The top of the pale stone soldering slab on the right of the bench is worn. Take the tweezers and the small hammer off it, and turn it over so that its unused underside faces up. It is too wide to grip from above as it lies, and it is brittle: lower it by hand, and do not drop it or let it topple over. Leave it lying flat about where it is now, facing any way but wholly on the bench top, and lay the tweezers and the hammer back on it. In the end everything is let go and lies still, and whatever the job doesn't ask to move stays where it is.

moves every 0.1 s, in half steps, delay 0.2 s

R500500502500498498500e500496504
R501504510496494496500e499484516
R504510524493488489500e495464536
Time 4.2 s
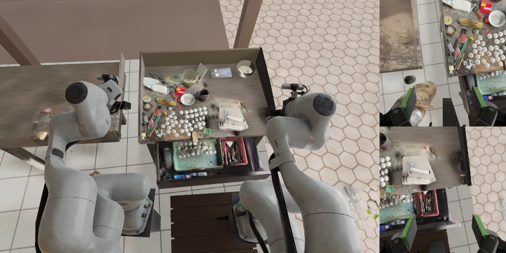C561 R603704379504590544600498495088e580656232 L422704389503589545600498496087e433656240

R505518540487480481500e493442562
R507524563482474475500e493418592
R508534583476466470500e491400626
R509546599472458468500e493390656
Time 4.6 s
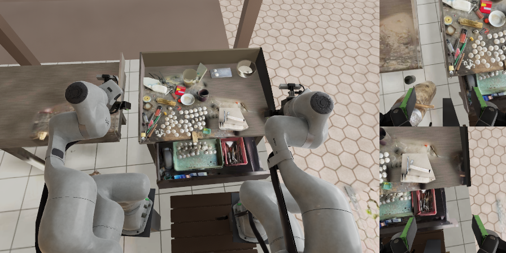C561 R602706380505590542600494501088e580653235 L422704389503589545600498496087e433656240

R504564613466450465500e494388684
R497584624464444467500e497396706
R484604629462438469500e504410723
R472622632462432475500e509430733
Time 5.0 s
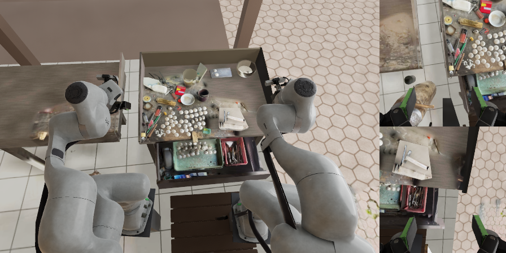C561 R600714391510594533595481524088e579641252 L422704389503589545600498496087e433656240

R460638629463430481500e515454738
R449650623465428487500e521476736
R440660612466428494500e525498728
R431662599470430498500e528518717
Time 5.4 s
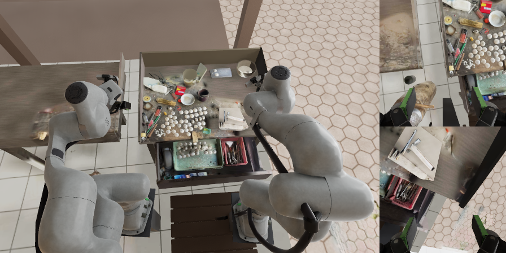C561 R594732407512597520579479558088e580631281 L422704389503589545600498496087e433656240

R426660585474434504500e528534699
R423650571477440506500e527544676
R424634557481448509500e525550650
R432612547487456509500e525550622
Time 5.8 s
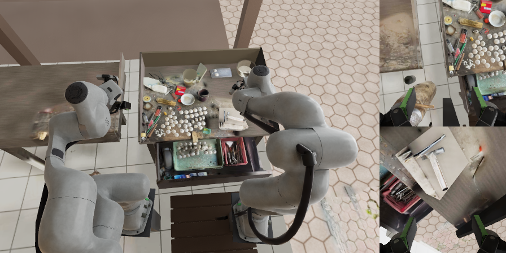C561 R583756418507599507554490584088e583632310 L422704389503589545600498496087e433656240

R449584538491464509500e523542594
R470554530496476506500e518532561
R486526523498484504500e511518535
R499506518502490500500
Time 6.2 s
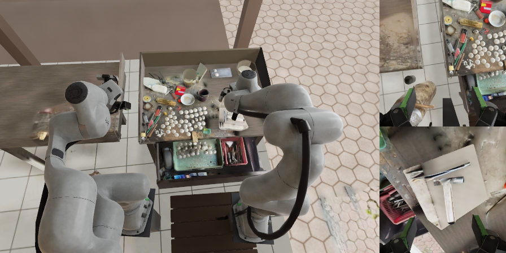C561 R572774422501600500535500594088e586638328 L422704389503589545600498496087e433656240

R503498514502494500500
R503496512
R503496510
R503498510
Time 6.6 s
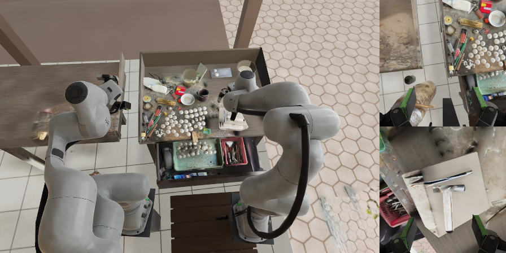C561 R571776423500600499532501595088e587640332 L422704389503589545600498496087e433656240

R503498508
R502500504
hold
hold
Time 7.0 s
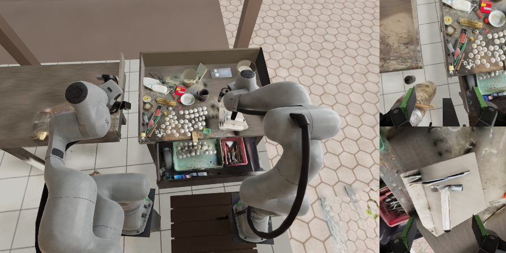C561 R571776424500600500531500595088e587640332 L422704389503589545600498496087e433656240

hold
hold
hold
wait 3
R510520497500496500460
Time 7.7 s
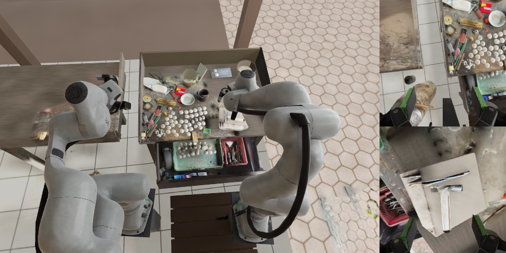C561 R571776425500600500530500595088e587640332 L422704389503589545600498496087e433656240

R519536493500494500460
R525548492500494500460
R521542489500494500469
R515538491500496500485
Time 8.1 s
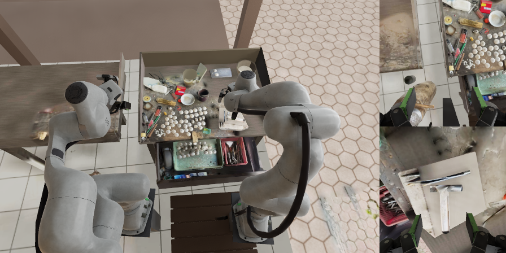C561 R573779425500600500528500596056e588641334 L422704389503589545600498496087e433656240

R509532493500498498493
R507528492
R505524492
R504522494
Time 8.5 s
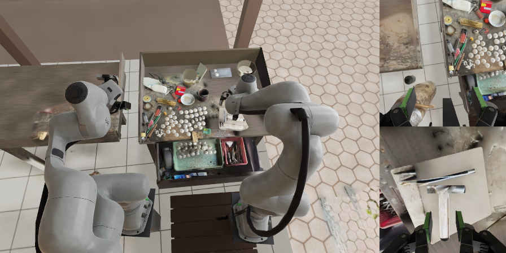C561 R574784424500600499526501597041e590643337 L422704389503589545600498496087e433656240

R502520494
R502520494
R502520494
R502514494
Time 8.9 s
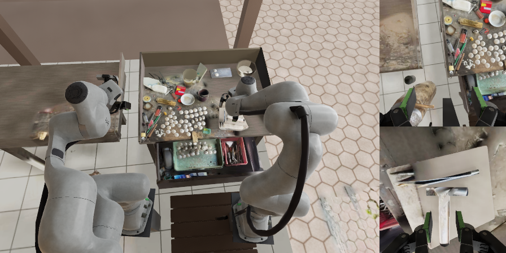C561 R574787424500600499525501597041e590645338 L422704389503589545600498496087e433656240

R500510496
R500504496
R500500496
hold
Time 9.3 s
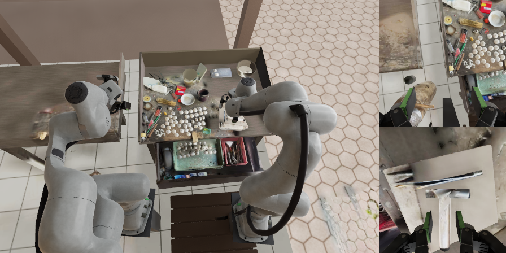C561 R574789424499600499525501597041e590646340 L422704389503589545600498496087e433656240

R502500496
R502500496
R500498496
R500498496
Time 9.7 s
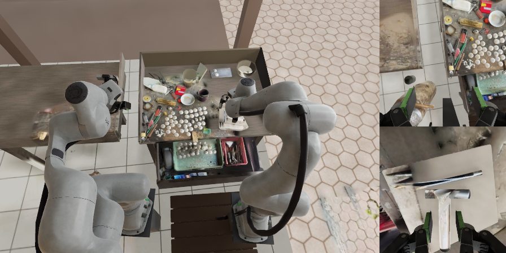C561 R574790424500600499526501597041e590646340 L422704389503589545600498496087e433656240

R502498496
R502496496
R502496496
R502496496
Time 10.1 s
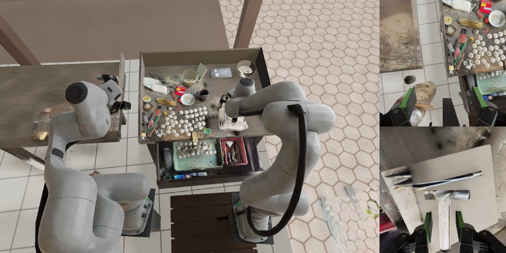C561 R574790424501600499527500596041e589646340 L422704389503589545600498496087e433656240

R502496496
R502496496
R502496496
R502496498
R502494498
R502494498
R502496498
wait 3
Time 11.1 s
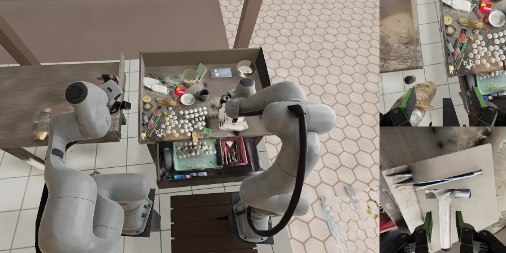C561 R574789424501600500527500596041e589645340 L422704389503589545600498496087e433656240

hold
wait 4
R498500500500500502460
R498500500500500502460
R498500500500500502460
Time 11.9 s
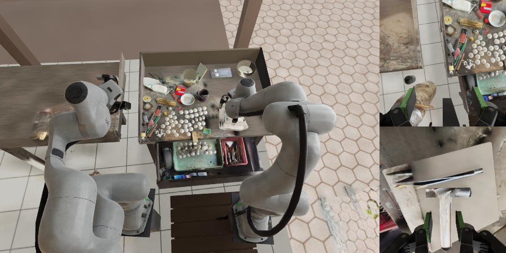C561 R575789423501600500527500596041e589645339 L422704389503589545600498496087e433656240

R496500500500500502476
R496500500500500502481
R496500500500500502481
R496500500500500502481
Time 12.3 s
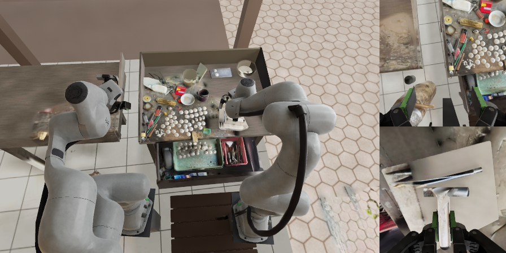C561 R575789424501600500527500596019e590645339 L422704389503589545600498496087e433656240

R496500500
R496502500
hold
hold
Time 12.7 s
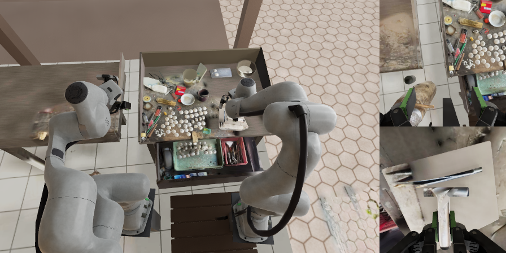C561 R575789424501600500527500596019e590645339 L422704389503589545600498496087e433656240

R497470510500502500490
R497440520500506500490
R498440548500516500490
R503450574500526500490
R505468591498532500490
R503490600498536500490
R500508608496538502490
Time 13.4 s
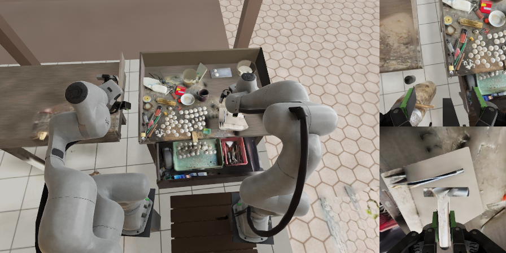C561 R575782429500600501533498594019e589644338 L422704389503589545600498496087e433656240

R498520612496538502490
R497526616496538502490
R499526620496540502490
R499524618496538502490
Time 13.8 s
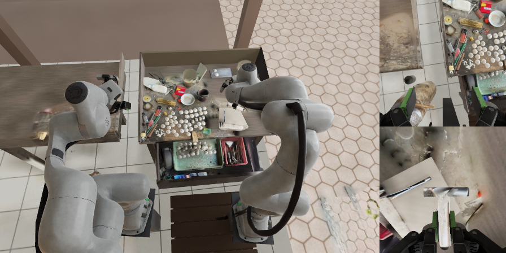C561 R575779442500600502548498588019e590648343 L422704389503589545600498496087e433656240

R501522618496538500490
R501522618496538500490
R501522616496538500490
R499538602496534500490
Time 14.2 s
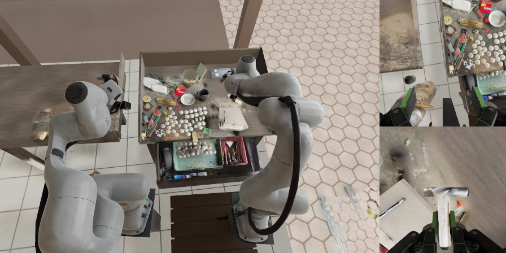C561 R576780456499600502562499578019e589657352 L422704389503589545600498496087e433656240

R500550584496528498490
R499558568496522498490
R500552550496516498490
R499548536496512498490
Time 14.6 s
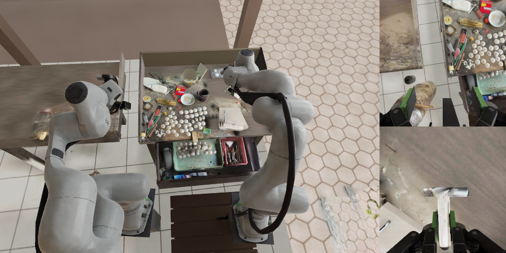C561 R576782468499600502572500569019e589666359 L422704389503589545600498496087e433656240

R500540524496510498490
R501536516496508498490
R501534512496506496490
R501534512498506496490
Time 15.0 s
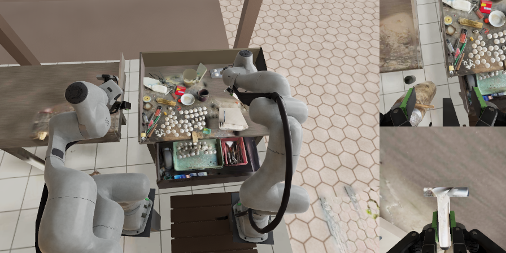C561 R576788472498600501575500566019e588672363 L422704389503589545600498496087e433656240

R499534512498506496490
R501534514498506496490
R501532516500506496490
R501526518500506496490
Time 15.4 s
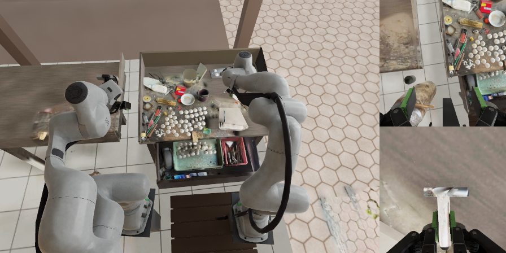C561 R576791471498600500575501566019e588674364 L422704389503589545600498496087e433656240

R501522518500506496490
R501518518500506496490
R503516518500506496490
R503518518500506496490
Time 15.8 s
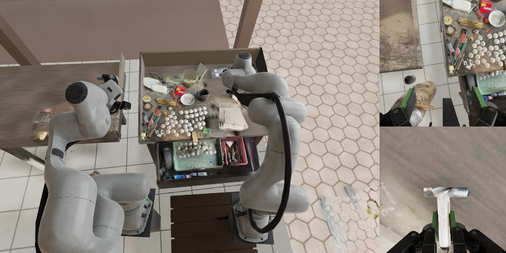C561 R575792471498600500575501566019e588675365 L422704389503589545600498496087e433656240

R501516514
R499512510
R500506506
hold
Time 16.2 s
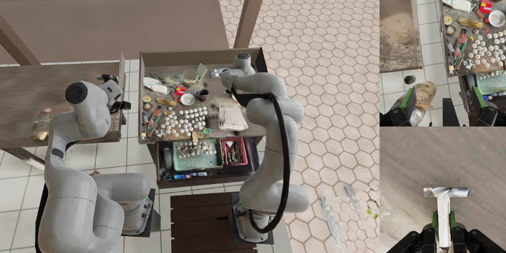C561 R576794473500600501576500565019e587677366 L422704389503589545600498496087e433656240

R502498496
R502498494
R500498494
R500498494
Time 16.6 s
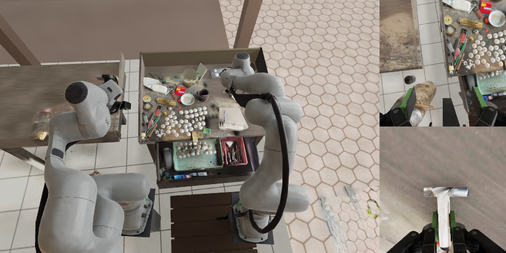C561 R576794474500600501577500564019e586678366 L422704389503589545600498496087e433656240

R500498494
R500498496
R500498496
R500498496
R500498496
R500498496
R500498496
R500498496
R500498496
R500498496
R500498496
R500498496
R500498496500498500517
R500498498500498500517
R500498498500498500517
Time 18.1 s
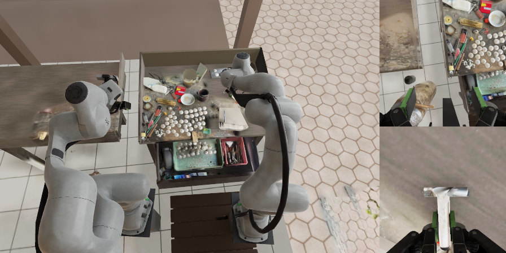C561 R576794474500600500577500564019e586678366 L422704389503589545600498496087e433656240

R500498498500498500511
hold
hold
hold
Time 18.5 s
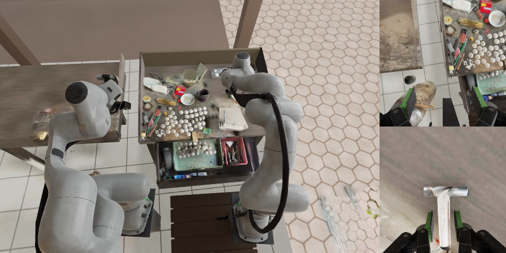C561 R576794474500600500577500564036e586678366 L422704389503589545600498496087e433656240

hold
hold
hold
hold
R498466496502504500500
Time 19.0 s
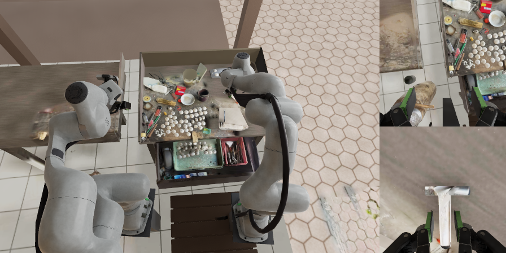C561 R576794473500600500576500564036e586678366 L422704389503589545600498496087e433656240

R497430492
R487428463502520500500
R477438434500534500500
R477464432498532500500
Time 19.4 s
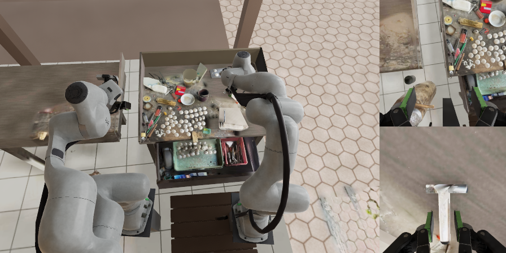C561 R576790474500600501577500564036e586675365 L422704389503589545600498496087e433656240

R474480422500536500500
R470490420502542500500
R476496438502536500500
R477492432502540500500
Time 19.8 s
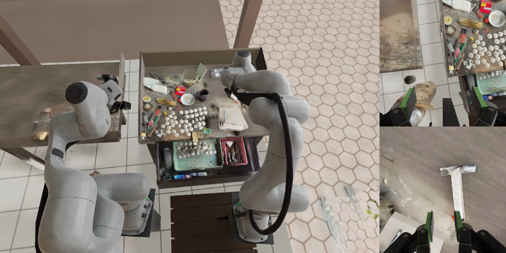C561 R572783464500600499585501553036e585665359 L422704389503589545600498496087e433656240

R475488428502544498500
R484490447504536498500
R480486438504538498500
R477484432504544498500
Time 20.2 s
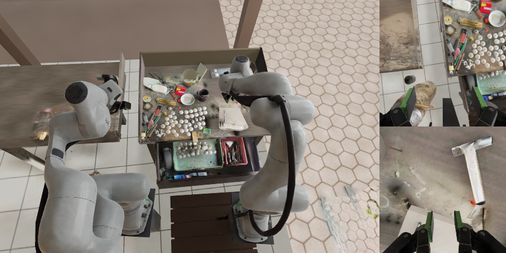C561 R568783454499600498593501538036e584658353 L422704389503589545600498496087e433656240

R482486447504538498500
R480486444504538498500
R482484449506536498500
R482486451506536498500
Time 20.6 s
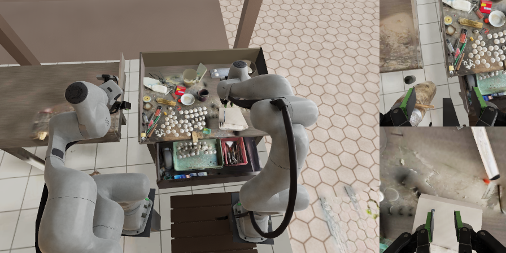C561 R565782444500600498598501522036e582652347 L422704389503589545600498496087e433656240

R486486467506528498500
R488486473504526500500
R489486481504524500500
R489488485506522500500
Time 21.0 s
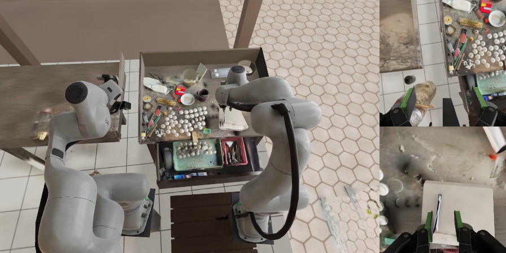C561 R562781435500600498600500509036e580647342 L422704389503589545600498496087e433656240

R489490489506520500500
R489490491506520500500
R490490493506518500500
R490488493506518500500
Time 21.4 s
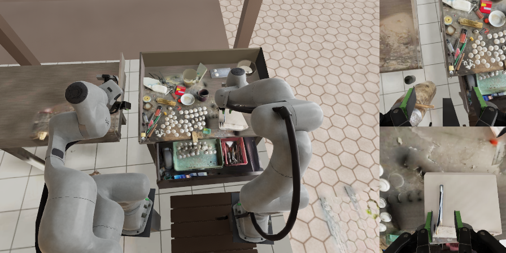C561 R561781431500600498600500501036e580645339 L422704389503589545600498496087e433656240

R490488495506518500500
R490488499504516500500
R492488505504512500500
R493490510506510500500
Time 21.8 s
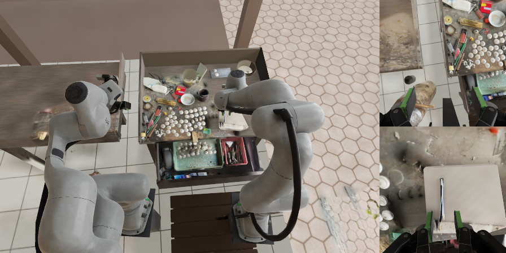C561 R560781428500600498600500497036e579644337 L422704389503589545600498496087e433656240

R495490514506510500500
R497490514506510500500
R497490516504508500500
R495490516504508500500
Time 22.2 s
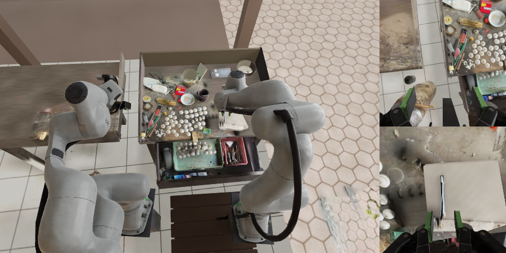C561 R560781427500600498600500495036e579643337 L422704389503589545600498496087e433656240

R495492514504506500500
R495494512
R497498508
R500500506
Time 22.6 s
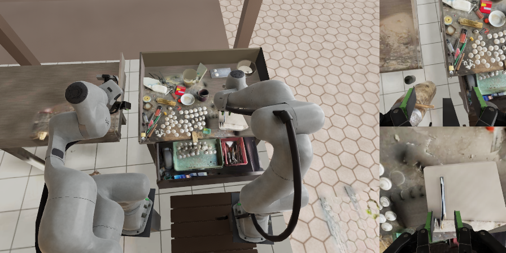C561 R560779428500600500600500493036e578643336 L422704389503589545600498496087e433656240

R500502504
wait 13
R500508502500500500494
R500514502500500500494
R500516502500498500494
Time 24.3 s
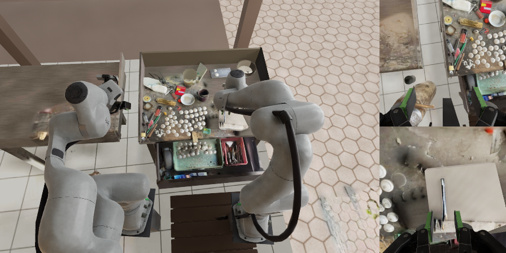C561 R559779429500600500600500492036e578643336 L422704389503589545600498496087e433656240

R500518504
R500520506
R499518508
R499518508
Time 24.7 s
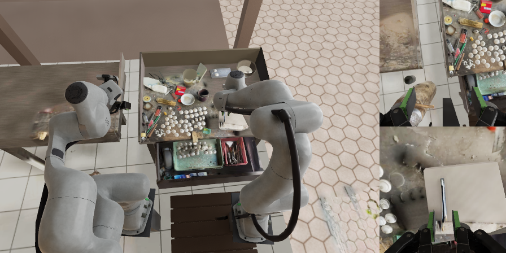C561 R559781429500600499600500492030e578644337 L422704389503589545600498496087e433656240

R499518508
R502518506
R502518506
R501518508
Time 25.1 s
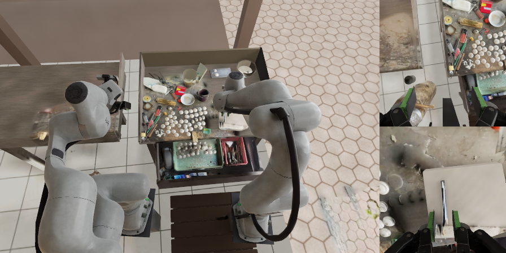C561 R559784429500600499600500492030e578645339 L422704389503589545600498496087e433656240

R501518508502496500500
R501516508
R501514508
R502512506
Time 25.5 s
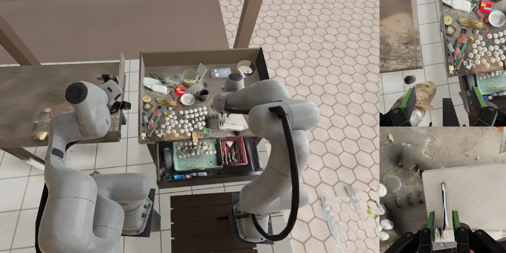C561 R559786429500600499600500492030e578646341 L422704389503589545600498496087e433656240

R504512506504496498500
R504510506504496498500
R504510506504496498500
R504510504504496498500
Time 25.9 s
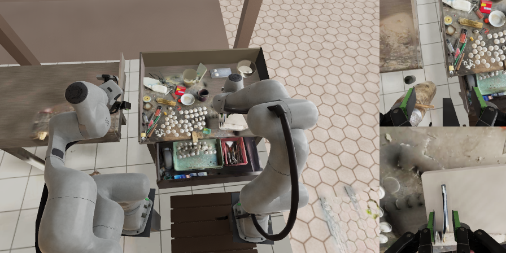C561 R559788429500600499600500492030e577647342 L422704389503589545600498496087e433656240

R504510504504496498500
R504512504
R504512504
R504512504
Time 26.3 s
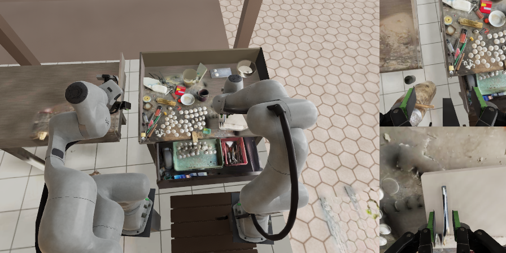C561 R559790429500600499600500492030e577648343 L422704389503589545600498496087e433656240

R504512504
R500500500500500500500
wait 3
R500498500500500500470
R500496500500500500470
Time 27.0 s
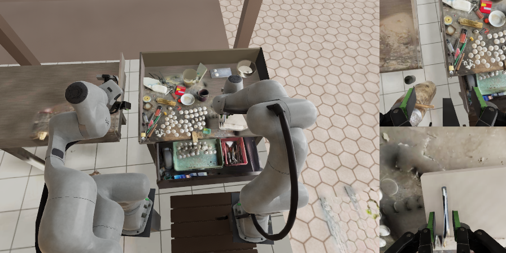C561 R559790429500600499600500492030e577648343 L422704389503589545600498496087e433656240

R514466505500498500470
R527438510500498500486
R555440518500496500494
R581450522500492500494
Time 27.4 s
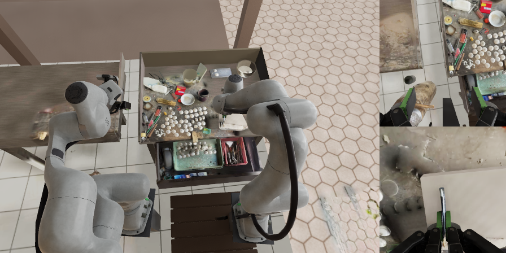C561 R559790430500600499600500491007e578648343 L422704389503589545600498496087e433656240

R597466523500490500494
R579478514500490500494
R577486516500490500494
R575490520500490500494
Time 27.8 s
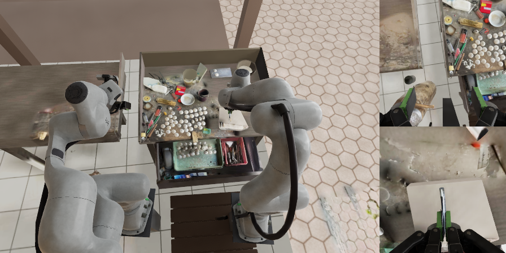C561 R569784435500600499600500493007e581647342 L422704389503589545600498496087e433656240

R584492526500490500494
R570496523500490500494
R574500528500490502494
R576504530500490502494
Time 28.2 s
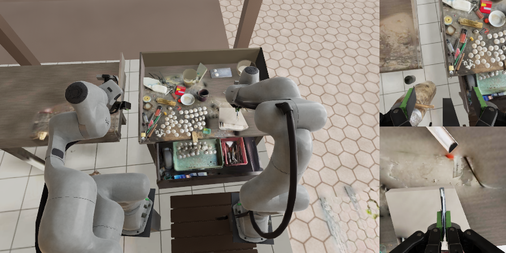C561 R581783438500600500600500496007e585648343 L422704389503589545600498496087e433656240

R586504534498490502494
R570502529498492500494
R566514527498492500494
R556522524500492500494
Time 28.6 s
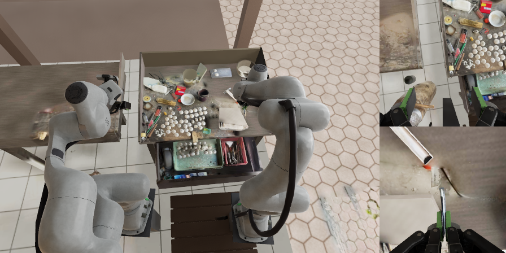C561 R592783442500600500600500499007e588650345 L422704389503589545600498496087e433656240

R553528522500490502494
R545526519500492502494
R531528516500494502494
R517528511
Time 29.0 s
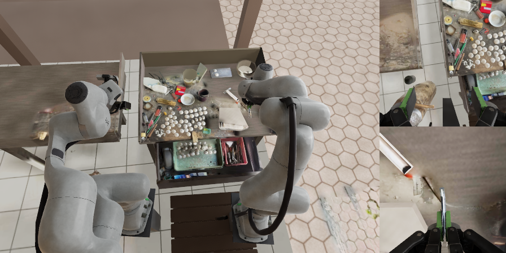C561 R600786445500600499600500501007e591653348 L422704389503589545600498496087e433656240

R507526509
R504522506
R506520506504494500494
R505518508504494500494
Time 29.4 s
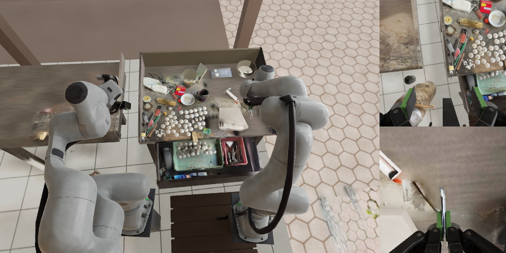C561 R603791446500600498600500501007e593656351 L422704389503589545600498496087e433656240

R506518506504494500494
R506516506
R506510506
R506504506
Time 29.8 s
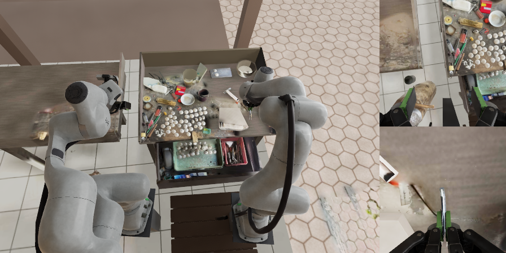C561 R602794446500600498600500502007e593658353 L422704389503589545600498496087e433656240

R505500508
R505498508
R506498506
R506500502
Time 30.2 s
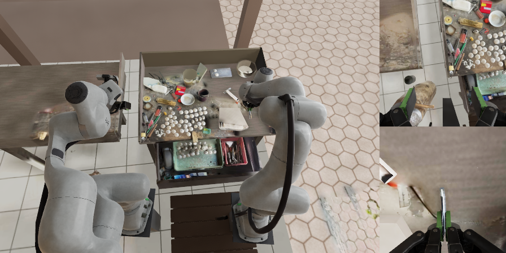C561 R602795446500600499600500503007e593658353 L422704389503589545600498496087e433656240

R504500500
hold
hold
hold
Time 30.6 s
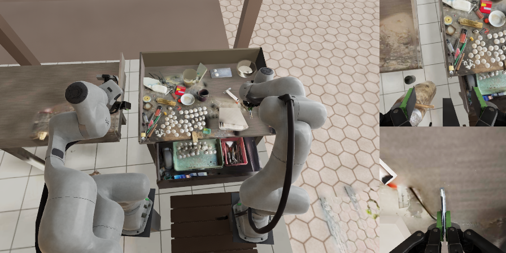C561 R603794447500600500600500504007e593658353 L422704389503589545600498496087e433656240

hold
R500502498500502500540
R500502498500502500540
R500500498500500500540
R500500498500500500536
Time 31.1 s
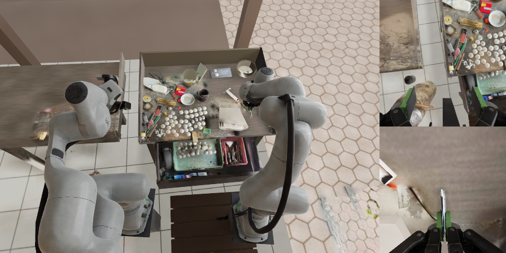C561 R603795447500600500600500504012e593658353 L422704389503589545600498496087e433656240

R500500498500500500523
R500500498500500500510
hold
hold
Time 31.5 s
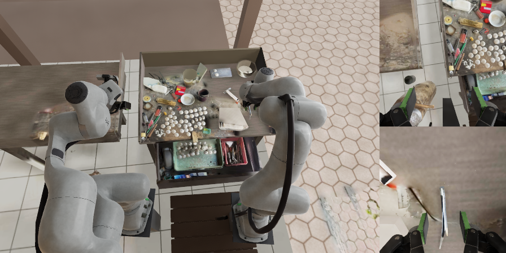C561 R603795447500600500600500504054e593658353 L422704389503589545600498496087e433656240

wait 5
R492462501
R484422503
R455422511500502500500
R427430513498504500500
R405450513496506500500
R419470508496508500500
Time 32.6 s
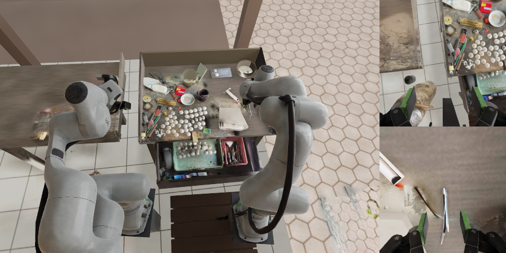C561 R601789448500600501600500504054e592657352 L422704389503589545600498496087e433656240

R421482510496508500500
R423486514496510498500
R414486520496510498500
R428488519496508498500
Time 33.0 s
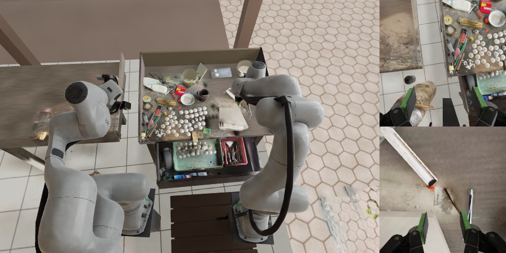C561 R589786451499600501600501503054e588655351 L422704389503589545600498496087e433656240

R426498521496508498500
R430508519496508498500
R432514519494508498500
R449512516494508498500
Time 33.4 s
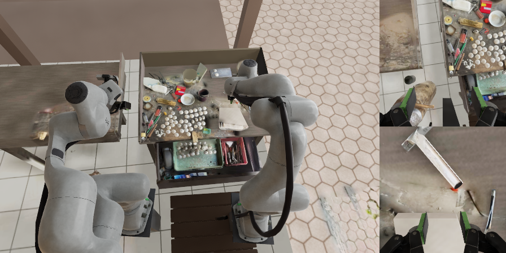C561 R577784453499600502600501501054e584656351 L422704389503589545600498496087e433656240

R469522510496506498500
R488526505496506498500
R496530500496506498500
R498522504
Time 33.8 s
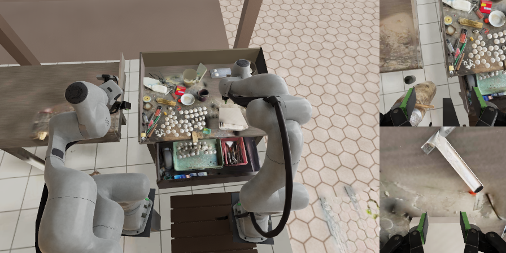C561 R570787453499600500600501500054e581658353 L422704389503589545600498496087e433656240

R498520506
R498518506
R498518506
R498518504
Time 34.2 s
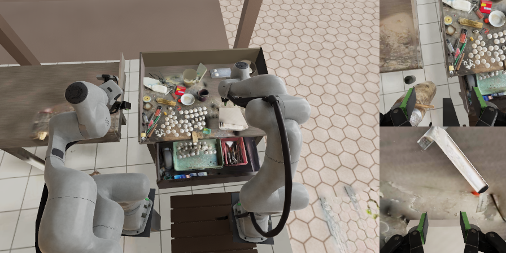C561 R570791452499600499600501499054e581659355 L422704389503589545600498496087e433656240

R498520504
R498518502
R498512502
R498506504
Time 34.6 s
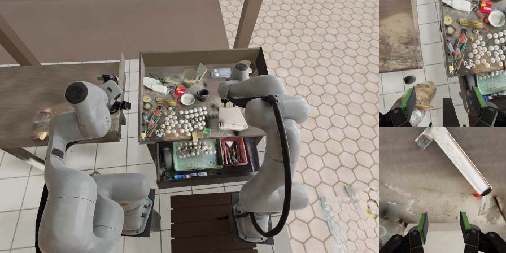C561 R570793452499600499600501499054e581661356 L422704389503589545600498496087e433656240

R498502504
R498500504
R498500504
R498500504
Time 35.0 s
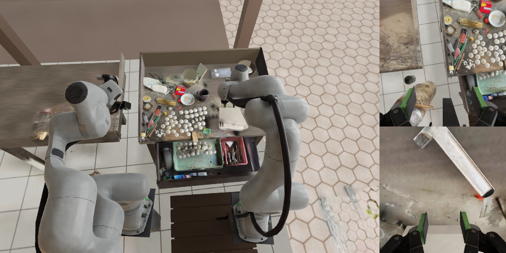C561 R569795452499600499600501499054e581661356 L422704389503589545600498496087e433656240

R498500504
R498500504
R498500504
R502500504
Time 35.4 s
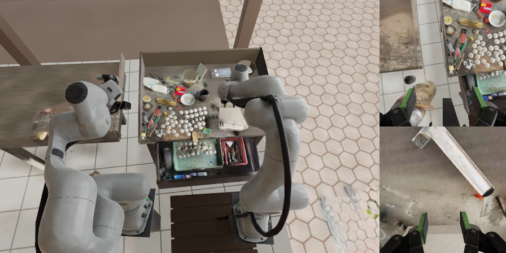C561 R569795452499600499600501497054e581661356 L422704389503589545600498496087e433656240

R504500504
R504500504
R504500502
hold
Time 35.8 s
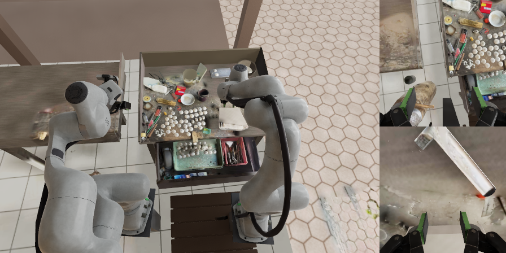C561 R569794452500600499600500497054e580661356 L422704389503589545600498496087e433656240

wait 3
R503500490500498500500
R501500482
R502500476
R500498468500496500500
R501496464
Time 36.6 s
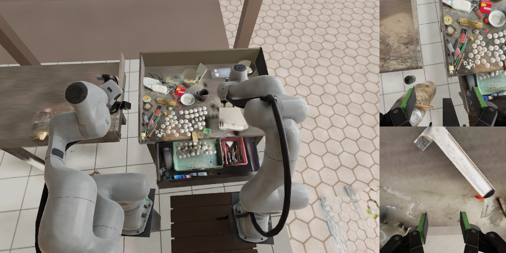C561 R569795452500600499600500497054e580662356 L422704389503589545600498496087e433656240

R499492462502494500500
R499486458502494500500
R498486452500494500500
R498486448500492500500
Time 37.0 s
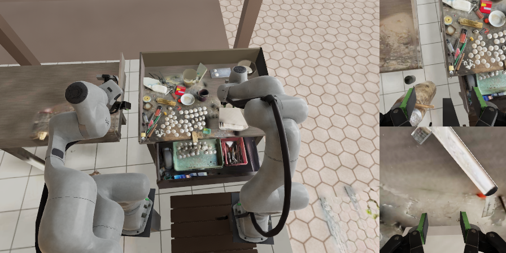C561 R569796451500600500600500498054e580661356 L422704389503589545600498496087e433656240

R498486446500492502500
R498486442498492502500
R499486436496492502500
R499486428496490502500
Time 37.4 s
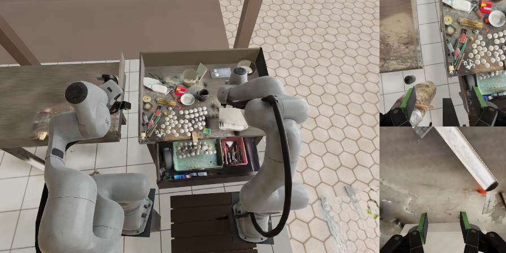C561 R569796449501600501600499499054e580660355 L422704389503589545600498496087e433656240

R500486424494490502500
R500488420494490502500
R500488418494490502500
R500488418494490502500
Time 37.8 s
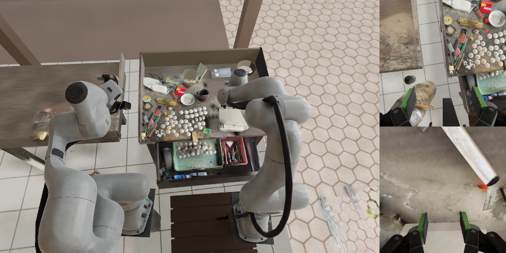C561 R569796447500600502600500500054e580658354 L422704389503589545600498496087e433656240

R500488418492490501500
R500488418492490499500
R500488418494490500500
R500488420494490502500
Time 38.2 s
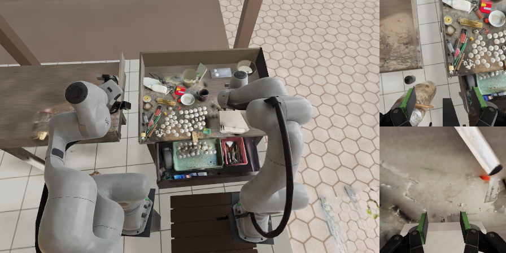C561 R569796443500600502600500502054e580656352 L422704389503589545600498496087e433656240

R500488418494490502500
R500488416494490502500
R500486418494490502500
R500488416492490501500
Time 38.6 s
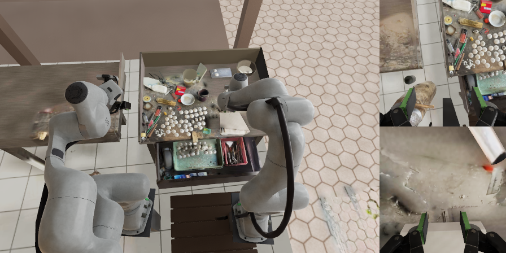C561 R568796440501600503600499504054e580654350 L422704389503589545600498496087e433656240

R502488418494490502500
R502488418494492502500
R501488426494492502500
R504490424492492501500
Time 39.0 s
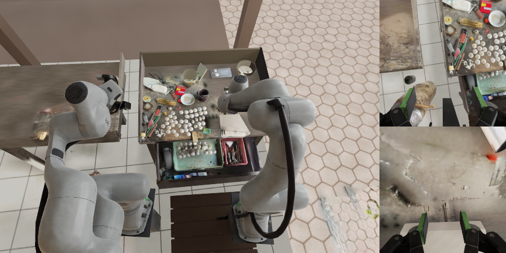C561 R568795436500600503600499506054e580653348 L422704389503589545600498496087e433656240

R503490426492492501500
R504490424492492501500
R504490422492492501500
R503490426492492501500
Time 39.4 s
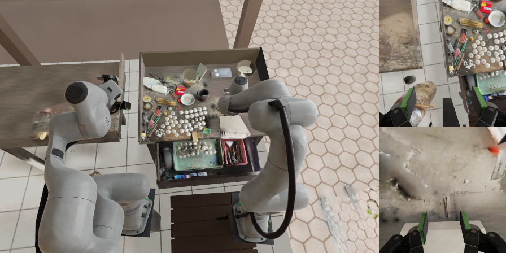C561 R568795434500600503600499507054e580651347 L422704389503589545600498496087e433656240

R503490432494492502500
R503490436494494502500
R502490440494494502500
R504490442494494500500
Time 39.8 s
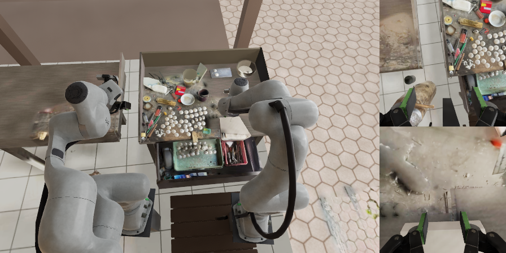C561 R568795432500600503600499508054e580650346 L422704389503589545600498496087e433656240

R504490442494494500500
R504490444494494500500
R504490444492494501500
R502490466492494501500
R501492492494496502500
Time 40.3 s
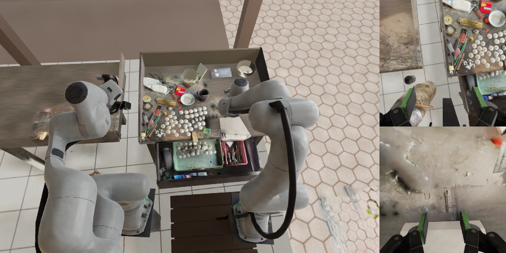C561 R568795431500600503600499508054e580650346 L422704389503589545600498496087e433656240

R501470508496492494500
R500448522499486488500
R501428514506480478500
R502414496512476469500
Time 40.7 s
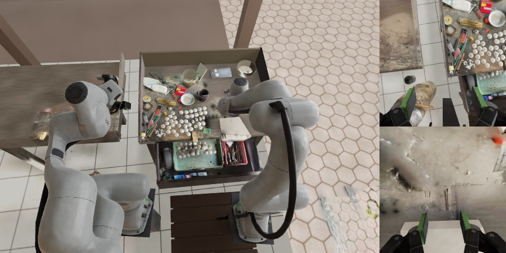C561 R568794431502600502599498511054e580649345 L422704389503589545600498496087e433656240

R505426464515474463500
R505442438517474463500
R508460418517474463500
R510474413517472465500
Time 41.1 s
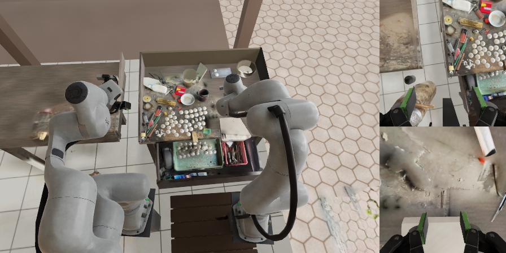C561 R568785434517598509595481524054e577646340 L422704389503589545600498496087e433656240

R510480413516472467500
R508482414516472469500
R506480416518472469500
R506478416518472469500
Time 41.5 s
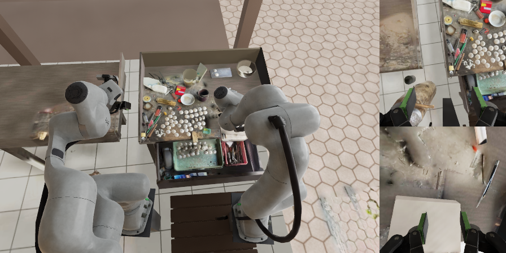C561 R570782424536591521584458535054e573641332 L422704389503589545600498496087e433656240

R510476417516472467500
R512474417516472467500
R512474419517474465500
R512474419517474465500
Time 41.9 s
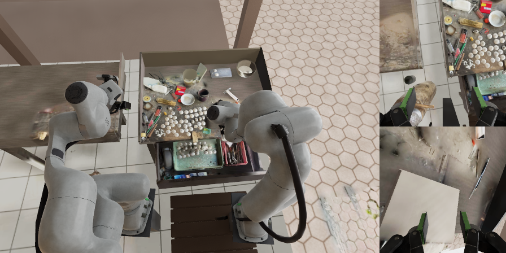C561 R571782413548579538565438544054e571638325 L422704389503589545600498496087e433656240

R510474419517472465500
R508474418519470465500
R508476416519470465500
R508476416519470463500
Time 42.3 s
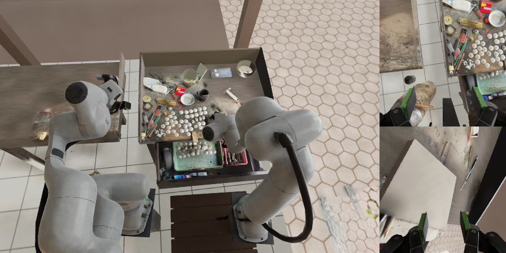C561 R573780404555566550548425546054e570636321 L422704389503589545600498496087e433656240

R508480418517470463500
R508486422517470463500
R509508430517470463500
R511532437517470463500
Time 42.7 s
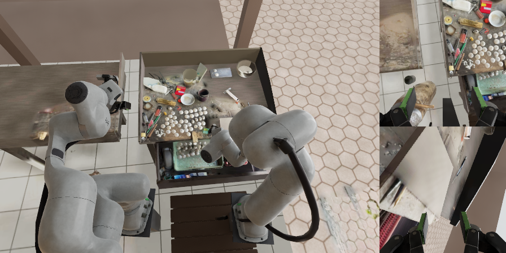C561 R574779394558550565525414544054e566636318 L422704389503589545600498496087e433656240

R509540455512478473500
R508558473505486482500
R507562488501494488500
R506558498501498492500
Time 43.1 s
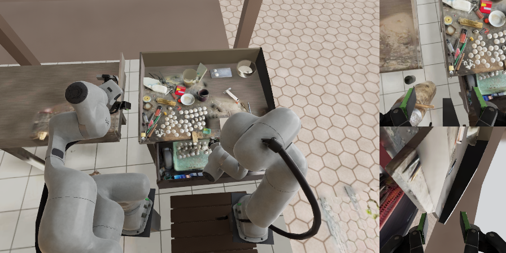C561 R574781386554534577504408538054e557640321 L422704389503589545600498496087e433656240

R506550500501500492500
R504544498500498494500
R504540496
R506534494
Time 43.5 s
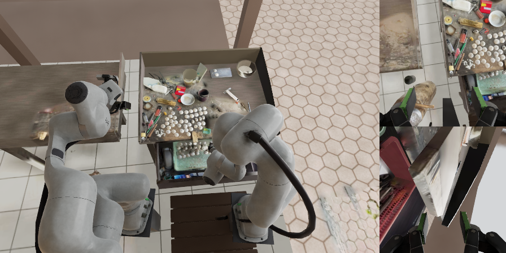C561 R575787387554532578501407538054e551646327 L422704389503589545600498496087e433656240

R506530494
R506528494
R506528494500500494500
R507522492
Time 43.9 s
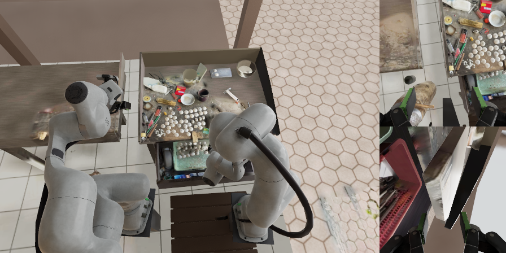C561 R574791387553532578500407537054e547649330 L422704389503589545600498496087e433656240

R507518490
R509514491
R509510489
R509508489
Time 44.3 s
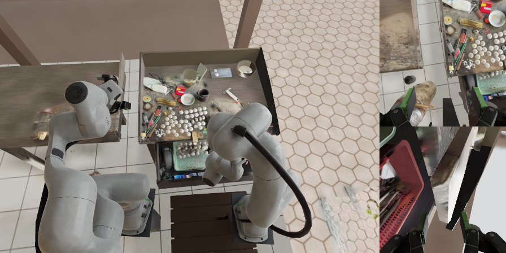C561 R574793388553531579499407537054e545652332 L422704389503589545600498496087e433656240

R507506490
R505504492
R504502494
R502500496
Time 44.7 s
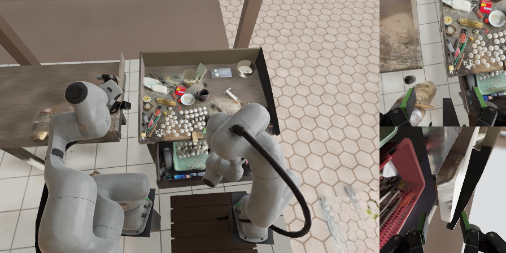C561 R575794387553531579498407537054e544653333 L422704389503589545600498496087e433656240

hold
hold
hold
hold
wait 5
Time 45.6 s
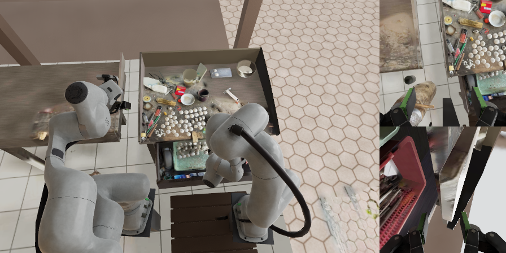C561 R575794386554530579498407537054e544654333 L422704389503589545600498496087e433656240

hold
R499498516
R498498528
R497498536
R502500532
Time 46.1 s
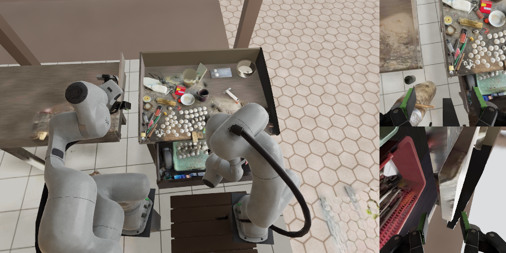C561 R575794387554530579498407537054e544654333 L422704389503589545600498496087e433656240

R506502533
R508504531
R508506533494498498500
R508506533494496498500
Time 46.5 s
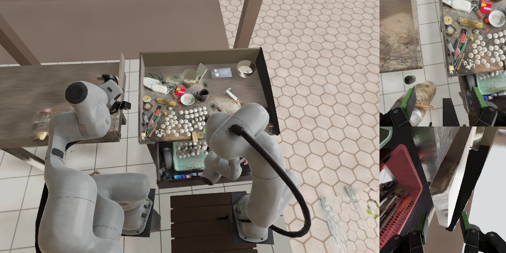C561 R574793390554529579500406535054e544654333 L422704389503589545600498496087e433656240

R505508534494496498500
R505510534492496497500
R506512531492494497500
R504512524492494499500
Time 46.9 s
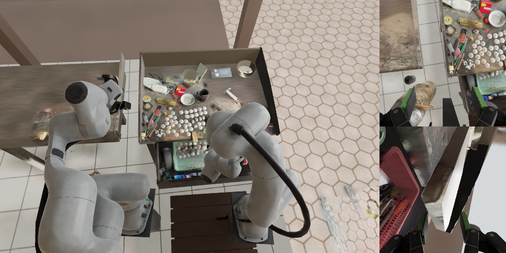C561 R574792393555528578500406534054e545654334 L422704389503589545600498496087e433656240

R505514518492494499500
R505514514492494499500
R505514514492494499500
R505514514492494499500
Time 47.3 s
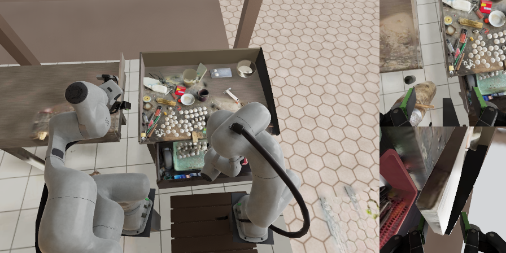C561 R574792394555528578500406534054e545654334 L422704389503589545600498496087e433656240

R507512513492496499500
R505508508
R500504504
R496502502
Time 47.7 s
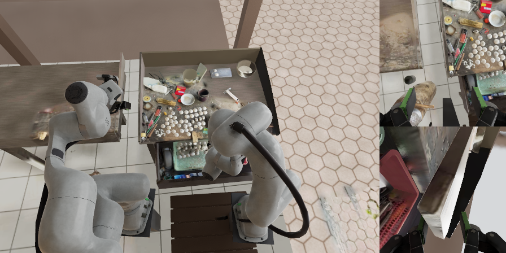C561 R575793396554530579499407537054e546654335 L422704389503589545600498496087e433656240

R494500500
R496500500
hold
hold
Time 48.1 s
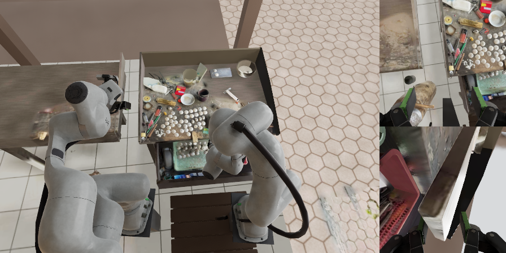C561 R575794396554531578499407538054e547654336 L422704389503589545600498496087e433656240

R496482500502500500460
R496464500502500500460
R498434504500500500460
R498402506502500500462
R497370512502500500468
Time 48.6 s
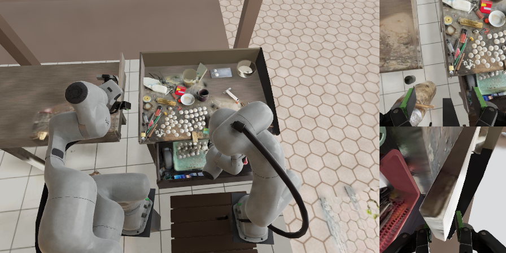C561 R575794396554531578498408538036e547653335 L422704389503589545600498496087e433656240

R499348516504502500469
R501370514504502502471
R508404505504504502476
R513438493504506502479
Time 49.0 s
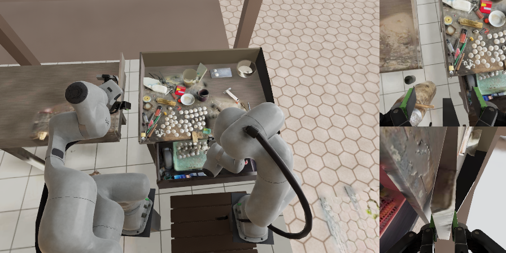C561 R573784398552531579497408539023e553646329 L422704389503589545600498496087e433656240

R519450493508506499479
R518454495510506499479
R516452499510506499490
R514450503510506499490
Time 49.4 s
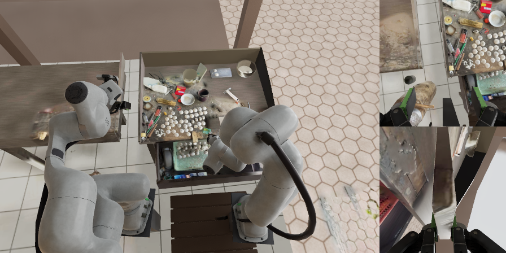C561 R573780398552534578498409541022e558641324 L422704389503589545600498496087e433656240

R510454505510504501490
R504462504508502501490
R500474502
R498488502
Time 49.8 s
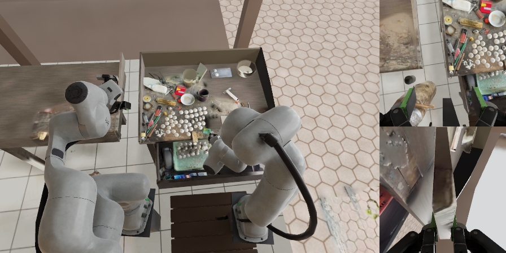C561 R575776398554532578498408539022e560640322 L422704389503589545600498496087e433656240

R496498502
R496504502
R496508502
R496508502
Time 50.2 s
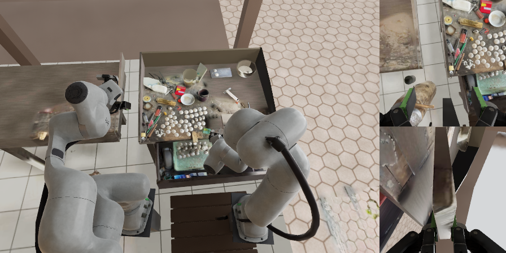C561 R575773398554530579499407537022e562638320 L422704389503589545600498496087e433656240

R495478508486510499490
R495446512474522500490
R491428519466530503490
R488414527465532509490
R488424529465534513490
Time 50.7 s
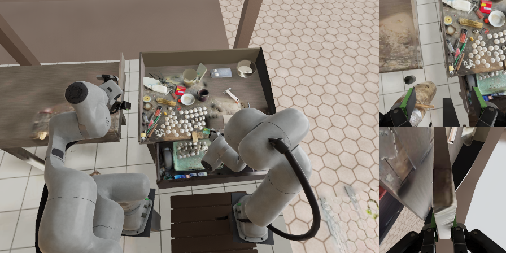C561 R576771397561535572499410544022e565636317 L422704389503589545600498496087e433656240

R492442529467534514490
R490462529469536514490
R488476533471536514490
R487482537473538514490
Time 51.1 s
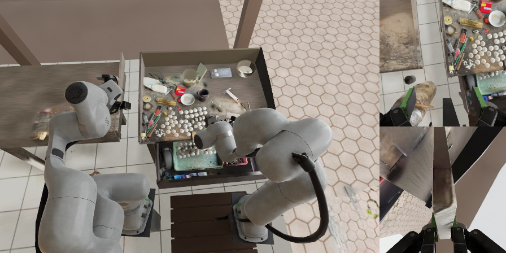C561 R576759398572549550513420559022e573632308 L422704389503589545600498496087e433656240

R489482541475540512490
R489484545477542510490
R488492549479542511490
R488498553479544511490
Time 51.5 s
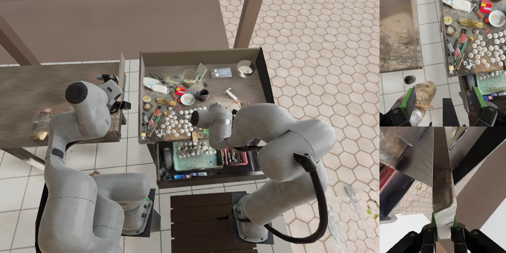C561 R575754398575561525533433566022e574632309 L422704389503589545600498496087e433656240

R490502555481546511490
R492504556483546511490
R492504558485546509490
R494506558487546509490
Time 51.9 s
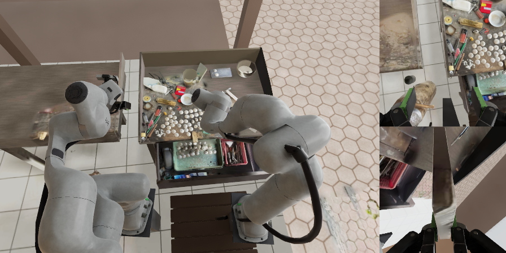C561 R574751398572569499554445564022e572634314 L422704389503589545600498496087e433656240

R494506556487548511490
R496506556489548511490
R498506556489550511490
R500508556491550511490
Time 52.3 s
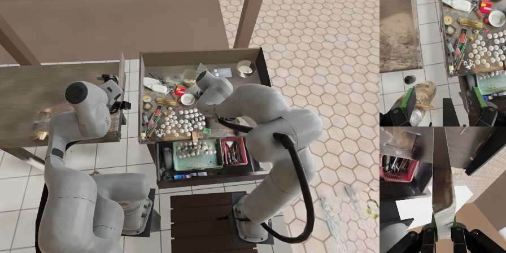C561 R572749399563574476573456553022e570637321 L422704389503589545600498496087e433656240

R502510556493550512490
R502514556493550512490
R504514554495550510490
R504516552495552510490
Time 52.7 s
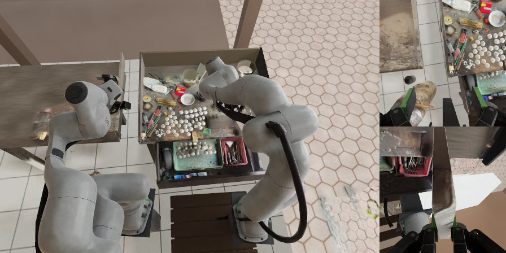C561 R571748401546578457588467534022e570640328 L422704389503589545600498496087e433656240

R506516551497554510490
R506518551499556508490
R508520549499556508490
R509520547502556506490
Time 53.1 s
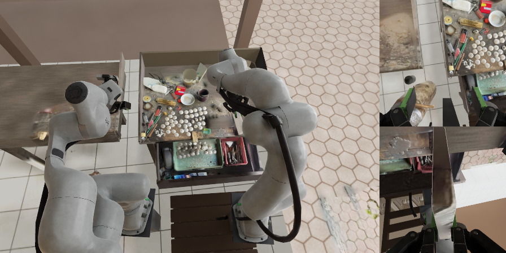C561 R570746403525580446597479514022e572642334 L422704389503589545600498496087e433656240

R509520547502558506490
R509522545502558506490
R511522545501558508490
R513524545503560508490
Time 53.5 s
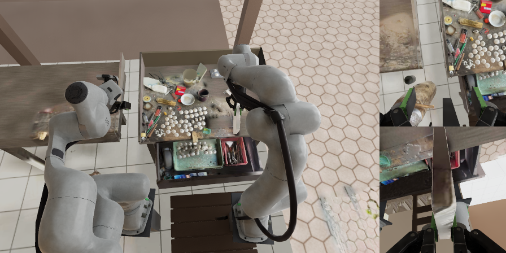C561 R568746406502581442599489489022e575643336 L422704389503589545600498496087e433656240

R513524545505560508490
R513528543507560509490
R513528539510560507490
R511526535510562507490
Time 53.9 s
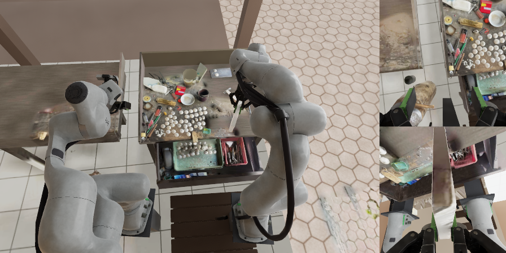C561 R568745409479581445594500465022e579643336 L422704389503589545600498496087e433656240

R512520529511562509490
R512516527513562509490
R514514527515564509490
R516514525515564509490
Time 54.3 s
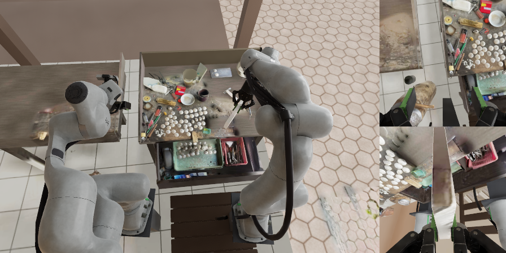C561 R567747413457580458580512441022e583641333 L422704389503589545600498496087e433656240

R516514525517564509490
R516514525517562509490
R518514527520562507490
R518516529522560508490
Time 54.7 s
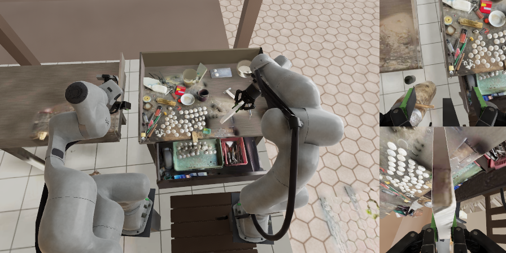C561 R566748415443579475564523426022e585638327 L422704389503589545600498496087e433656240

R522516530523560508490
R524518530527556508490
R526518530531554508490
R528524530534552506490
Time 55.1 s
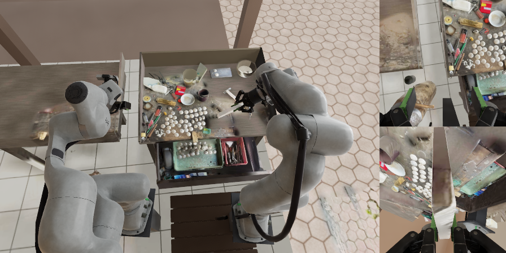C561 R565749418434575500541536416022e587635319 L422704389503589545600498496087e433656240

R528526530532548504490
R528524524522538500490
R529522520516530497490
R528518522514526497490
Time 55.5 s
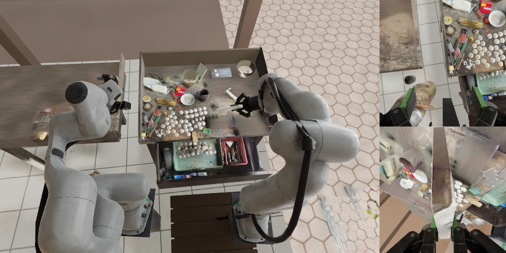C561 R564752421432568527520553418022e587633314 L422704389503589545600498496087e433656240

R528516526514526497490
R530516526514526495490
R530518524512524495490
R530518522508522495490
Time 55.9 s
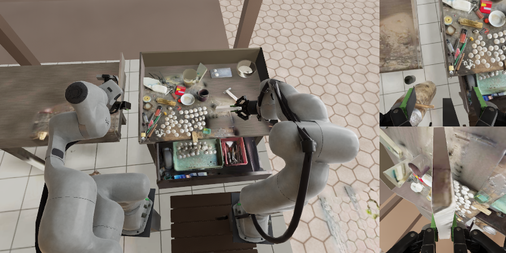C561 R564755422433564538512560421022e586633313 L422704389503589545600498496087e433656240

R531514518504516494490
R531512518500514494490
R531510518498512494490
R531510518498512494490
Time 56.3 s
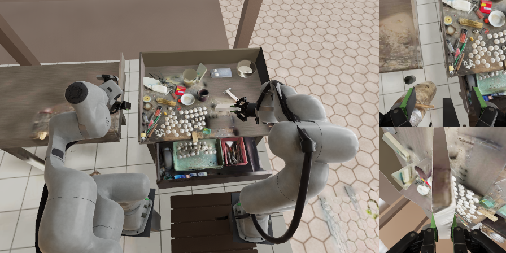C561 R564756423435561545507564424022e586633313 L422704389503589545600498496087e433656240

R531510518498512494490
R531510518498512494490
R527508516498508494490
R517506511498506496490
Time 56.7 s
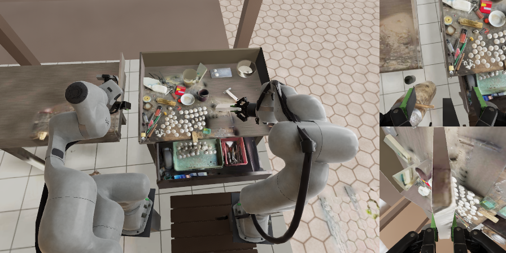C561 R566756423437561547506564424022e586633313 L422704389503589545600498496087e433656240

R509504511
R505502510
R501502508
R502504506
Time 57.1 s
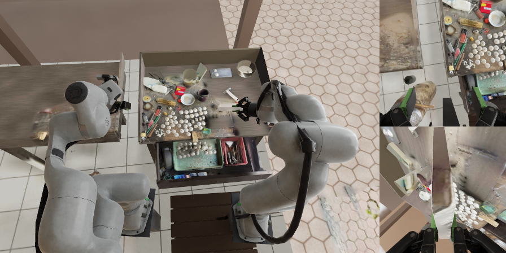C561 R568757424439563548505564424022e586633313 L422704389503589545600498496087e433656240

R500506504
R500506502
R500506502
hold
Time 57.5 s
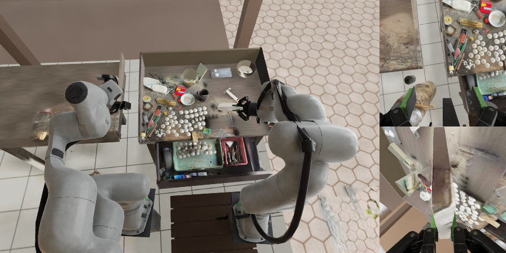C561 R568756425439563549505564424022e586633314 L422704389503589545600498496087e433656240

hold
hold
hold
R498496498
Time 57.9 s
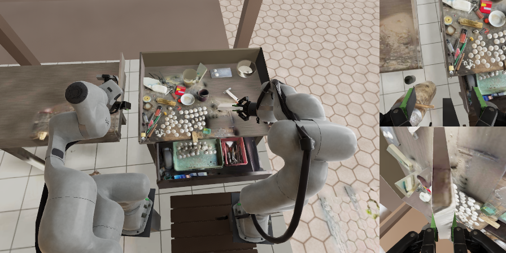C561 R568757425439563548505564423022e586633315 L422704389503589545600498496087e433656240

R498502498
R500510498
R500512498
R500518498
R500520498
R500518498
R500520500
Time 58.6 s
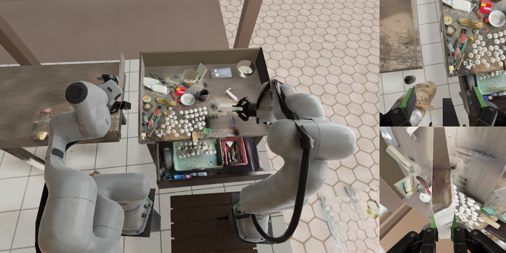C561 R568759425439563548504563422022e586633316 L422704389503589545600498496087e433656240

R500520500504496498490
R500518500506496498490
R498518500506496498490
R498520500506496500490
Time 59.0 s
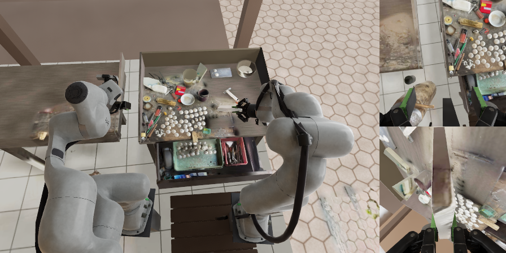C561 R568761425440564548503562422022e586634318 L422704389503589545600498496087e433656240

R498518500504494500490
R498518500504494500490
R498518500504494500490
R500518500506496500490
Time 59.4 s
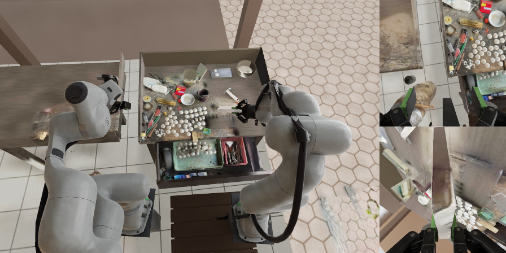C561 R568764425440564548503562422022e585635320 L422704389503589545600498496087e433656240

R500518498506496500490
R500518498506496500490
R500518498504496500490
R500518498504496500490
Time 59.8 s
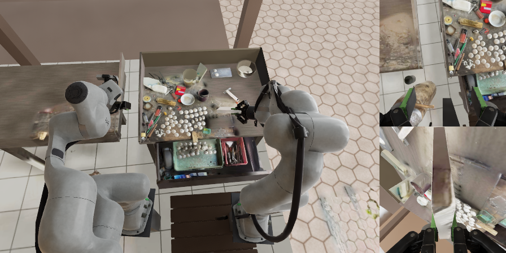C561 R568766425440564548503562422022e585636322 L422704389503589545600498496087e433656240

R500516498504496500490
R500518498506494500490
R500520498504496498490
R502524498504496498490
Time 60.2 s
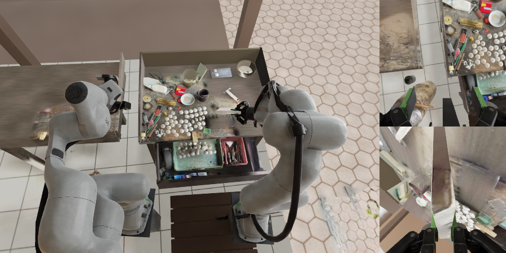C561 R568768425440563548503562422022e585636324 L422704389503589545600498496087e433656240

R504528498
R504528496
R506528496
R506526496
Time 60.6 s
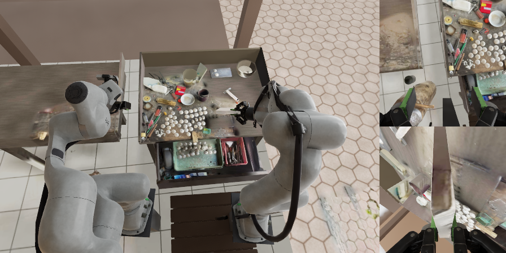C561 R567768425439563549503563423022e585636324 L422704389503589545600498496087e433656240

R506526496
R506526496
R506526496
R500500500500500500490
hold
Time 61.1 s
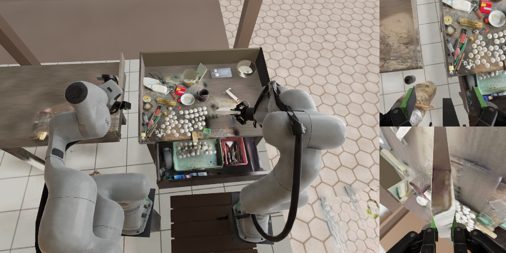C561 R567768425439562549504564423022e585636324 L422704389503589545600498496087e433656240

hold
hold
R500500500500500500540
R500500500500500500540
R500500498500500500540
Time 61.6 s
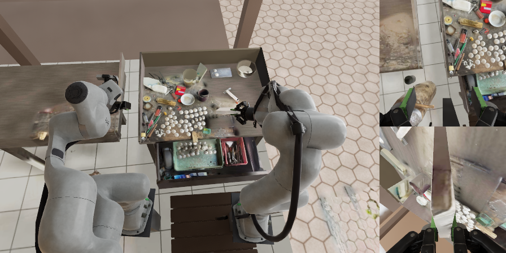C561 R567768425439562549504564423022e585637324 L422704389503589545600498496087e433656240

R500502496500500500534
R503508490498500500521
R503508488498500500508
R503508488
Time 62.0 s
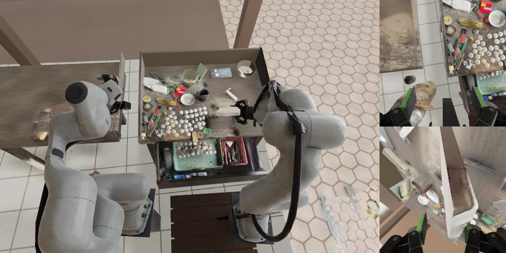C561 R567767427439562550503565424065e585637324 L422704389503589545600498496087e433656240

R503508490
R503506492
R502504494
hold
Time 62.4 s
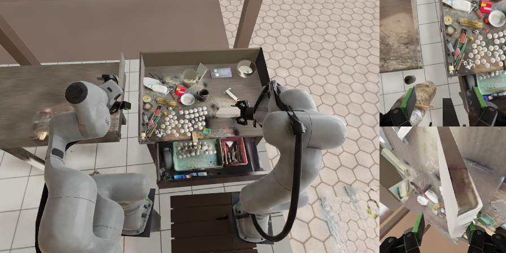C561 R567768426439562549503564423065e585637324 L422704389503589545600498496087e433656240

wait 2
R498506494
R497514488500496496500
R495526484
R495534484
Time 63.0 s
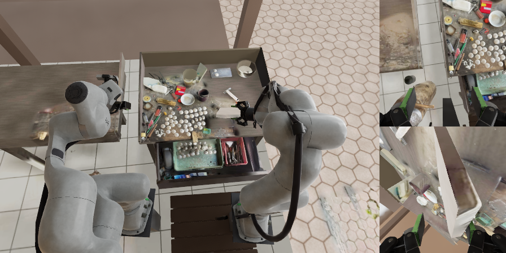C561 R567769425439562549503564423065e585637325 L422704389503589545600498496087e433656240

R495542486
R497546488
R496548494
R496546502
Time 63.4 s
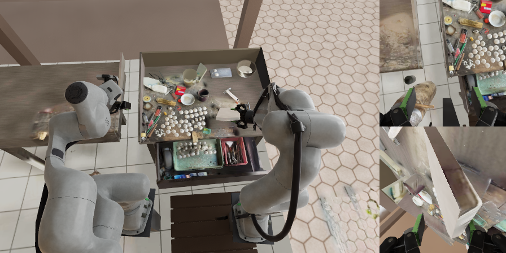C561 R567773422439563548505563423065e585637326 L422704389503589545600498496087e433656240

R495544508
R495542512
R493536518
R492532522
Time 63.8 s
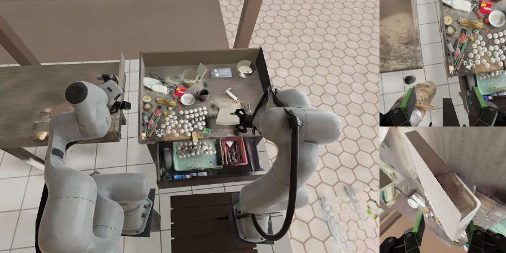C561 R568781418440564547506563422065e585640330 L422704389503589545600498496087e433656240

R492526525
R492522527
R492518523506500502500
R492514522506500502500
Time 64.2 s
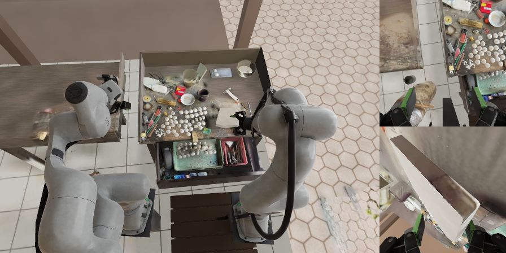C561 R568785418440565547506562422065e584642334 L422704389503589545600498496087e433656240

R495510518
R495506514
R495504510
R496502504
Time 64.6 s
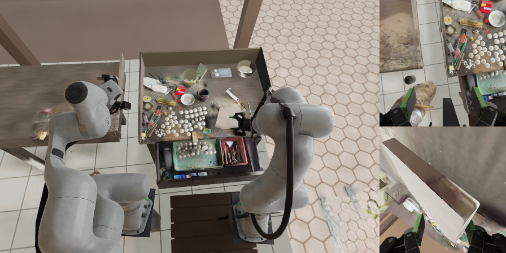C561 R568788418440564547506563422065e584643337 L422704389503589545600498496087e433656240

R494500500
R494500494
R495498488
R495498484
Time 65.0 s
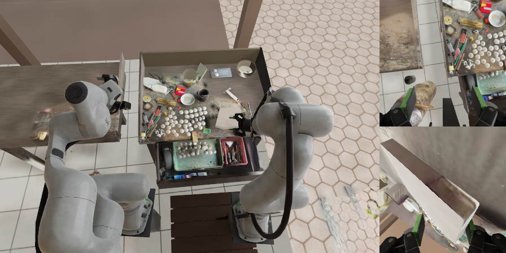C561 R568789417440564548506563423065e585644337 L422704389503589545600498496087e433656240

R495496480
R496496478
R496496472
R494496467
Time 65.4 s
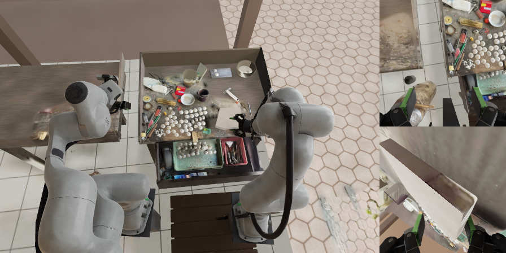C561 R568789416439563548505564423065e585643337 L422704389503589545600498496087e433656240

R495496458
R496494448
R496466440
R499438436500498498500
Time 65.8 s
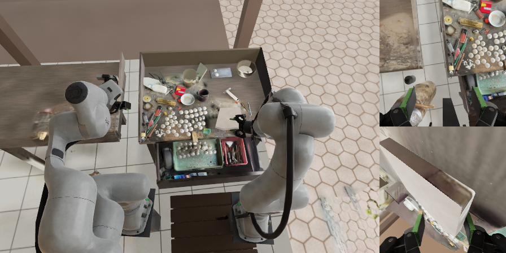C561 R568789414439562549505564424065e585642335 L422704389503589545600498496087e433656240

R509428457499484488500
R522426478500472478500
R532442502498464472500
R535462519496462468500
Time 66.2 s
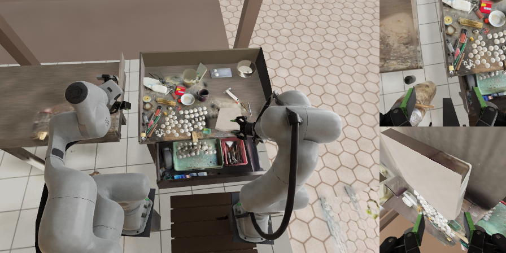C561 R569784410439564547509565424065e586639330 L422704389503589545600498496087e433656240

R538482529497460466500
R540494535495460464500
R539500537495458464500
R541506539495458464500
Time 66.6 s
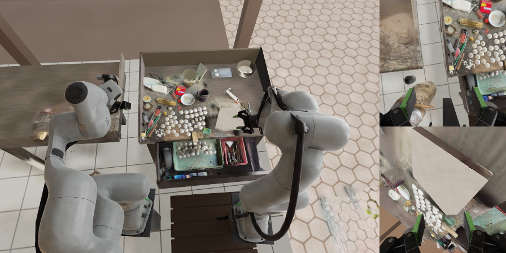C561 R573777413441572536534563430065e587637324 L422704389503589545600498496087e433656240

R543512543493458461500
R543520547493460461500
R544526551493460461500
R544530553493460459500
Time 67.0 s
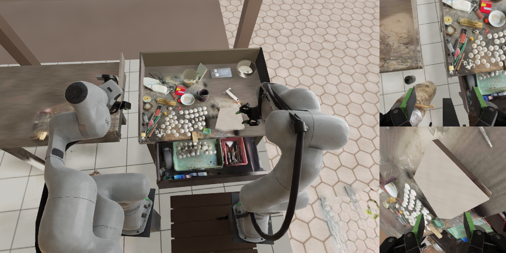C561 R579774419447581524558555440065e587637325 L422704389503589545600498496087e433656240

R546534556493458459500
R546534558495458460500
R548536560495458462500
R548536562495458462500
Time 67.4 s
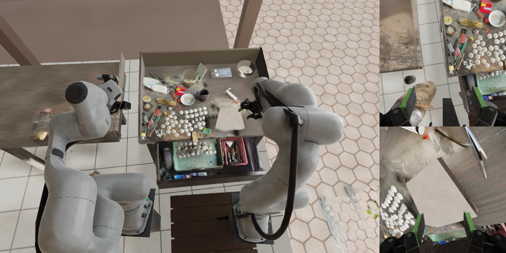C561 R585774425459590514578543454065e586640331 L422704389503589545600498496087e433656240

R550538562495458460500
R550540562493458459500
R548538560493460461500
R542536555495464466500
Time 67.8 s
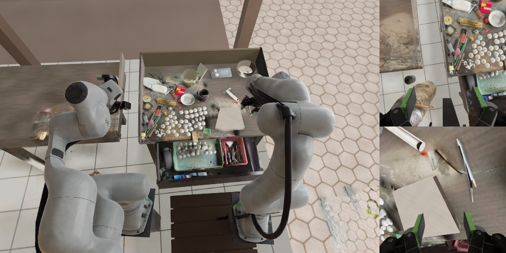C561 R592777433473596507592528473065e584644337 L422704389503589545600498496087e433656240

R537532547494470471500
R528526532496478478500
R524522526495480480500
R522518522495480482500
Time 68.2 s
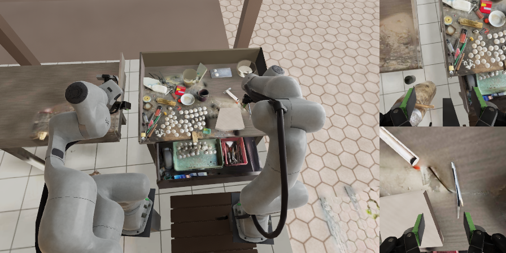C561 R598780440486599503598515487065e582648344 L422704389503589545600498496087e433656240

R520516522495480482500
R520516522495480482500
R519516519495482484500
R519518519495482484500
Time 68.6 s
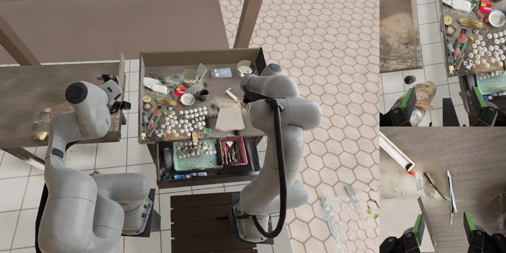C561 R600781443491600502599509494065e582651346 L422704389503589545600498496087e433656240

R519516517495482484500
R515516513495486486500
R509514511495488488500
R508512507495490490500
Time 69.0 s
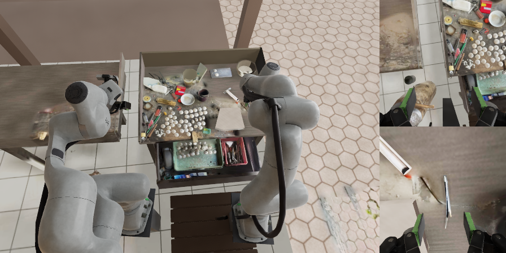C561 R602782446495600502600505500065e581652348 L422704389503589545600498496087e433656240

R506510504495492490500
R506510502495492490500
R506510502495492490500
R504510504497494492500
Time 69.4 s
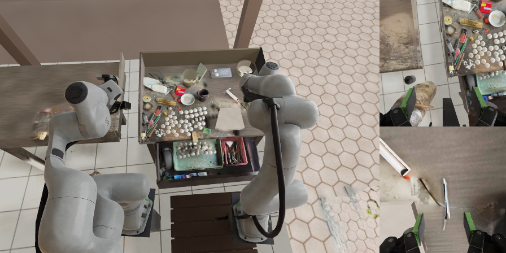C561 R603783446496600501600504501065e581653349 L422704389503589545600498496087e433656240

R502508504
R502504502
hold
hold
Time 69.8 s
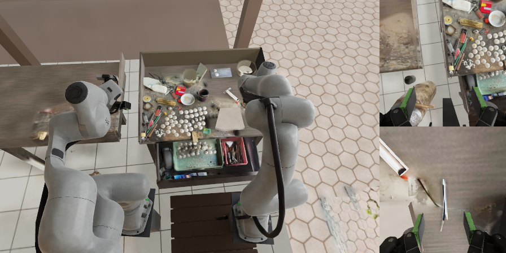C561 R603784446500600500600500505065e579654350 L422704389503589545600498496087e433656240

R500496498
hold
hold
hold
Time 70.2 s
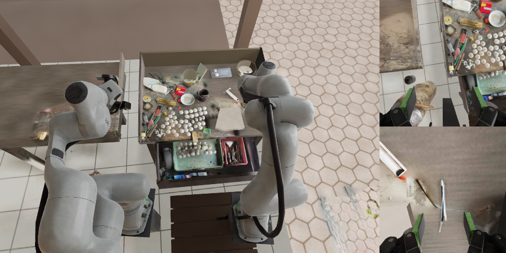C561 R603784447501600499600499505065e579655350 L422704389503589545600498496087e433656240

hold
hold
hold
hold
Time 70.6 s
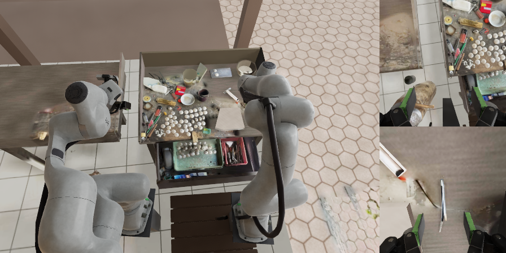C561 R603784447501600499600499504065e579655350 L422704389503589545600498496087e433656240

hold
hold
hold
hold
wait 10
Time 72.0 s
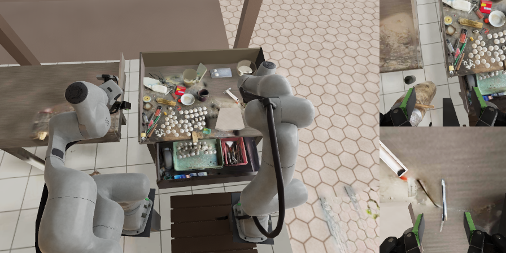C561 R603784447501600499600499504065e579654350 L422704389503589545600498496087e433656240

hold
hold
hold
R500518502500500500465
R500530500500502502465
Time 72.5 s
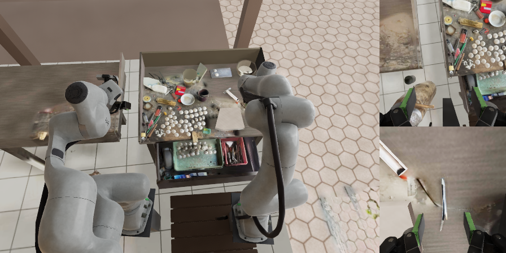C561 R603784446500600499600500504065e579654350 L422704389503589545600498496087e433656240

R500540502502502502466
R502538506502502500481
R503540510
R503542514
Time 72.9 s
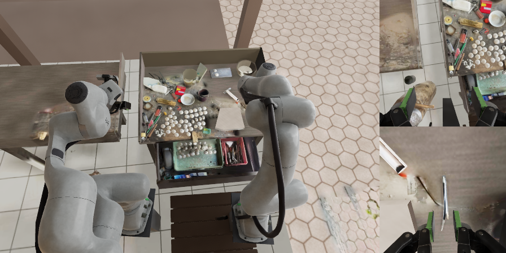C561 R603786445499600498600501504032e580654350 L422704389503589545600498496087e433656240

R503544516
R503544516
R503544516
R503544518
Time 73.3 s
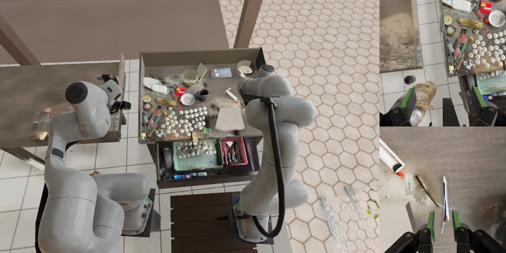C561 R602788444500600498600500504030e580655351 L422704389503589545600498496087e433656240

R503540518
R503534518
R503528518
R503524520
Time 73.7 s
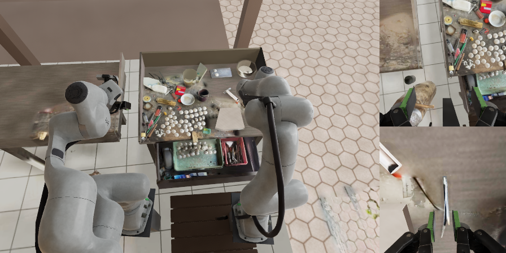C561 R602791444500600498600500504030e580656352 L422704389503589545600498496087e433656240

R503522520
R503522518
R501516516
R501510512
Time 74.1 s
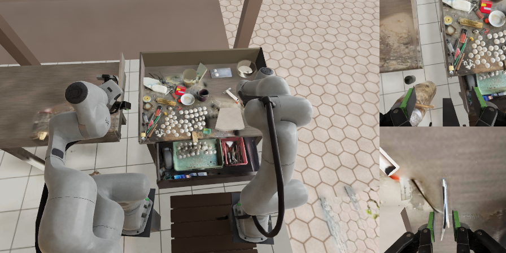C561 R603793444500600499600500503030e580658353 L422704389503589545600498496087e433656240

R501502508
R502496504
R502494500
R502494496
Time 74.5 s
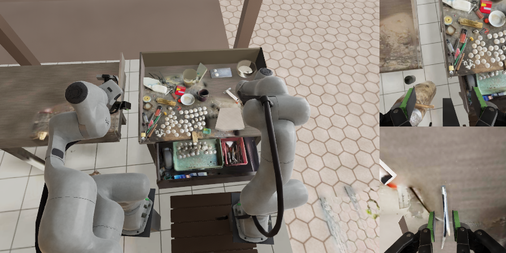C561 R602795446500600500600500502030e579660355 L422704389503589545600498496087e433656240

R502496494
R500496494
R500496494
R498498494
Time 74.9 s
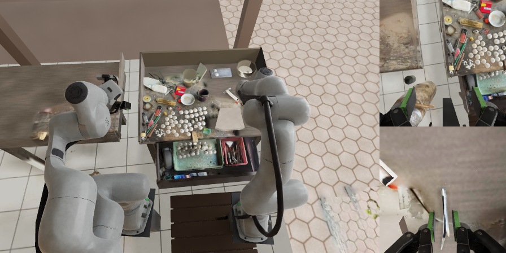C561 R603795447500600500600500503030e579660355 L422704389503589545600498496087e433656240

R498498494
R498498494
R498498494
R498498494
R498498494
R498498496
R498496496
R498496496
R498496498
R498496498
R498496498500500502470
R498496498500500502470
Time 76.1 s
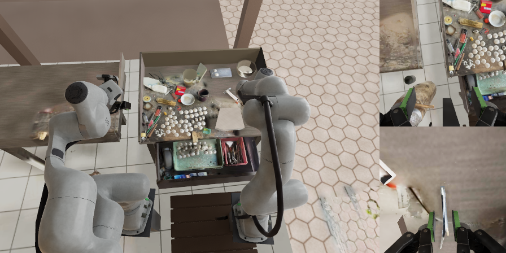C561 R603795446500600500600500503030e579660355 L422704389503589545600498496087e433656240

R498496498500500502471
R500498500500500500486
R500500500500500500494
R500500500500500500494
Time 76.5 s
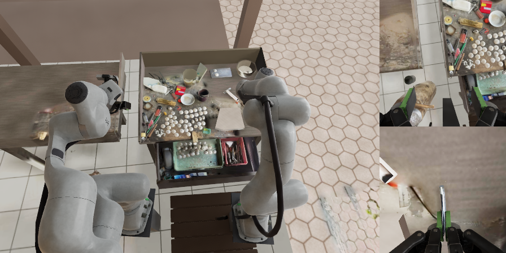C561 R603795446499600499600501503006e579659354 L422704389503589545600498496087e433656240

R500500500500500500494
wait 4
R500468500
R500434500
R479418486
R460414471500496498494
R439442451500494496494
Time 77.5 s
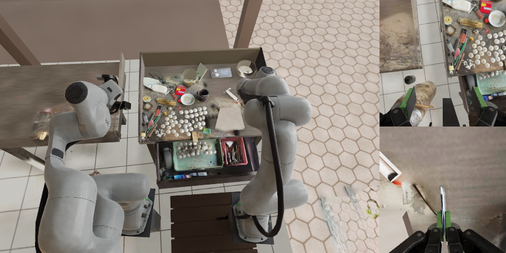C561 R602789446498600500600502503006e579656351 L422704389503589545600498496087e433656240

R428472439498494494494
R427494434499496492494
R432506441501498492494
R442510450503500490494
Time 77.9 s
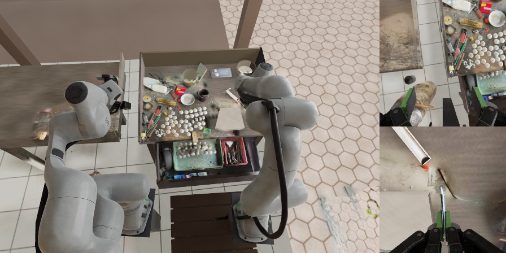C561 R591781439495600499600505507006e577649344 L422704389503589545600498496087e433656240

R453508460503500492494
R462504469503500492494
R475500482503500492494
R488508493505502492494
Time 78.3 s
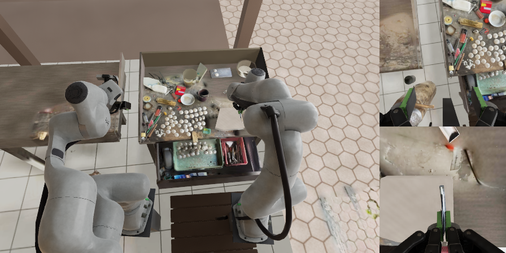C561 R581783432496600498600504509006e575646340 L422704389503589545600498496087e433656240

R496514500505502492494
R500520504505502492494
R500522506505502492494
R499524508505502492494
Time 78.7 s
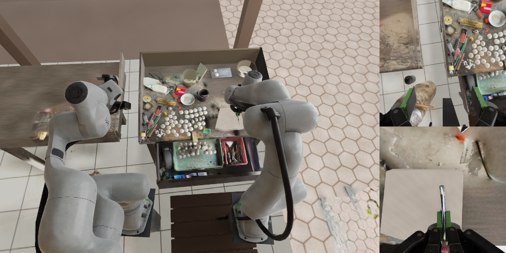C561 R579784429496600498599504509006e574645339 L422704389503589545600498496087e433656240

R501526510504502494494
R501528512502502494494
R503528514502504494494
R503524518502504494494
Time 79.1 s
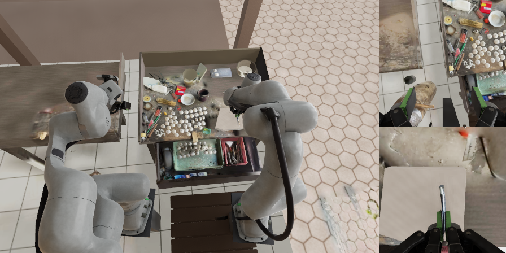C561 R578786428497600498599504510006e574646339 L422704389503589545600498496087e433656240

R505522520504504494494
R505520520504504494494
R505520520504504494494
R505520518502504494494
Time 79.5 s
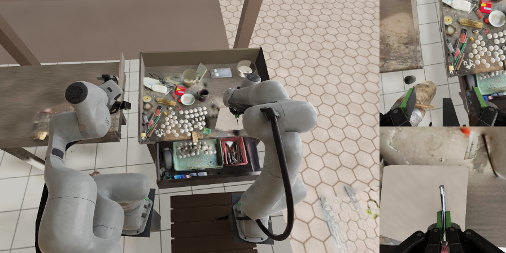C561 R578787428497600498599503510006e574646339 L422704389503589545600498496087e433656240

R505518516502502494494
R505514514
R505506514
R503500510
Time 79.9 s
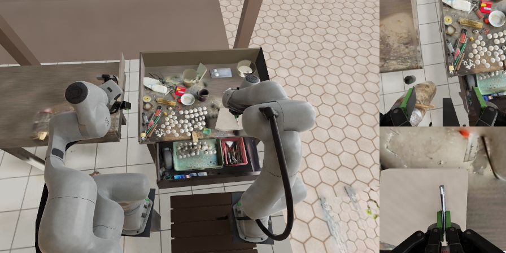C561 R578789429498600500600502509006e573647340 L422704389503589545600498496087e433656240

R504496506
R502498502
hold
hold
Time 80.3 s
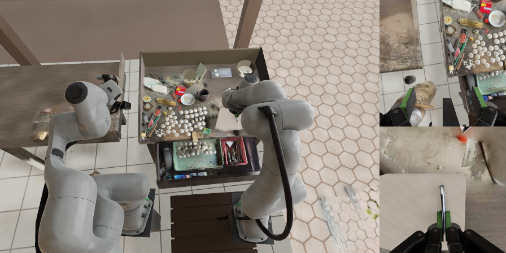C561 R579789430499600501600500509006e573648342 L422704389503589545600498496087e433656240

R498498496
R498498496
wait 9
R500498500500500500534
R500498500500500500534
R500498500500500500534
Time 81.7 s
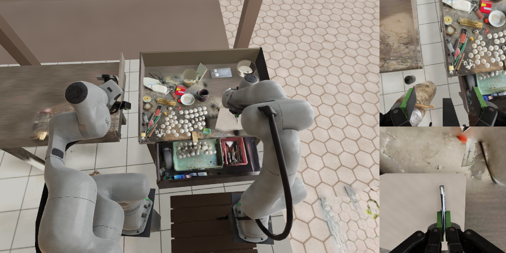C561 R579789430499600500600501509006e573648342 L422704389503589545600498496087e433656240

R500498500500500500523
R500498500500500500510
hold
hold
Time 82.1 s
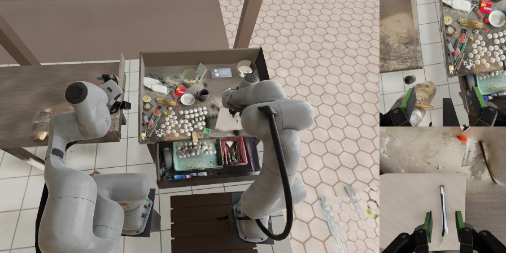C561 R579789430499600500600501509040e573648342 L422704389503589545600498496087e433656240

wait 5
R499462512500496500500
R498428524500492500500
R496432552500480500500
R495450574500472502500
R496478580500466502500
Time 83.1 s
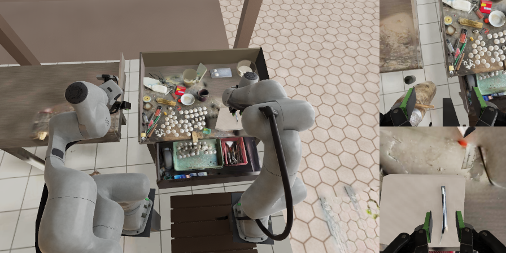C561 R578785432500600499599500512040e574647341 L422704389503589545600498496087e433656240

R499504590500462502500
R499524600500458500500
R499534602498460500500
R496538608498458500500
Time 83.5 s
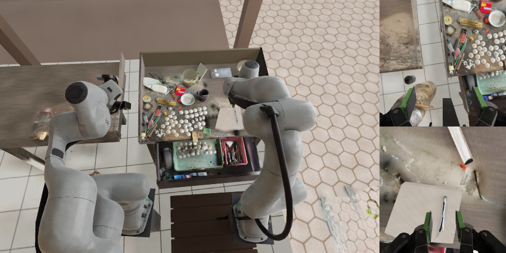C561 R577776442499600500597501526040e574648342 L422704389503589545600498496087e433656240

R494536610498458500500
R494534606500460500500
R494530582500470502500
R495530570500474502500
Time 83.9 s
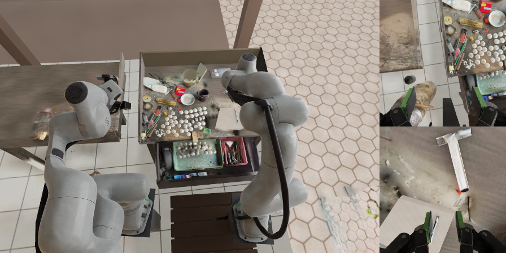C561 R577777455500600500590500543040e574655350 L422704389503589545600498496087e433656240

R496528560500476502500
R494526556500476502500
R494524552500478502500
R495526546498480504500
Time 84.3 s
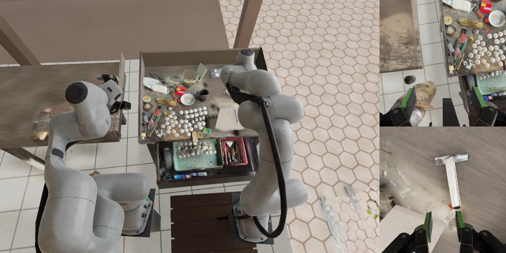C561 R576778464501600500585499553040e575662356 L422704389503589545600498496087e433656240

R495526542498482504500
R495526538500484504500
R495528536500484504500
R494528534500486502500
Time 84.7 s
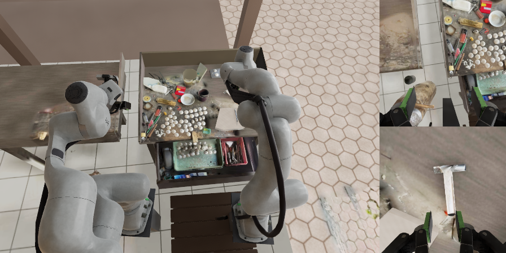C561 R576778469501600499581500559040e575666359 L422704389503589545600498496087e433656240

R494526530500486502500
R492526525500488504500
R493526520500490504500
R495526514500492504500
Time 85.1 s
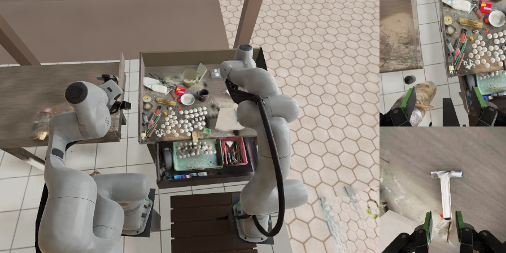C561 R576778471501600500579499561040e576668360 L422704389503589545600498496087e433656240

R495524512500492504500
R495524510500492504500
R495524512500492504500
R495522510500494504500
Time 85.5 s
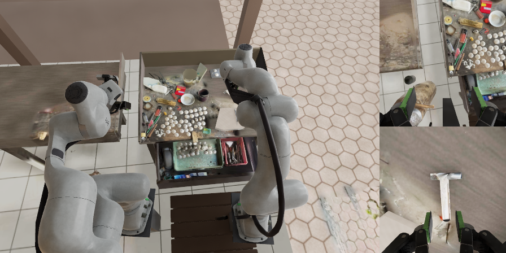C561 R576779472501600500578500562040e576670361 L422704389503589545600498496087e433656240

R497518510
R496510506
R496502504
R496496502
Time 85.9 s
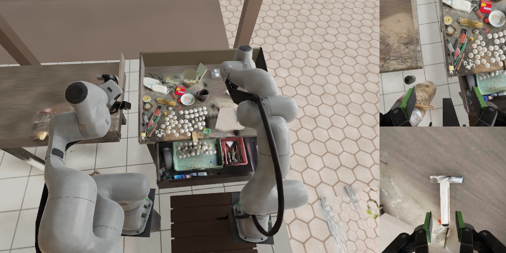C561 R576782473500600499577501564040e576671363 L422704389503589545600498496087e433656240

R496494500
R496496498
R496498496
R498498496
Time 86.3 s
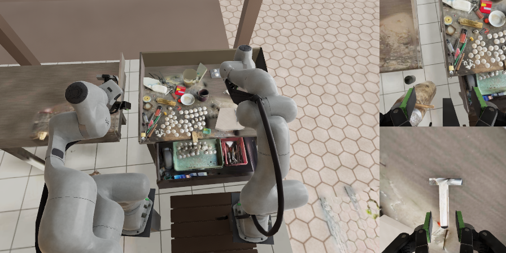C561 R576782474500600499576500565040e577672363 L422704389503589545600498496087e433656240

R498498496
R498498496
R498498496
R498498496
R498498496
R500498496
R500498496
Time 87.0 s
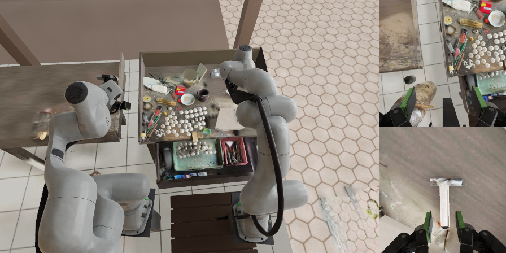C561 R575782474499600499577501564040e577672363 L422704389503589545600498496087e433656240

R500498496
R500498496
R500498496
R500518496
R498532498
R498544500
R496538506
R495540512
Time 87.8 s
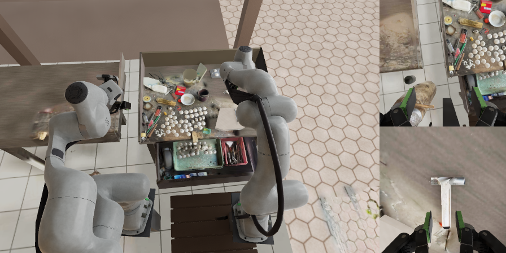C561 R575784473499600498577502564040e577672363 L422704389503589545600498496087e433656240

R495540516
R495540518
R495540518
R495538518
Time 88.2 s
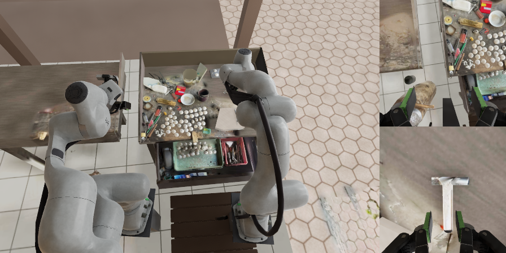C561 R575787472499600498577502564040e576673364 L422704389503589545600498496087e433656240

R495536520
R495536520
R495530520
R494526522
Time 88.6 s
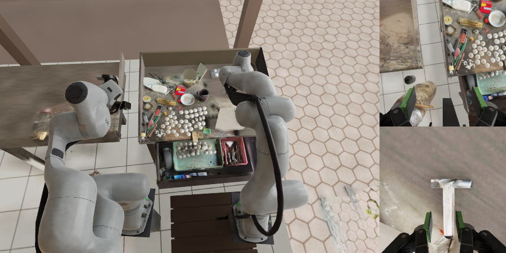C561 R575791471499600498577502564040e576675364 L422704389503589545600498496087e433656240

R494520522
R494516522
R496516522
R496516522
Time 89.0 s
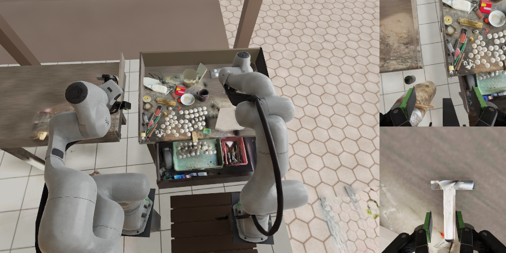C561 R575792471499600498577502564040e576676365 L422704389503589545600498496087e433656240

R497514520
R497512516
R499506510
R500502506
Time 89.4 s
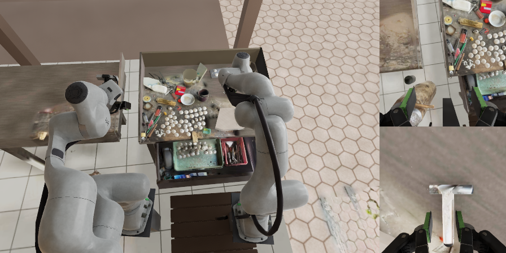C561 R575794473499600499576501565040e576677365 L422704389503589545600498496087e433656240

hold
R502496498
R502496496
R500496496
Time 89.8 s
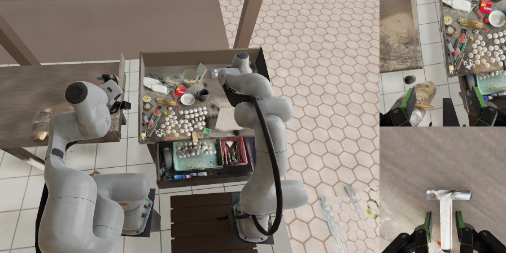C561 R574795474499600500576501565040e576679366 L422704389503589545600498496087e433656240

R498498496
R498496496
R498496496
R500496496
R500496496
R500496496
R500496496
R500496496
R500496496
R500496496
R500496496
R500498496
R500498494
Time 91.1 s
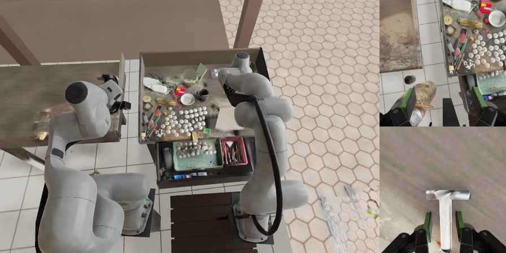C561 R574794474499600500577501564040e576679366 L422704389503589545600498496087e433656240

R500500496
R500500496
R500500496
R500500496500500498460
R500500496500500498460
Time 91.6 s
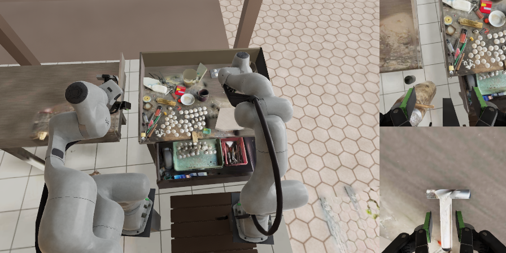C561 R574794474499600499577501564040e576679366 L422704389503589545600498496087e433656240

R500500498500500498460
R500500498500500498476
R500500500500500498481
R502500500500500498481
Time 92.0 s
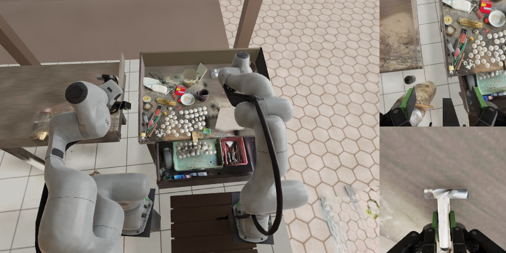C561 R574794474499600499577501564019e576678366 L422704389503589545600498496087e433656240

R502500500500500498481
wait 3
R504500502
R504468502
R504434502
R498416478500508500490
R491408453500516500490
R486436423498526500490
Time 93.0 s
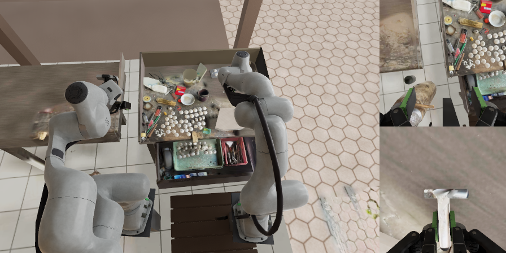C561 R574789474499600500578501563019e576675364 L422704389503589545600498496087e433656240

R481464400498530500490
R481486400500530500490
R481498402502532500490
R483498402502534500490
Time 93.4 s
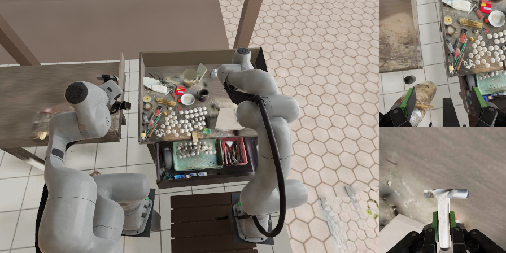C561 R571781465499600499585501553019e575665358 L422704389503589545600498496087e433656240

R483496410502534500490
R481492410504534500490
R478490412504536502490
R480490418506534502490
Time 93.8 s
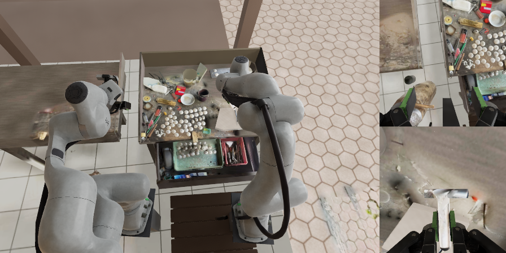C561 R568782451500600497592501538019e573656350 L422704389503589545600498496087e433656240

R480490420506532502490
R481490426506530502490
R483492437506528502490
R486490449504524504490
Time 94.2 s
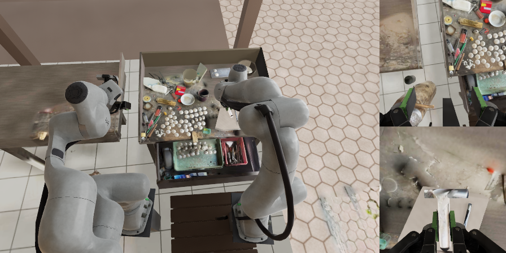C561 R565783436501600498598500520019e571649342 L422704389503589545600498496087e433656240

R492490471506516504490
R495498490506510504490
R498504502506508504490
R495510508506506502490
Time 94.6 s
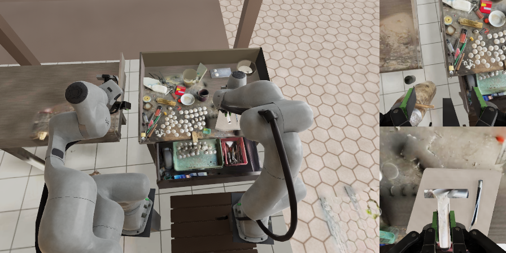C561 R563784428501600498599500512019e571645338 L422704389503589545600498496087e433656240

R493512512504506504490
R493514514504506504490
R493516518506506504490
R491520519506506504490
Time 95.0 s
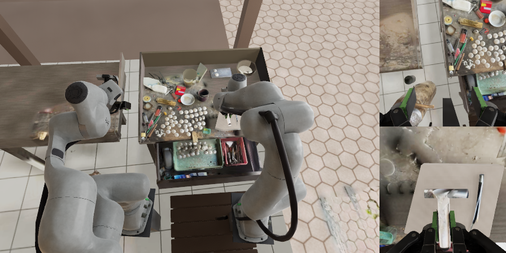C561 R564785426501600498599499510019e571645337 L422704389503589545600498496087e433656240

R491520519506504504490
R490516521504504504490
R488512525504504504490
R488510527504504504490
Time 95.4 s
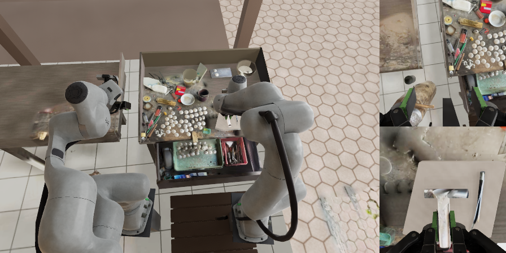C561 R564787425501600498600499510019e571645337 L422704389503589545600498496087e433656240

R488510527504504504490
R488510527504504504490
R492510525
R494508522
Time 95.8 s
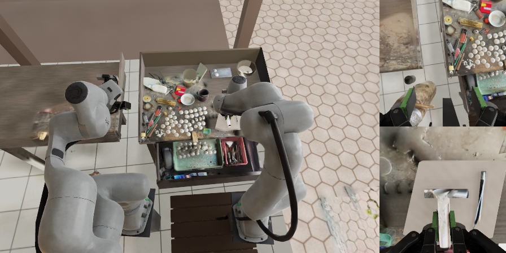C561 R563787425500600499600500508019e571645338 L422704389503589545600498496087e433656240

R497504516
R497502510
hold
hold
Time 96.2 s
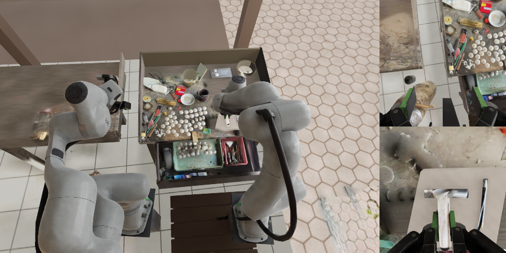C561 R562789428499600500600501507019e570647339 L422704389503589545600498496087e433656240

R502496496
R502496496
R502496496
R502496496
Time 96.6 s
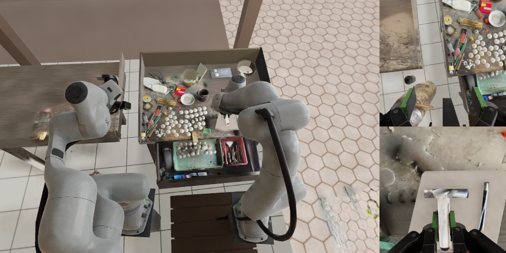C561 R562789429499600500600501508019e570647340 L422704389503589545600498496087e433656240

R502496496
R502496496
R502496496
R502496496
R502496496
R500496496
R500496496
R498496494
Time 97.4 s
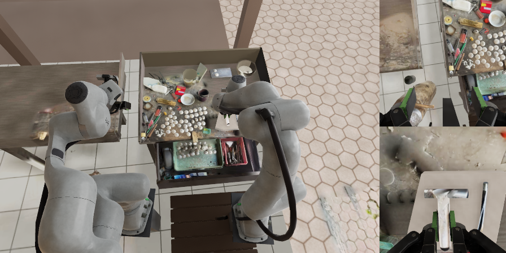C561 R563789429499600500600501508019e570647340 L422704389503589545600498496087e433656240

R498496496
R498496494
R498496496500500500531
R498496496500500500531
R498498496500500500531
R500500494500500500523
R500502494500500500510
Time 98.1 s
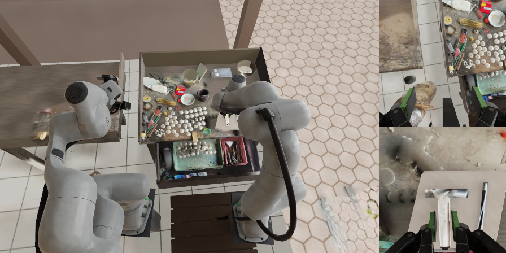C561 R562788429499600500600501508040e570647340 L422704389503589545600498496087e433656240

R502504496
hold
hold
R500502504
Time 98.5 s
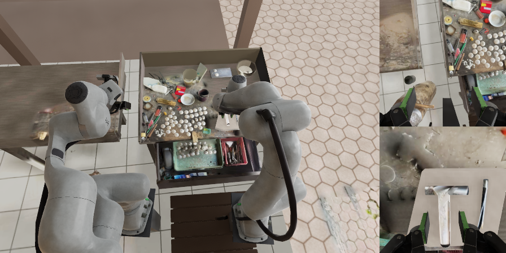C561 R562788428499600500600501508050e570646339 L422704389503589545600498496087e433656240

R500502504
R500502504
R500502504
R502470504
R502438502
R503406486
R506384468
R512374449
R515376433498500494500
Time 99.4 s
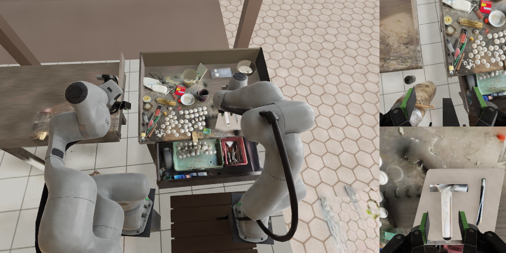C561 R561779428497600501600503508050e573642333 L422704389503589545600498496087e433656240

R516380425498502494500
R516384423498502494500
R514418443498504494500
R513452463498504494500
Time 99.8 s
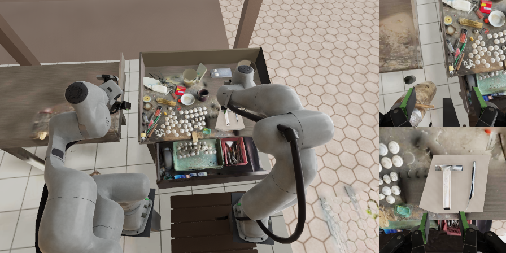C561 R562763421496600500599504510050e577636322 L422704389503589545600498496087e433656240

R511484481499504492500
R513502491497504492500
R512506497497504490500
R510504499499504492500
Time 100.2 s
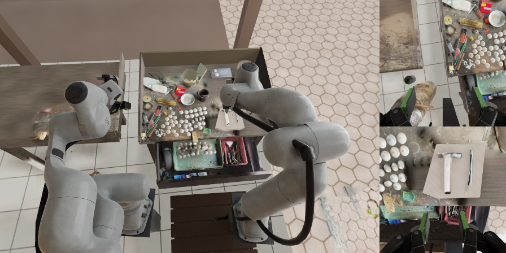C561 R562754416495600501599505510050e581632312 L422704389503589545600498496087e433656240

R508502501498504494500
R504502502
R504502502
R502500504
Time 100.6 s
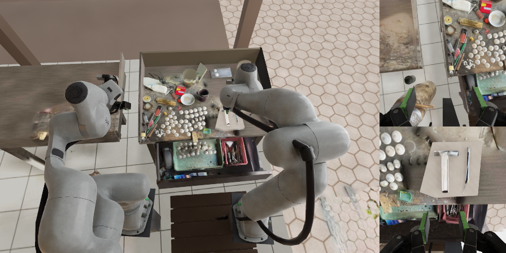C561 R563755415498600500600502508050e581632312 L422704389503589545600498496087e433656240

R502500506
R500500506
R500500506
R500500506
R500502504
R500502504
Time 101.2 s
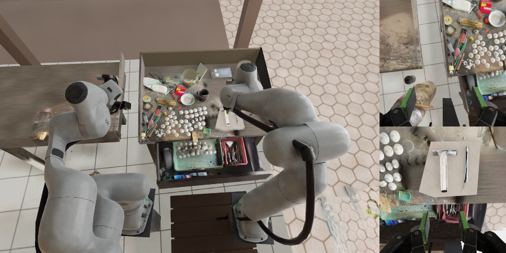C561 R563755415499600500600501508050e581632312 L422704389503589545600498496087e433656240

R500504502
hold
hold
hold
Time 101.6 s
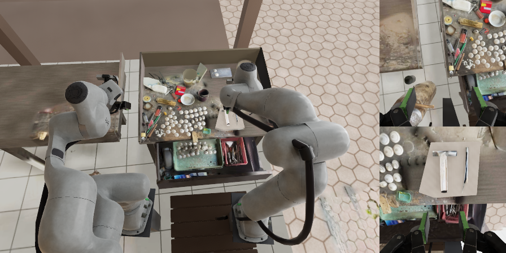C561 R563755415499600500600501508050e581632312 L422704389503589545600498496087e433656240

hold
hold
hold
hold
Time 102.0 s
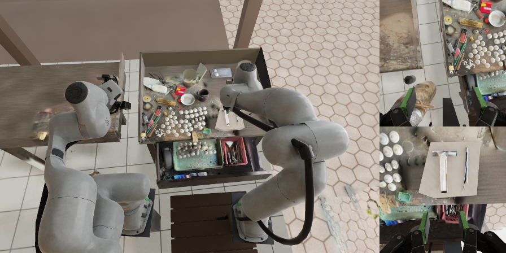C561 R563755416499600500600501508050e581632312 L422704389503589545600498496087e433656240

hold
hold
hold
hold
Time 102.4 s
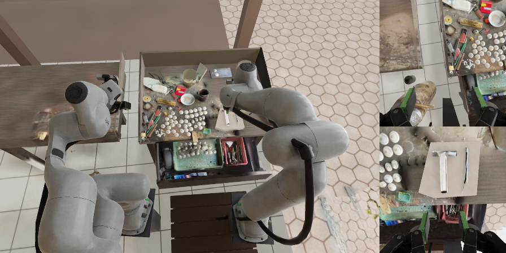C561 R563755416499600500600501508050e581632312 L422704389503589545600498496087e433656240

hold
hold
hold
hold
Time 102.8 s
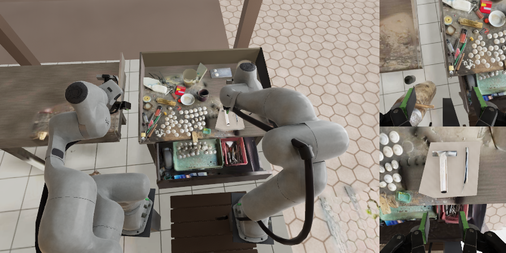C561 R563755416499600500600501508050e581632312 L422704389503589545600498496087e433656240

hold
hold
hold
hold
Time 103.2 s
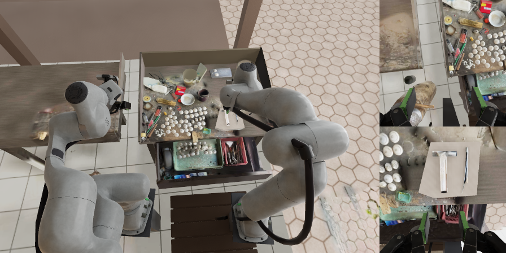C561 R563755416499600500600501508050e581632312 L422704389503589545600498496087e433656240

done
